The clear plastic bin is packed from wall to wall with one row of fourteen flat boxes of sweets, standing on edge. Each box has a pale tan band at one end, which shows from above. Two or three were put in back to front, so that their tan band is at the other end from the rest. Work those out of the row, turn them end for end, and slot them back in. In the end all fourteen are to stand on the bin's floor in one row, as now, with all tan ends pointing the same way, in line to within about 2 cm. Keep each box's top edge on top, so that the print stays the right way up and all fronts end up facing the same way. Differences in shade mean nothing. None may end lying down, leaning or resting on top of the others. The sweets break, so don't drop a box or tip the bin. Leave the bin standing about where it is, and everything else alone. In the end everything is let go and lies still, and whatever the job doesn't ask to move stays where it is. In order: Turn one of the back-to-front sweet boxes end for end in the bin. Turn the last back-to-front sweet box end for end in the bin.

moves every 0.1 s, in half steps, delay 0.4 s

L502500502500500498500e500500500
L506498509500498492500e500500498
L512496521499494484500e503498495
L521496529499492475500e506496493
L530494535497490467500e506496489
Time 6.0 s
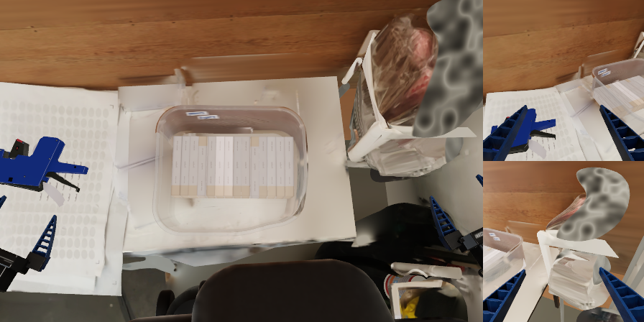C578 R601698277460525588591502541101e575685179 L397697267534524591594501465101e427682167

L535494540496486458500e509494487
L540492543498486451500e509494486
L547492542497484442500e511492486
L549492542494482438500e511492484
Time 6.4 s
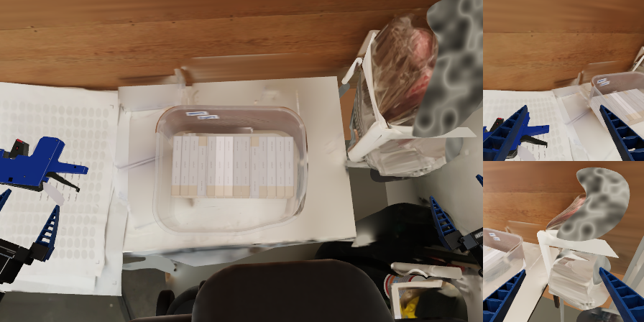C578 R601698277460525588591502541101e575685179 L400696271532520593595487471101e428682166

L551494539493482431500e513490484
L552496535495482425500e514490482
L551500529494480421500e514488482
L549504522492478417500e516488481
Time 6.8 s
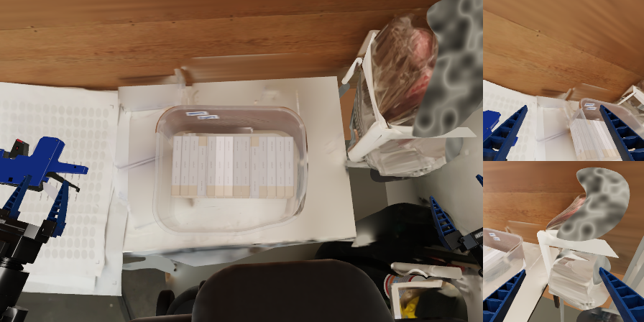C578 R601698277460525588591502541101e575685179 L408693282524510596583446485101e430680163

L546508515490478416500e516486481
L543514509488478416500e516486481
L540518502488476416500e516486481
L538522495490476420500e516486483
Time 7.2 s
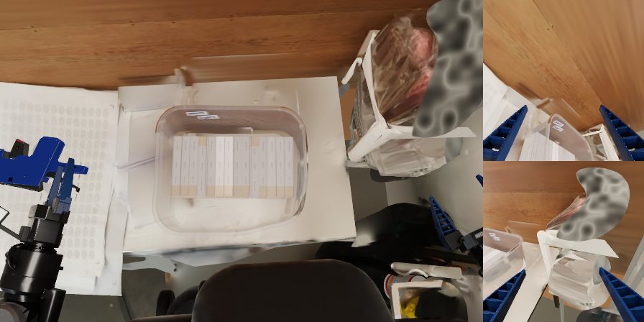C578 R601698277460525588591502541101e575685179 L416693288514504599548412497101e432678160

L537526489488478426500e516486483
L533530486488478430500e515486485
L530528484490480441500e515488487
L528526483490482447500e515490489
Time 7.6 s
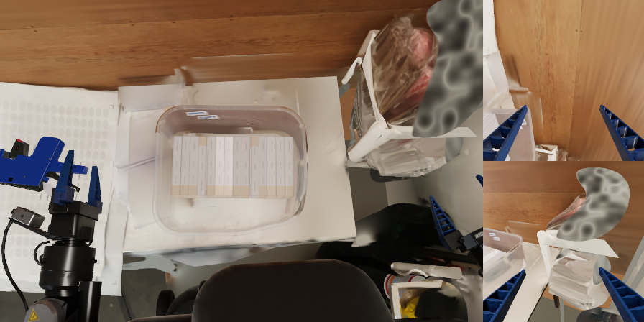C578 R601698277460525588591502541101e575685179 L423696289497509600481402508101e436676156

L524522484492484460500e510490490
L519516487494488470500e506492493
L512508490495494483500e503494495
L507502495498498491500e503496496
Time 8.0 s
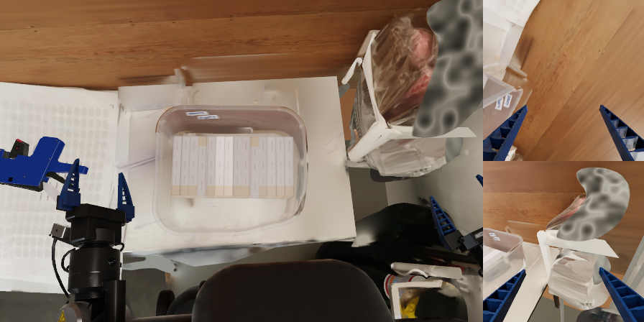C578 R601698277460525588591502541101e575685179 L428702287489519598442419509101e438674154

hold
hold
hold
hold
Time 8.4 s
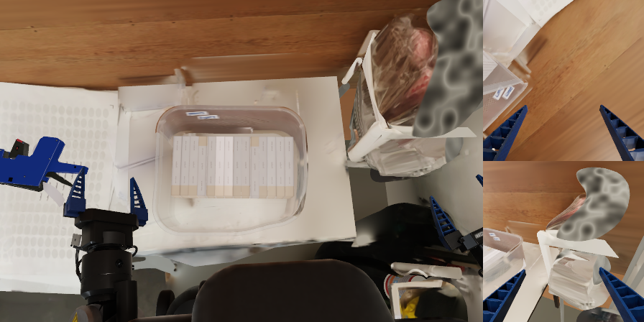C578 R601698277460525588591502541101e575685179 L431705284486525596428431507101e439672152

L504500503498502500460
L505502505496504497460
L516502511493510494460
L523504515489514492460
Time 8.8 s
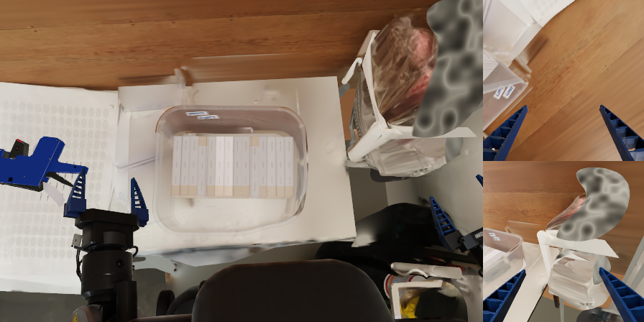C578 R601698277460525588591502541101e575685179 L431705284486525596427432507101e438672152

L534506521484520489472
L540508524478524487487
L549508530472526488500
L552510533470526488500
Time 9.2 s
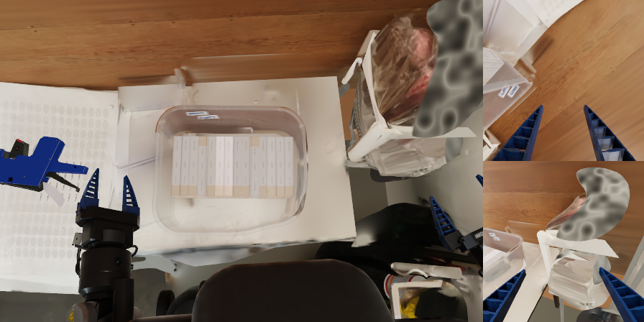C578 R601698277460525588591502541101e575685179 L433706285490531595425435513049e429671155

L554508535469524490500
L552510537469520492500
L552510537471512494500
L548514536472506496500
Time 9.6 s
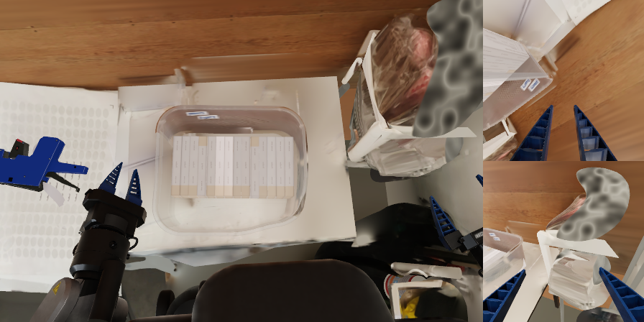C578 R601698277460525588591502541101e575685179 L442710290511551585423450540029e402668174

L550516537472498496500
L548518536470492498500
L552520535470484496500
L552520537472478496500
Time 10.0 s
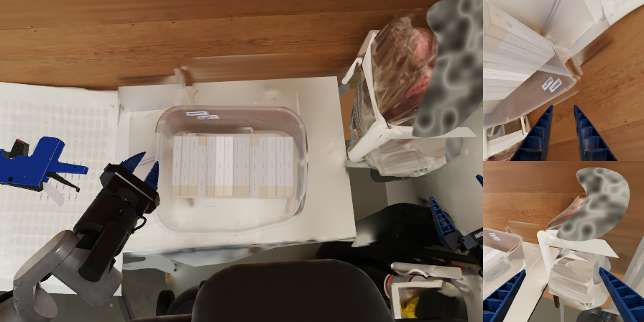C578 R601698277460525588591502541101e575685179 L451714295520567572425464555029e391667196

L552524533472472496500
L551526533472466496500
L551530531472460496500
L551530531475456495500
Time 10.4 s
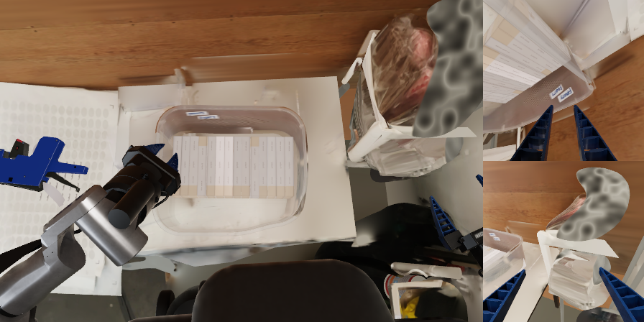C578 R601698277460525588591502541101e575685179 L461720302515583554418480553029e402677221

L545528528477458493500e578496567
L540526524479460494500e563486560
L529520520485466495500
L527516516489472496500
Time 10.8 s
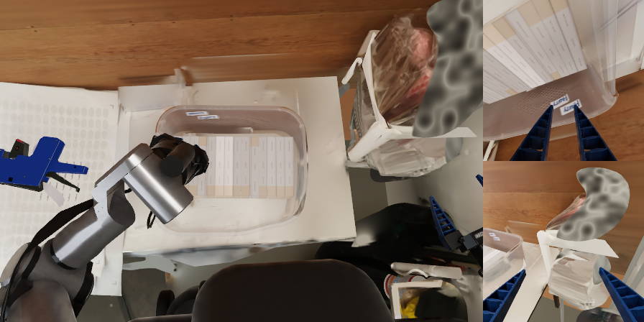C578 R601698277460525588591502541101e575685179 L471727307504592539405492530029e420682237

L514510511493482496500
L510504510496488497500e504484521
L501502506498494500500e493486517
L497500505
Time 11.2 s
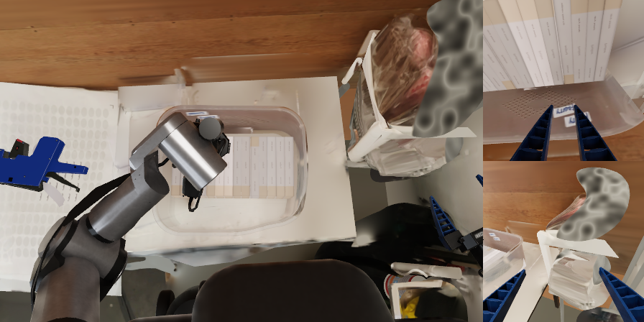C578 R601698277460525588591502541101e575685179 L477732310500596527400498505029e431681246

hold
hold
L494512511
L487524522
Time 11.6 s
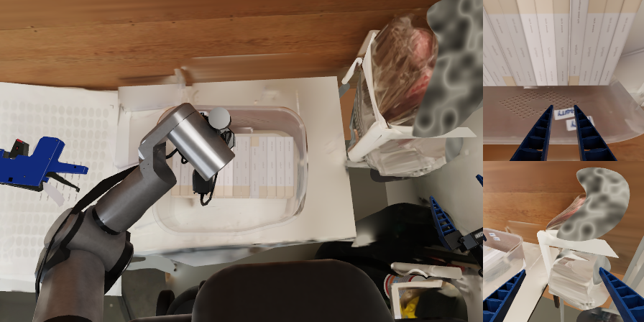C578 R601698277460525588591502541101e575685179 L479732312500597526400500501029e434680249

L480546529
L477564532
L478566526
L482560519500500500500
L491550513
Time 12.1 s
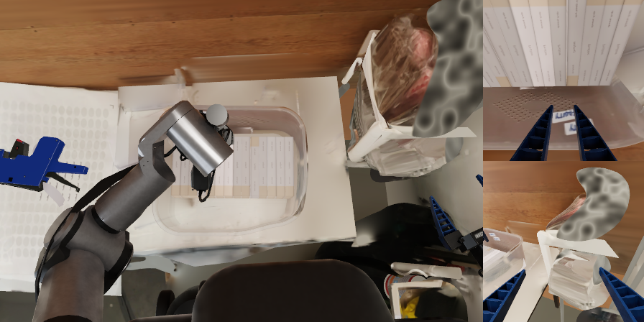C578 R601698277460525588591502541101e575685179 L477737315500597526400500501029e434680249

L494546507
L500536500e501496504
L499530494e495496503
L497516485
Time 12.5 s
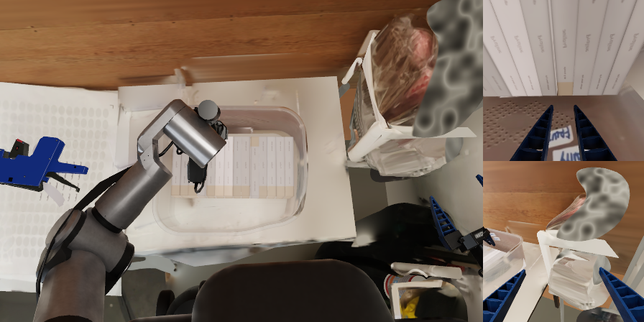C578 R601698277460525588591502541101e575685179 L473749320500596526400500501029e434680249

L497506473
L498502469
L498504469
L498504481498500500471
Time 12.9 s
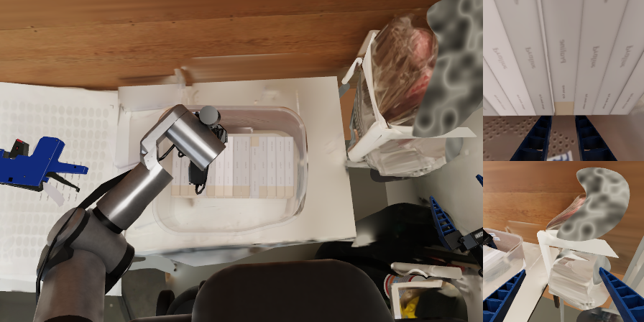C578 R601698277460525588591502541101e575685179 L474755319500596526400500501029e434680248

L498504491498500500471
L496502497500500500481
L496502497500500500482
L496502497500500502482
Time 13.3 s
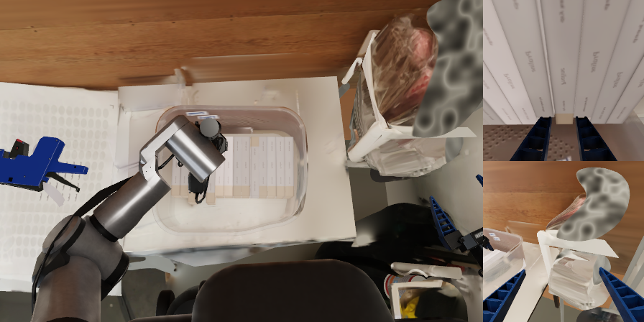C578 R601698277460525588591502541101e575685179 L474755314500596526400500501019e432682245

hold
L498492500
L498484502
L501462504498500500490
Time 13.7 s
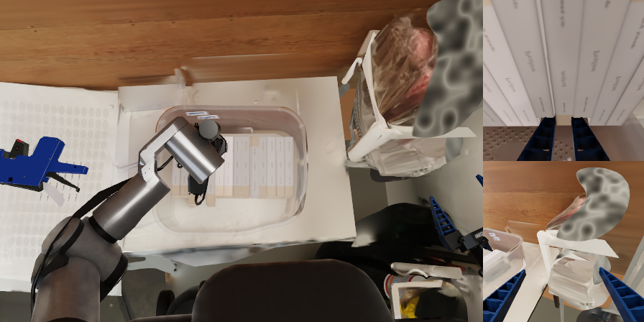C578 R601698277460525588591502541101e575685179 L474755314501596526400500502018e431682245

L502444509
L503434513
L502434509500500498490
L502448509
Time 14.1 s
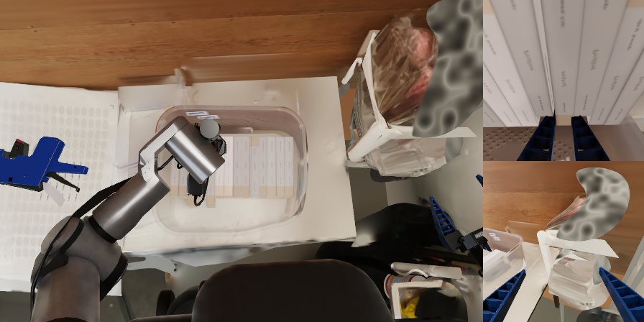C578 R601698277460525588591502541101e575685179 L473753313499597524400499501018e431681246

L504460509
L505478505
L505488507
L503494505
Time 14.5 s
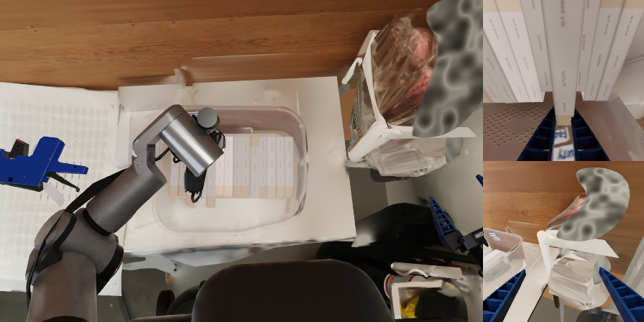C578 R601698277460525588591502541101e575685179 L473743313500597523400499501018e430679248

L503494505
L503494505
L503494505
L501496504
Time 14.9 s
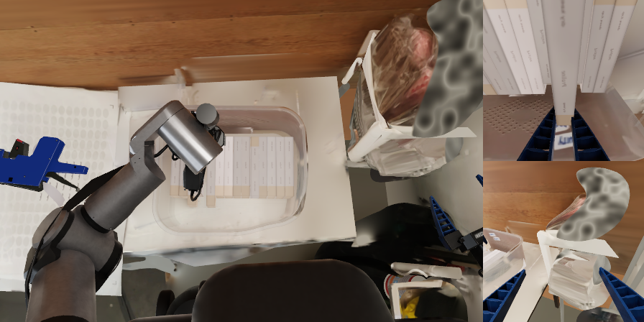C578 R601698277460525588591502541101e575685179 L473740314500597523400499501018e429678249

L502498502
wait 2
L508498500498512500490
L516498499498522500490
L536500495500548502490
L552502486500572502490
L566498468500590500490
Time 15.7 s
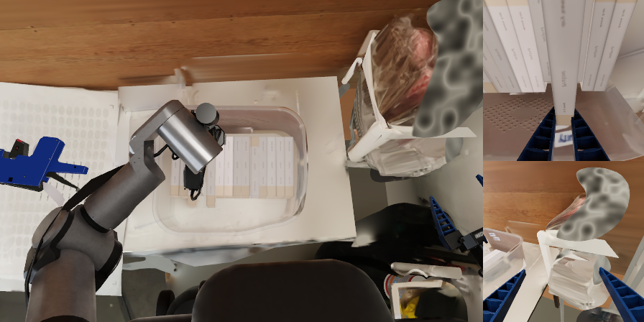C578 R601698277460525588591502541101e575685179 L474739314501597524400500503018e429678249

L570498457500600502490
L567498442500604502490
L558498434500604502490
L542500423500604502490
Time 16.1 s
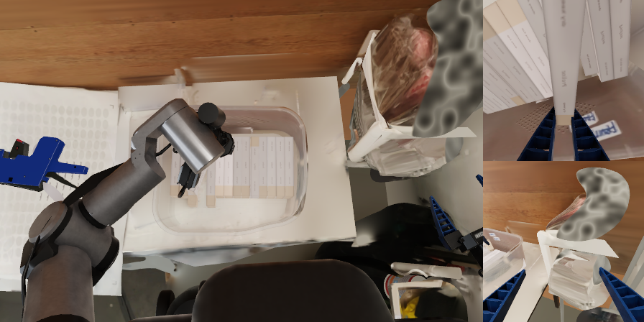C578 R601698277460525588591502541101e575685179 L483738312510597521410500544018e428676251

L535500417500604502490
L517502418500604502490
L506502418500606502490e503494507
L485504423500604502490e499494504
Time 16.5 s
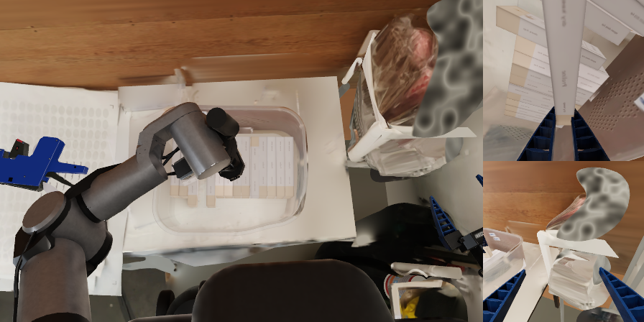C578 R601698277460525588591502541101e575685179 L496738300521597508466499594018e427672255

L476504426498604502490
L455504440500604502490
L445504450502604502490
L441504468502592502490
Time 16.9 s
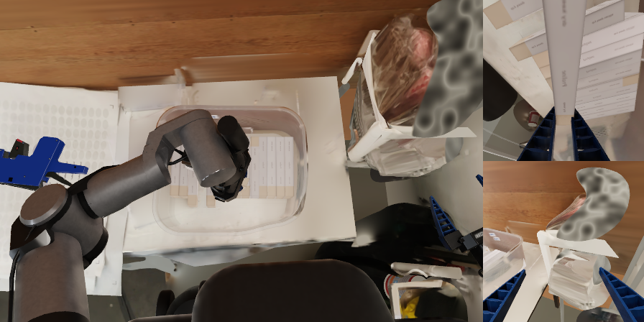C578 R601698277460525588591502541101e575685179 L499738281520597489552499586018e427668257

L443504480500582502490
L457504491500556502490
L470502496500532502490
L486502497500516500490
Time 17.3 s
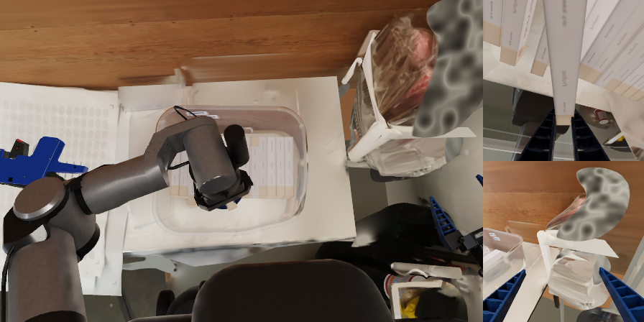C578 R601698277460525588591502541101e575685179 L490738270507598480596499528018e425665259

L494502499
Le499492504
hold
hold
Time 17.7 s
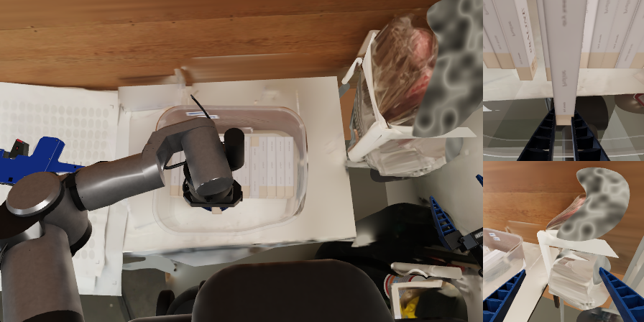C578 R601698277460525588591502541101e575685179 L483739269500598479600499499018e424662260

hold
hold
L492500498502498511490
L482498498504498521490
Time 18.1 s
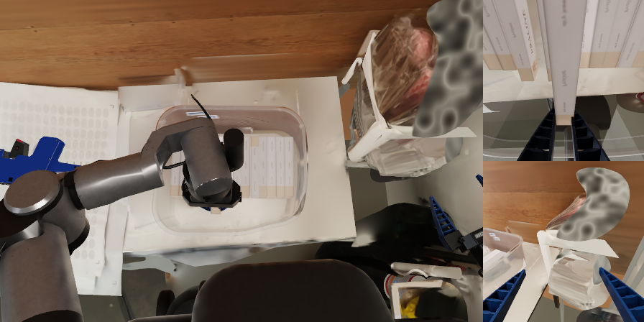C578 R601698277460525588591502541101e575685179 L483739269500598479600499498018e424661261

L475500501506500532490
L469504502507498538490
L473508501505498536490e553472529
L475512501506498532490e552468527
L480512506505500524490
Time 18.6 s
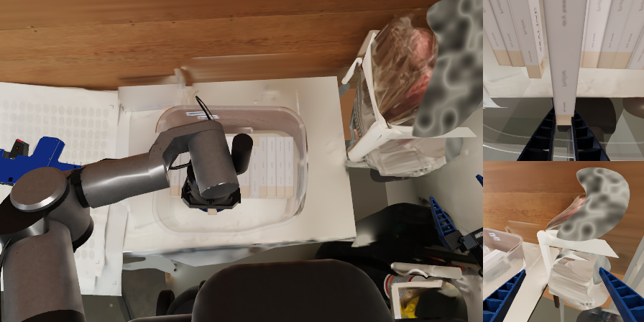C578 R601698277460525588591502541101e575685179 L480739269487597481599513500018e428660263

L491514502501500515490
L502514502501500506490
L507512504e522480513
L508508502500500498490e513472515
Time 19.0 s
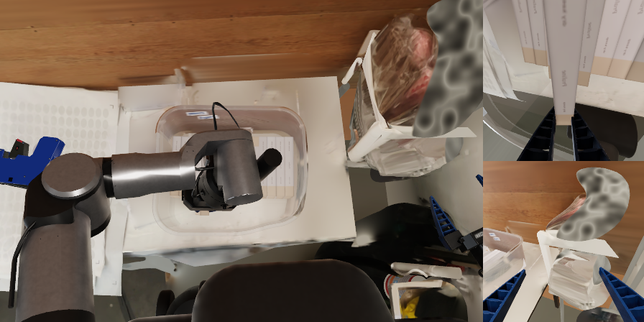C578 R601698277460525588591502541101e575685179 L475741268468593484594533503018e437657267

L503502507500500498490
L497502504501502486490
L493504503499502473490
L487508502499502467490
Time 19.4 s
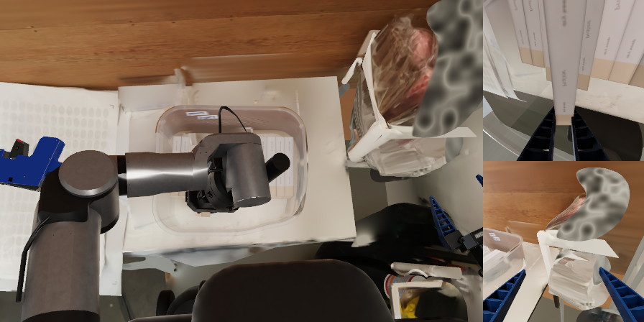C578 R601698277460525588591502541101e575685179 L476744268465592484593536502018e440656268

L487512502500502467490
L488518498499502473490
L490524498498502477490
L494528501494500480490
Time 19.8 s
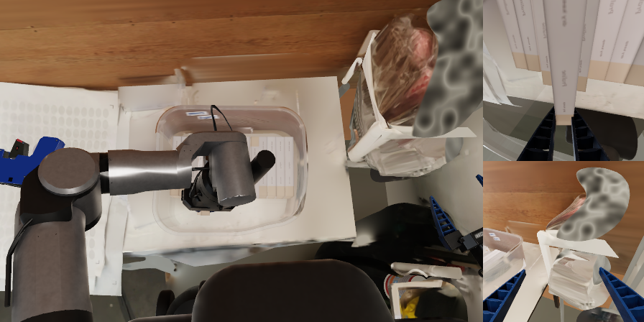C578 R601698277460525588591502541101e575685179 L476744269477596484597524501018e433654268

L496530501489500483490
L497530505487498491490
L498528508488498498490
L503518517492498500490
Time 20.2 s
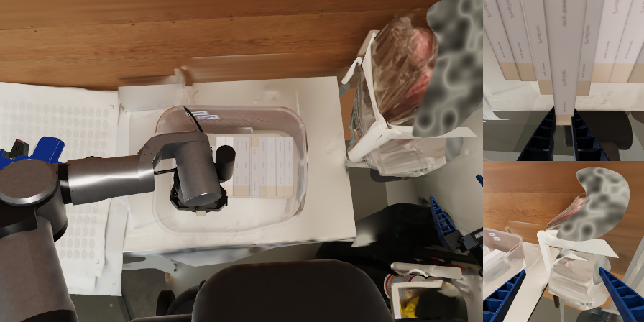C578 R601698277460525588591502541101e575685179 L474748269495598484600505498018e421654263

L503510525494498501490
L501502533
L502500539
L501498525
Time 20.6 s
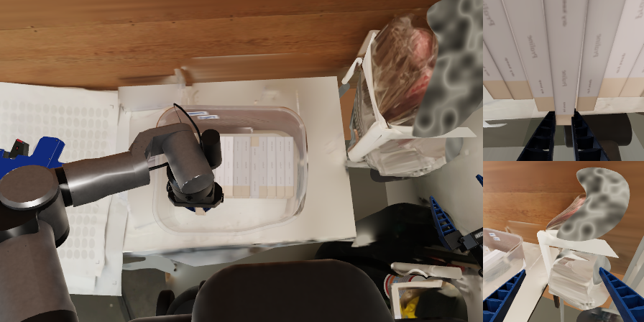C578 R601698277460525588591502541101e575685179 L473754270500597475600500498018e422658262

L502498511
L501498504
L501498504
L501498504
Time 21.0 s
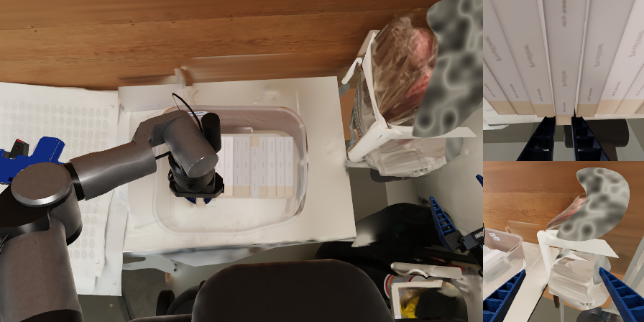C578 R601698277460525588591502541101e575685179 L473755276500596473600500498018e425658263

L501498504
hold
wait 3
L500500500500500500514
L500500500500500500511
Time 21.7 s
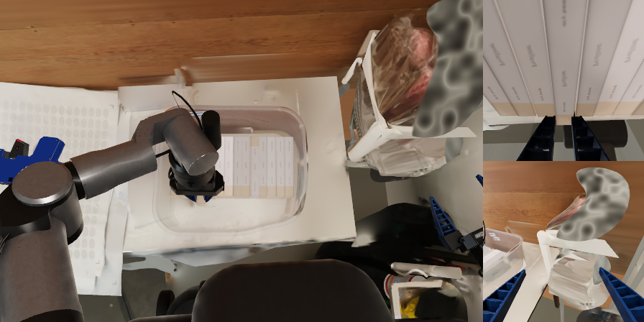C578 R601698277460525588591502541101e575685179 L473755276500596473600500499018e425658263

L500500498500500500508
L499502496
L499502485
L497502473
L499506465
L501508465
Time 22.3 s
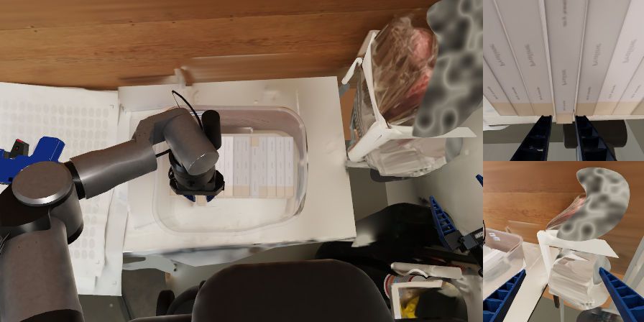C578 R601698277460525588591502541101e575685179 L474754276500596474600500499028e425658263

L499506475500500500479
L497504485500500500479
L496502497500500500488
L497502504
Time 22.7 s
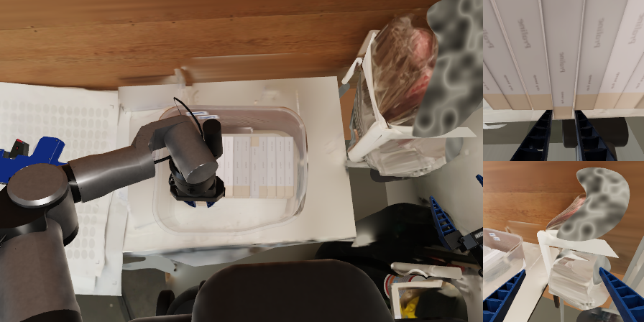C578 R601698277460525588591502541101e575685179 L474755271500597474600499499028e423658262

L498502518
L500500529
L500498529
L499500524
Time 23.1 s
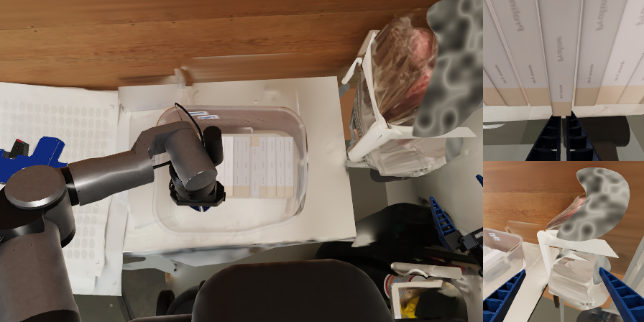C578 R601698277460525588591502541101e575685179 L474755270500597474600499499004e423659262

L500500512
L501500504
hold
hold
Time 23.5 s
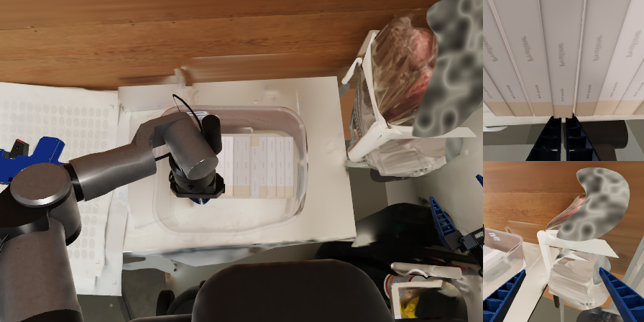C578 R601698277460525588591502541101e575685179 L474755275500597474600499499004e425658263

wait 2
L498478498
L499456496
L498444498504502501500
L496444497506504499500
L490406500515508497500
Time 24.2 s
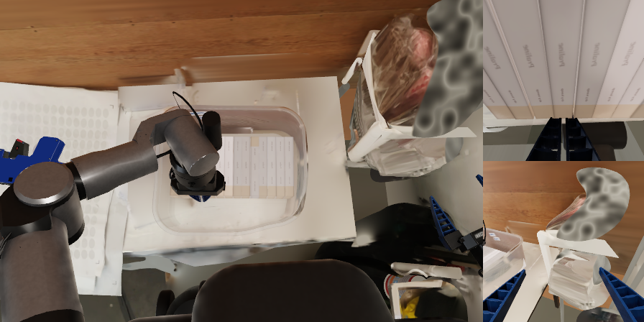C578 R601698277460525588591502541101e575685179 L474755276500597474600499499004e425658263

L483370503521512496500
L472350509528516493500e425424479
L464350509530516494500e423424466
L453374511532516494540
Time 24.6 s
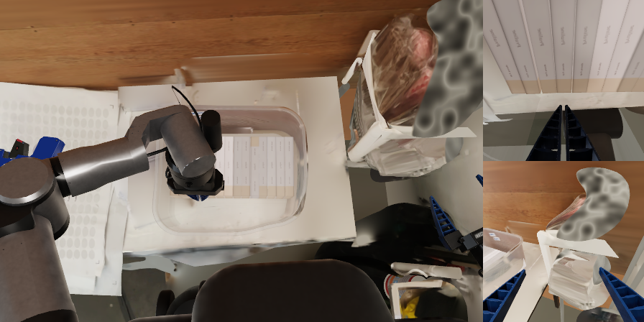C578 R601698277460525588591502541101e575685179 L473743276500597478600499497004e419651264

L449394512532516494540
L438424514532516494540
L431446517532516494540
L418482514532514494540
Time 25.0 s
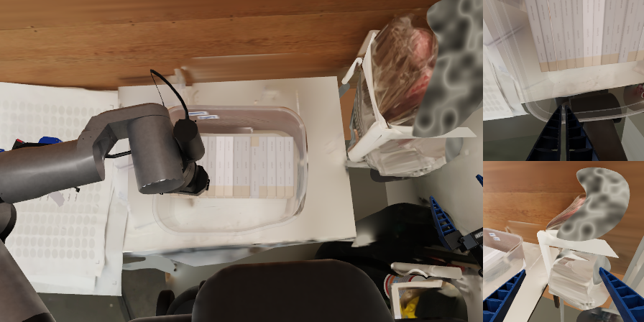C578 R601698277460525588591502541101e575685179 L466711278503600500599497485017e403634257

L411504515532514494536
L411528508525512497520
L416542510521510498508
L439542500513506498500
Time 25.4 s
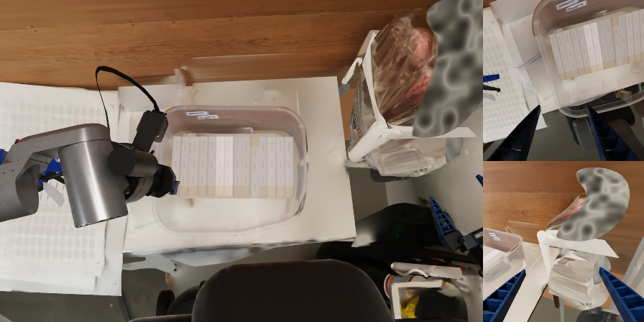C578 R601698277460525588591502541101e575685179 L453699283510597523596497472080e389622241

L456534495506502499500
L480518496
L491508494
L499504496
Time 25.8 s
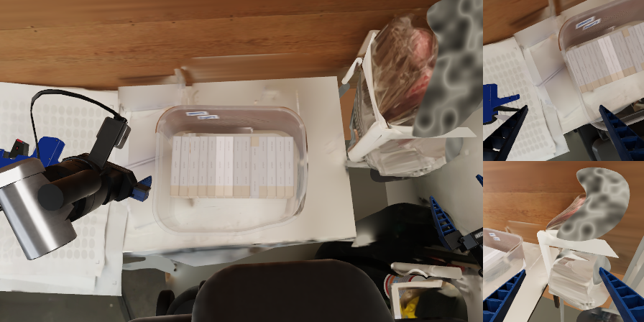C578 R601698277460525588591502541101e575685179 L437705286515591539593500464100e381615223

L499504496
L499504496
L499504496
L499502496
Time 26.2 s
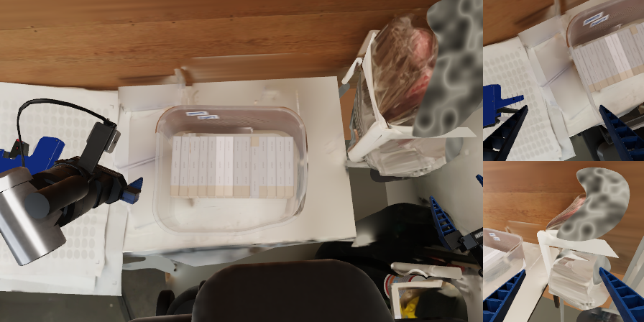C578 R601698277460525588591502541101e575685179 L435707286515590540593500464100e381614220

hold
hold
hold
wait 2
R498500502e500500500
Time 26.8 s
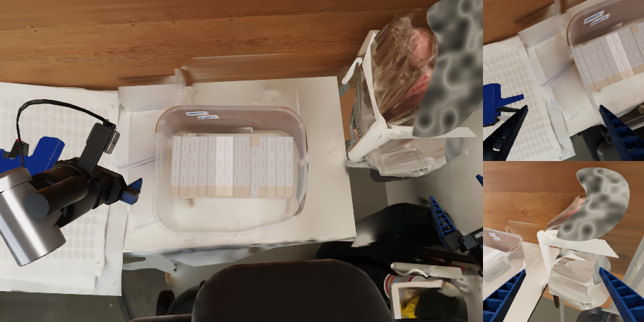C578 R601698277460525588591502541101e575685178 L435707285515591540593500464100e381614220

R494498507499502506500e499498496
R487494516497506516500e500496492
R479492522497508524500e499492485
R470492527496508530500e499490484
R463492529493510535500e498488479
R456488534493510544500e498486477
R449488532492512551500e497484475
R445490530490514557500e494482470
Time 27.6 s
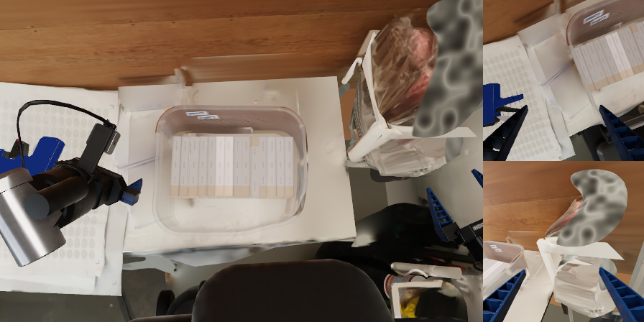C578 R597696282462521590592518535101e574683176 L435707285515591540593500464100e380614220

R442490525489516565500e492480468
R441494521486518571500e492478468
R442498515485518576500e490476467
R445502509484520580500e490474467
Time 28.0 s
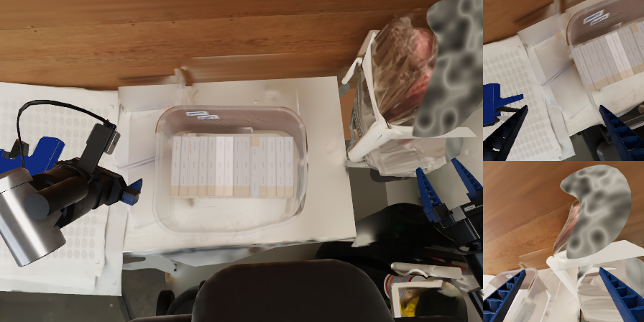C578 R590693288464513593584547526101e574681172 L435707285515591540593500464100e380614220

R451510502481522584500e490472467
R452514494479524583500e488472467
R457522489477524583500e488470469
R463526482477526583500e488472471
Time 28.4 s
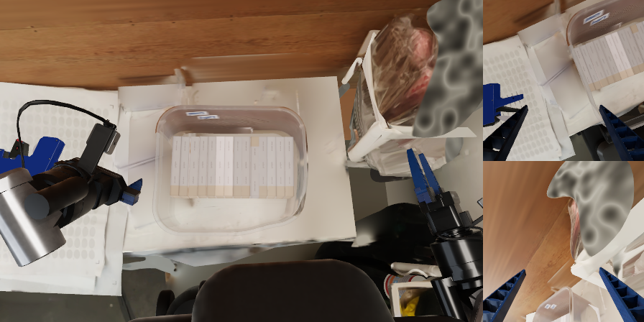C578 R579691293474505596550586509101e572677166 L435707285515591540593500464100e380614220

R468532477476526579500e487472473
R469534471477526575500e487472473
R471534470478526567500e488472477
R474536468478524559500e490474480
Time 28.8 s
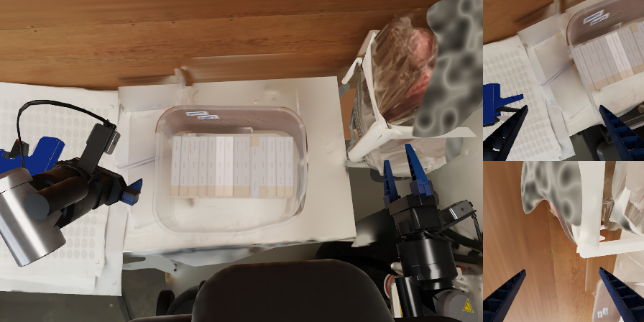C578 R571695292491509599483598490101e569671159 L435707285515591540593500464100e380614220

R476534469480522549500e493478482
R479528471484518540500e493482486
R484520478488514528500e494486491
R493512486493508517500e497492493
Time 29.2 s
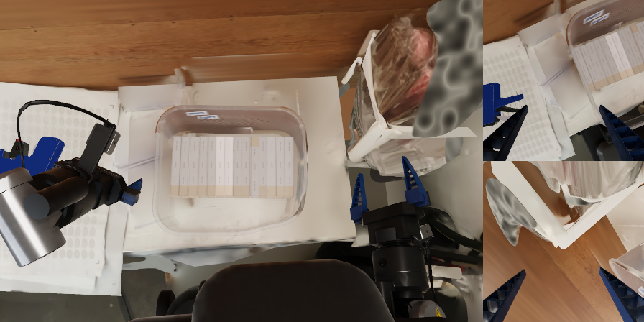C578 R566702286502523597436575484101e567666155 L435707285515591540593500464100e380614220

R495504495497502505500e500496498
hold
hold
hold
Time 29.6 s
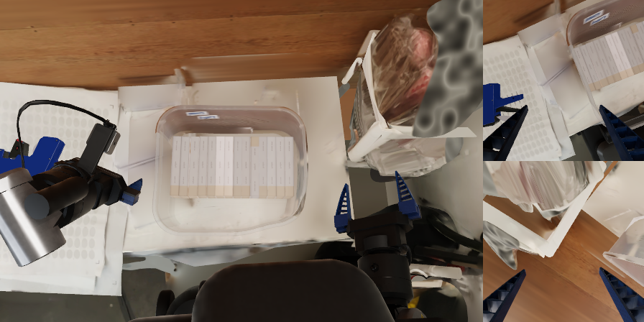C578 R563706282506532595420558485101e566663153 L435707285515591540593500464100e380614220

hold
R496500501500498502460
R493502505497494504460
R481504513493488507460
R472504519490482508461
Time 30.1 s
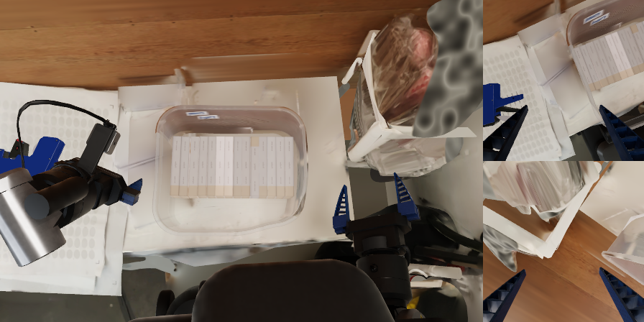C578 R563706282506533594419557485101e568663153 L435707285515591540593500464100e380614220

R458504526486474509473
R451506531482470511488
R439506539478466510500
R435508540476464509500
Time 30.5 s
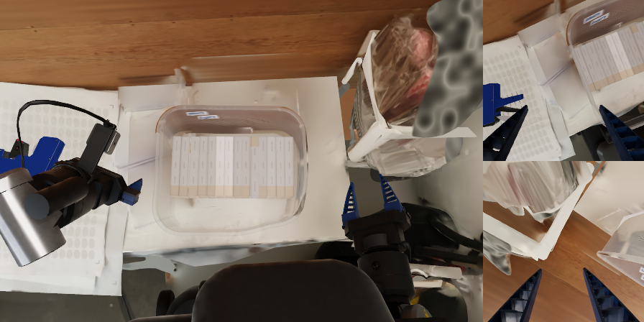C578 R561708283500537593418553479049e577663157 L435707285515591539593500464100e380614220

R434506544476468507500
R440510543473474503500
R440512543473482501500
R440512543476488499500
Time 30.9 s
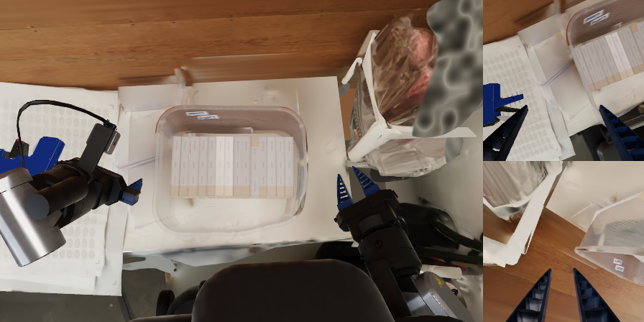C578 R549711289475552581422538451030e605661180 L435707285515591539593500464100e380614220

R439514541474498499500
R441514541474506497500
R435514540474516497500
R436518536472524496500
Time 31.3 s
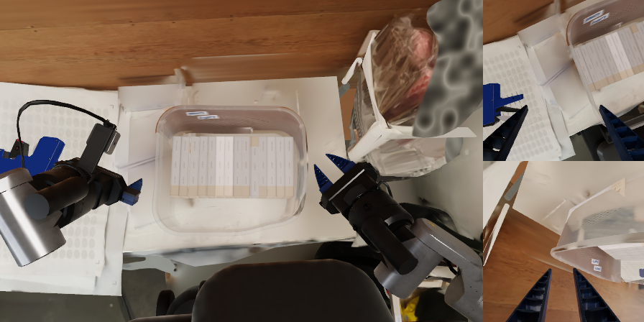C578 R537716296464568564428524435030e613663209 L435707285515591539593500464100e380614220

R432522531472532498500
R436524532472538498500
R437528528471544500500
R440528527471550500500
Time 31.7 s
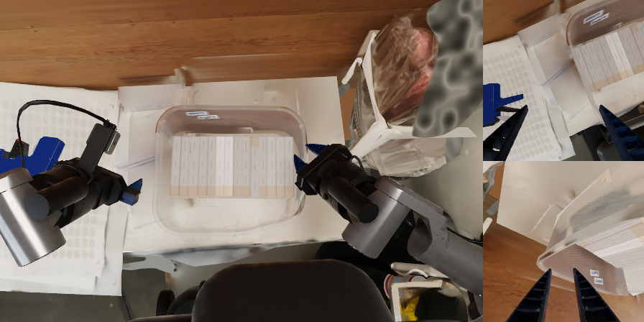C578 R527722302475582551421513440030e601673230 L435707285515591539593500464100e380614220

R447528522473550501500
R449524520477548502500e403496548
R462520517484540501500e425490536
R469516512487530502500
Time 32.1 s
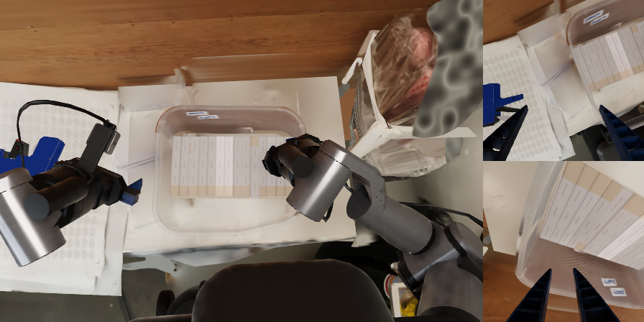C578 R517729307491592538405504468030e578681245 L435707285515591539593500464100e380614220

R480512506489522502500
R487506505494514501500
R491500504498506502500
R496498501
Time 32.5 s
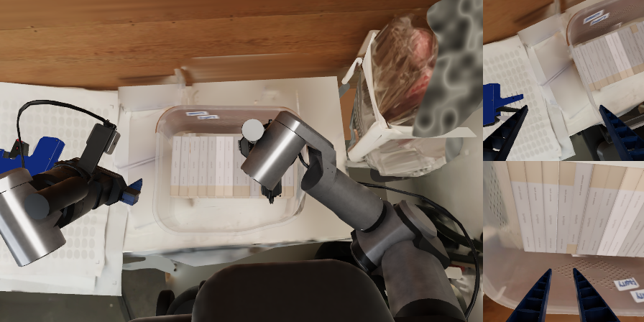C578 R510733310499596528400501494030e563682252 L435707285515591539593500464100e380614220

hold
hold
hold
hold
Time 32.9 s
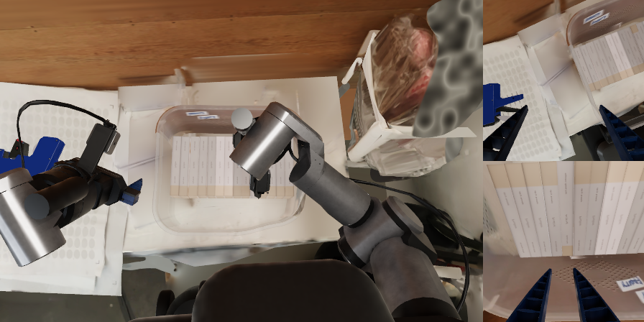C578 R508734311501597524400500502030e557681254 L435707285515591539593500464100e380614220

R496510511
R493520523496498499500
R491540533494498499500
R488554538494498501500
R492556531
R492550527496498499500
R495546515
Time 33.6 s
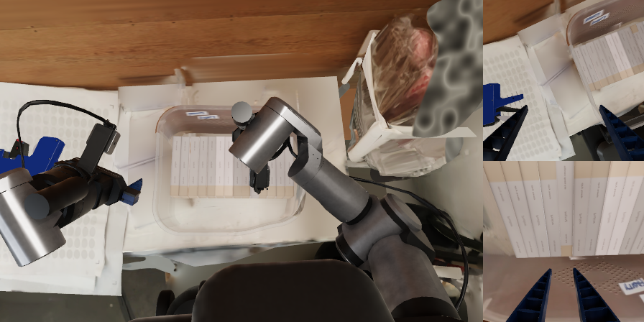C578 R508738314501597522400500501030e556680255 L435707285515591539593500464100e380614220

R496542507
R498534498
R499528494e504498501
R500518482e515504497
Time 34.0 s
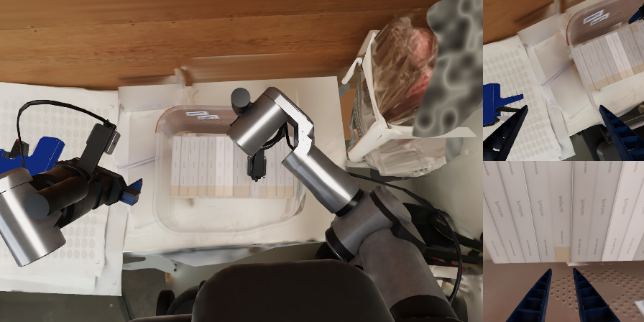C578 R506748320500598519400500500030e551678257 L435707285515591539593500464100e380614220

R505508476
R502504470
R504504468
R504504480498500500471
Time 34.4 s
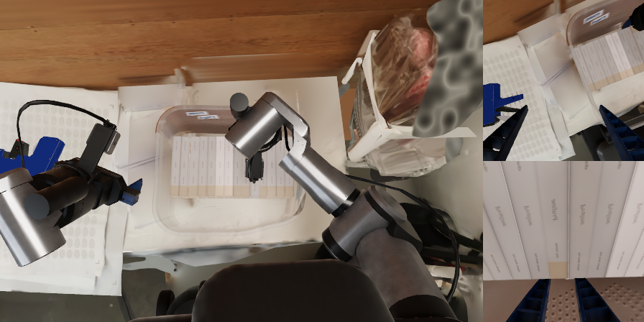C578 R505754319500598519400500500030e550678257 L435707285515591539593500464100e380614220

R504504491498500500471
R503504496500500500481
R503504496500500500482
R502504498500500500482
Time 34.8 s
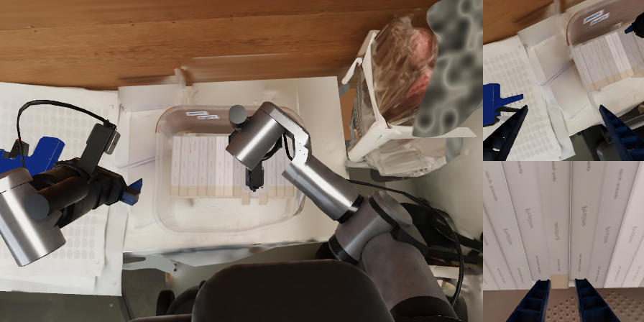C578 R505755314500598519400500499020e553680255 L435707285515591539593500464100e380614220

R502494500
R502486502
R502464502498502500490
R501446504
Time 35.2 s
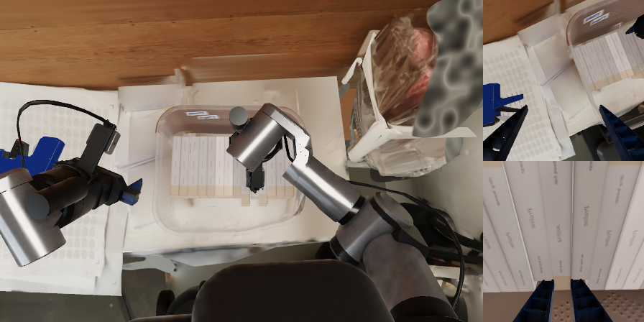C578 R505755314500598519400500499019e553680255 L435707285515591539593500464100e380614220

R500436508500500500490
R498436508498498500490
R498448508
R498462510
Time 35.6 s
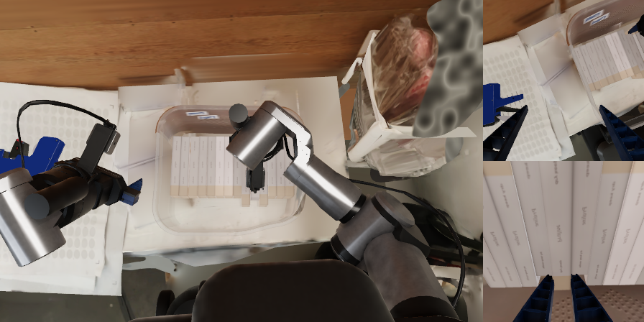C578 R506751313500598517400500500019e554679256 L435707285515591539593500464100e380614220

R499480504
R499490504
R499496504
R499496504
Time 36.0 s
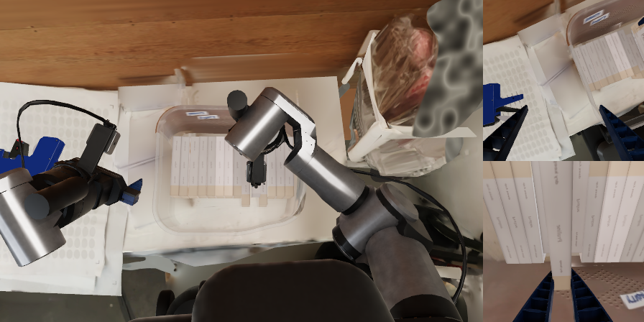C578 R506740314501599516400501499019e554677258 L435707285515591539593500464100e380614220

R499496504
R500496502
hold
hold
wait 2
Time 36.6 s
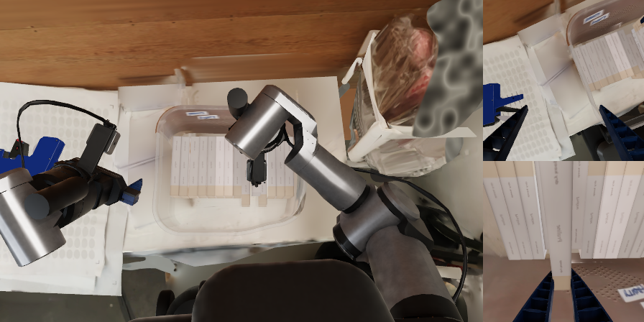C578 R506739314501599516400501499020e554676259 L435707285515591539593500464100e380614220

R490500500500490502490
R480500500500478502490
R458498496500452500490
R439498488500428498490
R430496474500410500490e498470528
R428496461500398500490e498468528
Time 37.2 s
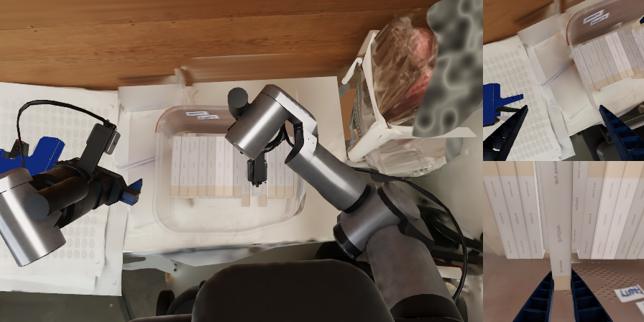C578 R505739314499599516400500494020e554676259 L435707285515591539593500464100e380614220

R451496451502396498490
R459496439502396498490
R480498427502396498490
R493498423502394500490
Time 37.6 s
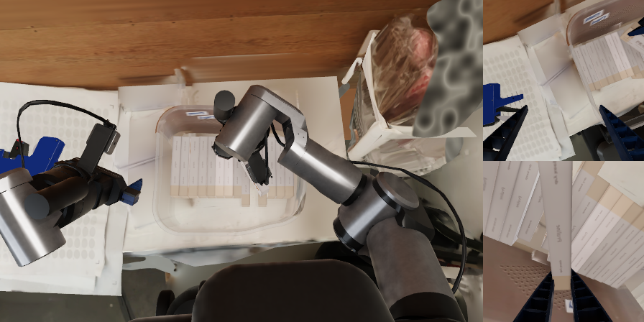C578 R492738309490599512419499441019e553672263 L435707285515591539593500464100e380614220

R518502420500394498490
R532502421500396498490
R554504425500396498490
R567504430500396498490
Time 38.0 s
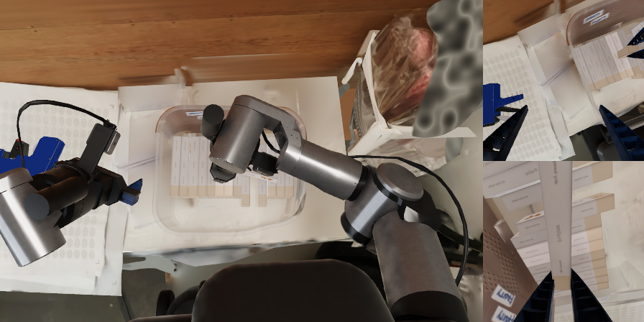C578 R485737296485599502484500401019e556669266 L435707285515591539593500464100e380614220

R583504443502396498490
R590504451502396498490
R586504468502408498490
R577504481500418498490
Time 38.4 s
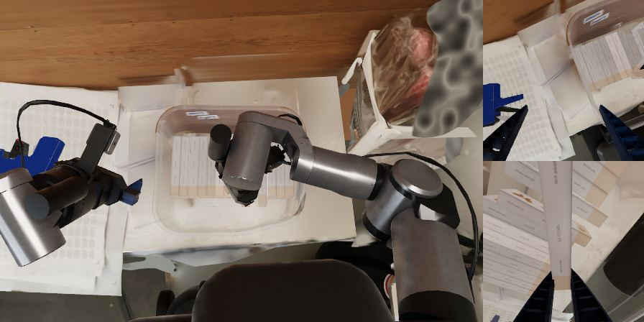C578 R494738277488599490566500425019e565666267 L435707285515591539593500464100e380614220

R554504495500444500490
R533502499500468500490
R515500499502486500490
hold
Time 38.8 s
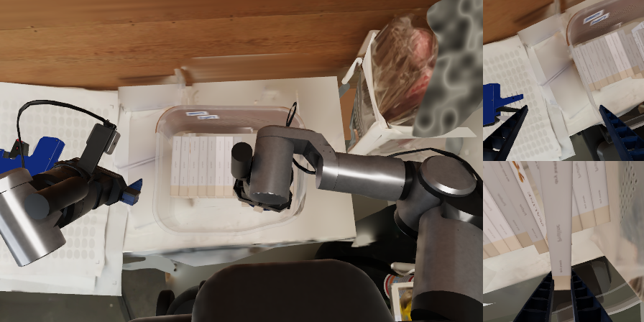C578 R510738270497599486598500479019e574662267 L435707285515591539593500464100e380614220

hold
hold
hold
R488500500500500490490
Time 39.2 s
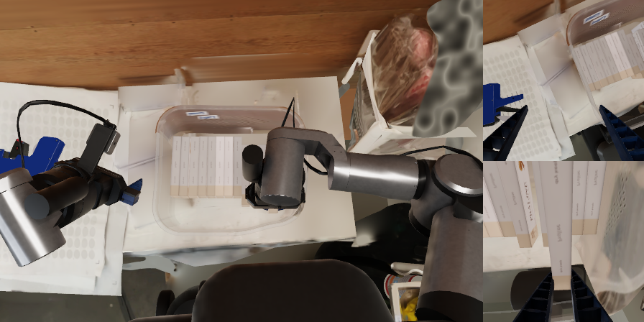C578 R516738270500599486600500500019e577660267 L435707285515591539593500464100e380614220

R478500500502502480490
R457500500506500471490
R453504501506500462490
R451506498505500464490e358478516
R457510500507500467490e371470504
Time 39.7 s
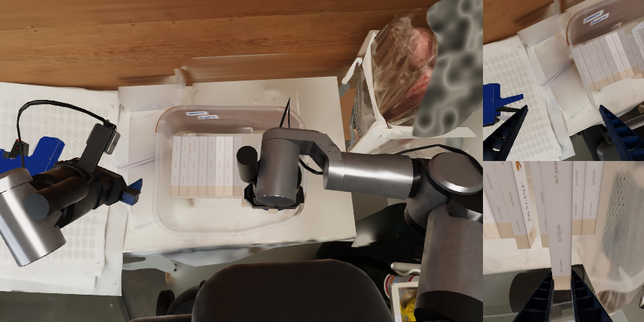C578 R514739270507599487600493499019e570660269 L435707285515591539593500464100e380614220

R474512507507500477490
R485512503503500486490
R494512501500500492490
R490512498e473482501
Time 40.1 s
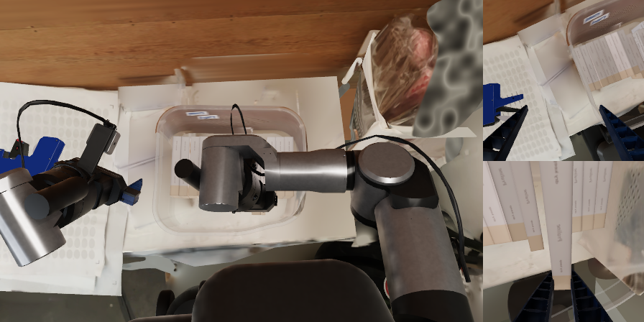C578 R507740269528595489596472497019e550659272 L435707285515591539593500464100e380614220

R490508498500500502490e484476507
R493502507
R497502504501498516490
R502504500500496529490
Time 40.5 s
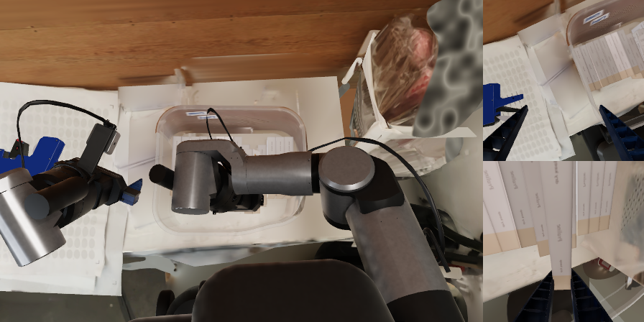C578 R503743269536593490593463496019e538657271 L435707285515591539593500464100e380614220

R513508498500496533490
R513512497500496533490
R511518496498498528490
R511524494497498524490
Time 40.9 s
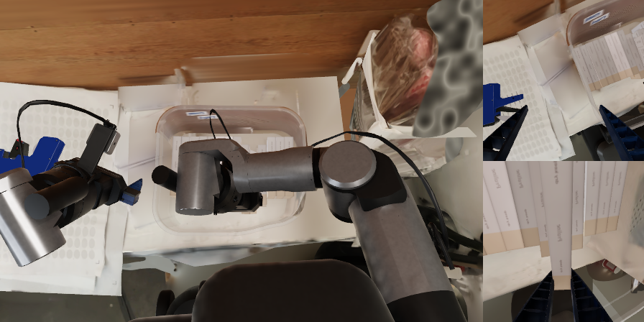C578 R502744270529595491595470497019e541655272 L435707285515591539593500464100e380614220

R509530496492498519490
R507534497489500516490
R502532502488502508490
R501528504487502502490
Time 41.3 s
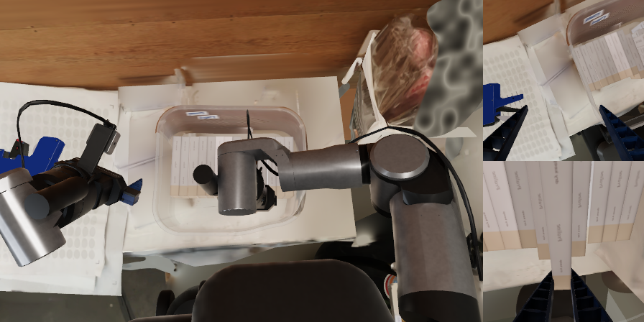C578 R504747270507599492600493500019e559656274 L435707285515591539593500464100e380614220

R497518514490502500490
R498510520494502501490
R497504526
R496500530
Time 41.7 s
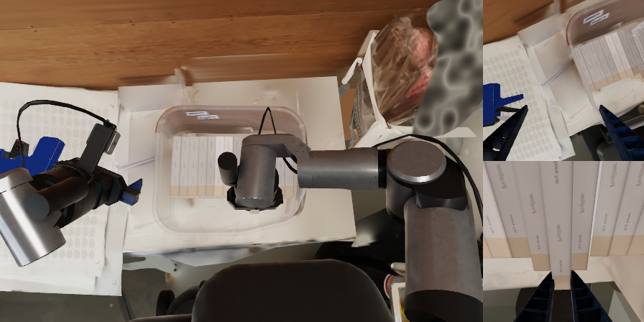C578 R506753271500599484600500501019e564658272 L435707285515591539593500464100e380614220

R496500520
R496500507
hold
hold
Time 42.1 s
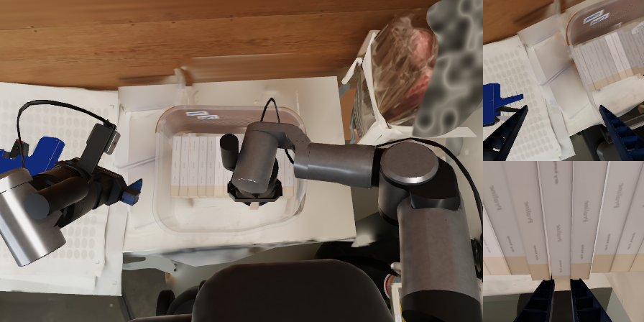C578 R506755275500598481600500500018e562659272 L435707285515591539593500464100e380614220

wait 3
R498498500500500500514
R500498500500500500511
R500500498500500500509
R503500496
R503500486
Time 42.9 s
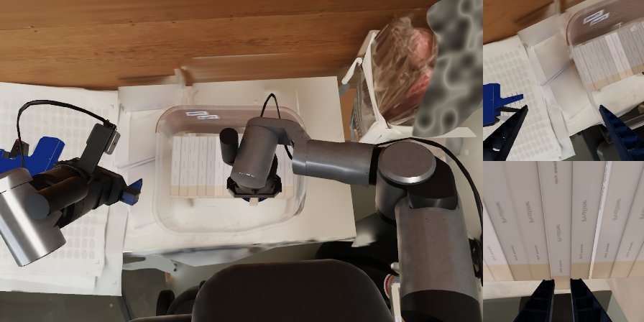C578 R505755276500598481600500500019e561659272 L435707285515591539593500464100e380614220

R503502476
R502506470
R502508468
R504506478498498500479
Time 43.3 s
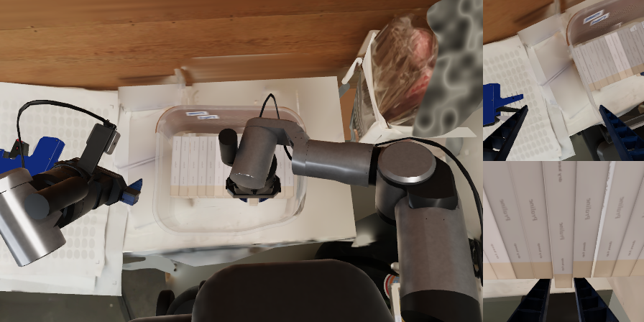C578 R505754276500598482600500500028e561659272 L435707285515591539593500464100e380614220

R505504487498498500479
R504502501498500500489
R505502507
R504502519
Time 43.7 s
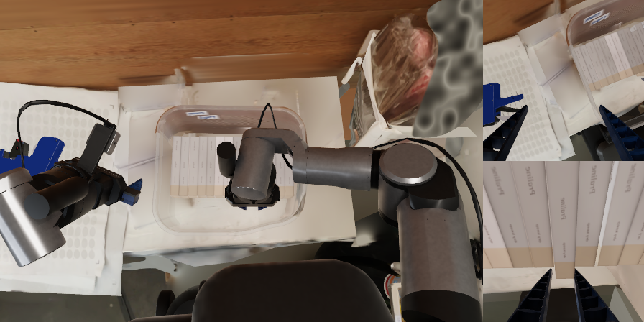C578 R504755270500598481600500501019e562660271 L435707285515591539593500464100e380614220

R501500527
R500498529
R499498526
R499500514
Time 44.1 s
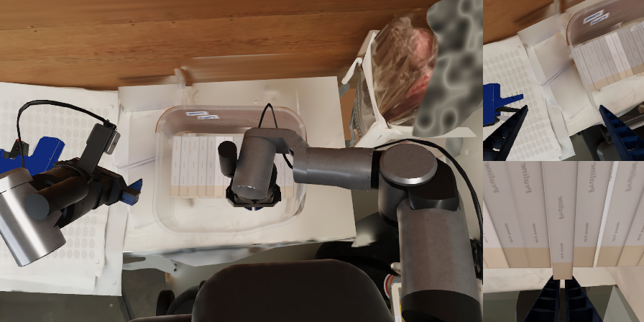C578 R505755271500598481600500501005e562660271 L435707285515591539593500464100e380614220

R501500504
hold
hold
R502478498
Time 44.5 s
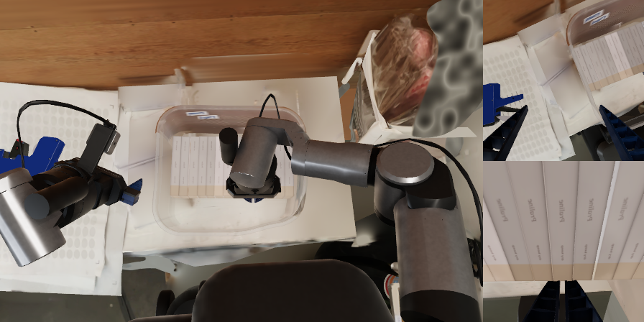C578 R505755276500598481600501501005e560659272 L435707285515591539593500464100e380614220

R501456494
R498452498504500501500
R496460499506500499500
R489440502513500498500
R483416503518500500500
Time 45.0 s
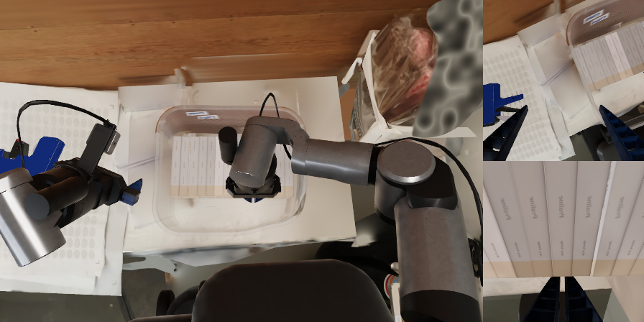C578 R505753276500598480600500501005e561658272 L435707285515591539593500464100e380614220

R477400503524498501540
R477400503524498501540e497462514
R474410505524498501540e487468512
R472420507524500501540
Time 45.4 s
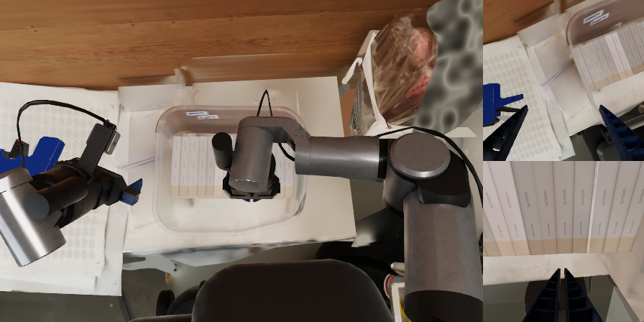C578 R503742275500599486600500499005e562653275 L435707285515591539593500464100e380614220

R472434507524498501540
R471444511524498501535
R476458509522498500519
R478464510522498500507
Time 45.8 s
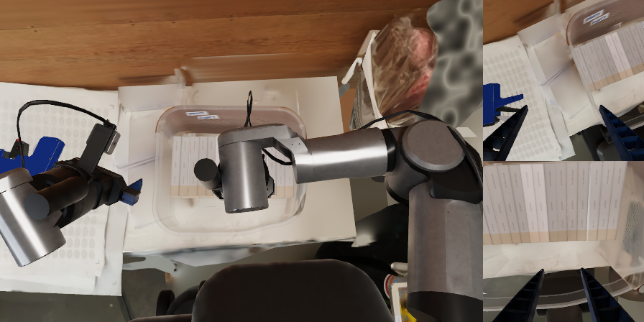C578 R498721276500600505600500498066e561644278 L435707285515591539593500464100e380614220

R485478505516500499500e473462505
R491488502511498498500e479462504
R497494504
hold
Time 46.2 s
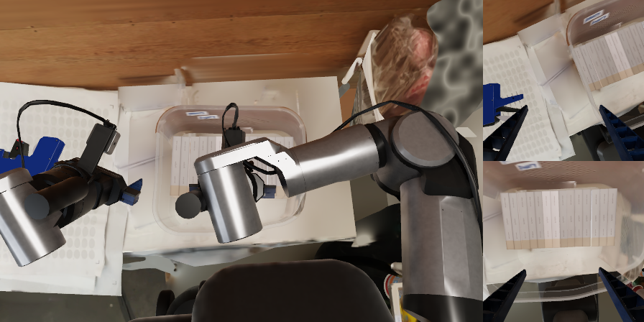C578 R493713278500598520600501499100e556639279 L435707285515591539593500464100e380614220

hold
hold
hold
hold
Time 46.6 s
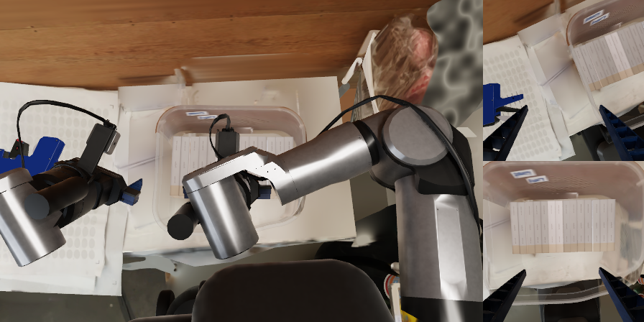C578 R491710279500596527600500500100e552634280 L435707285515591539593500464100e380614220

hold
hold
hold
hold
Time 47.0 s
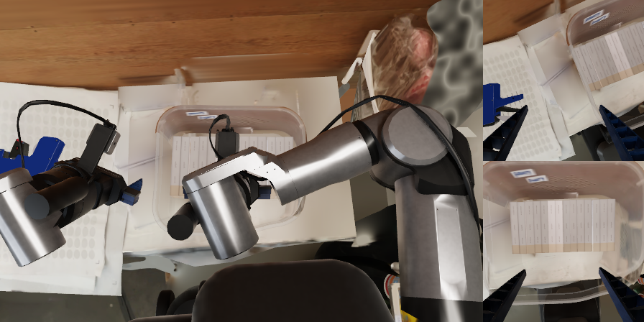C578 R491710279500596526600500500100e552634280 L435707285515591539593500464100e380614220

hold
hold
hold
hold
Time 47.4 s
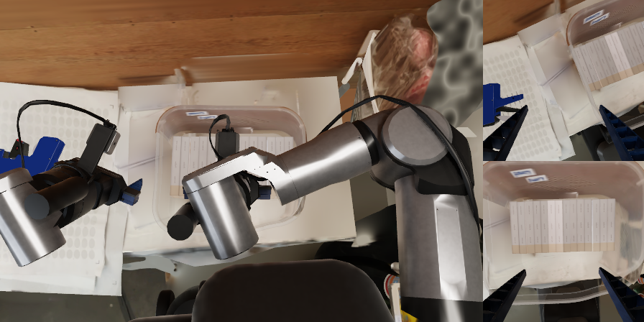C578 R491710279500596526600500500100e552634280 L435707285515591539593500464100e380614220

done
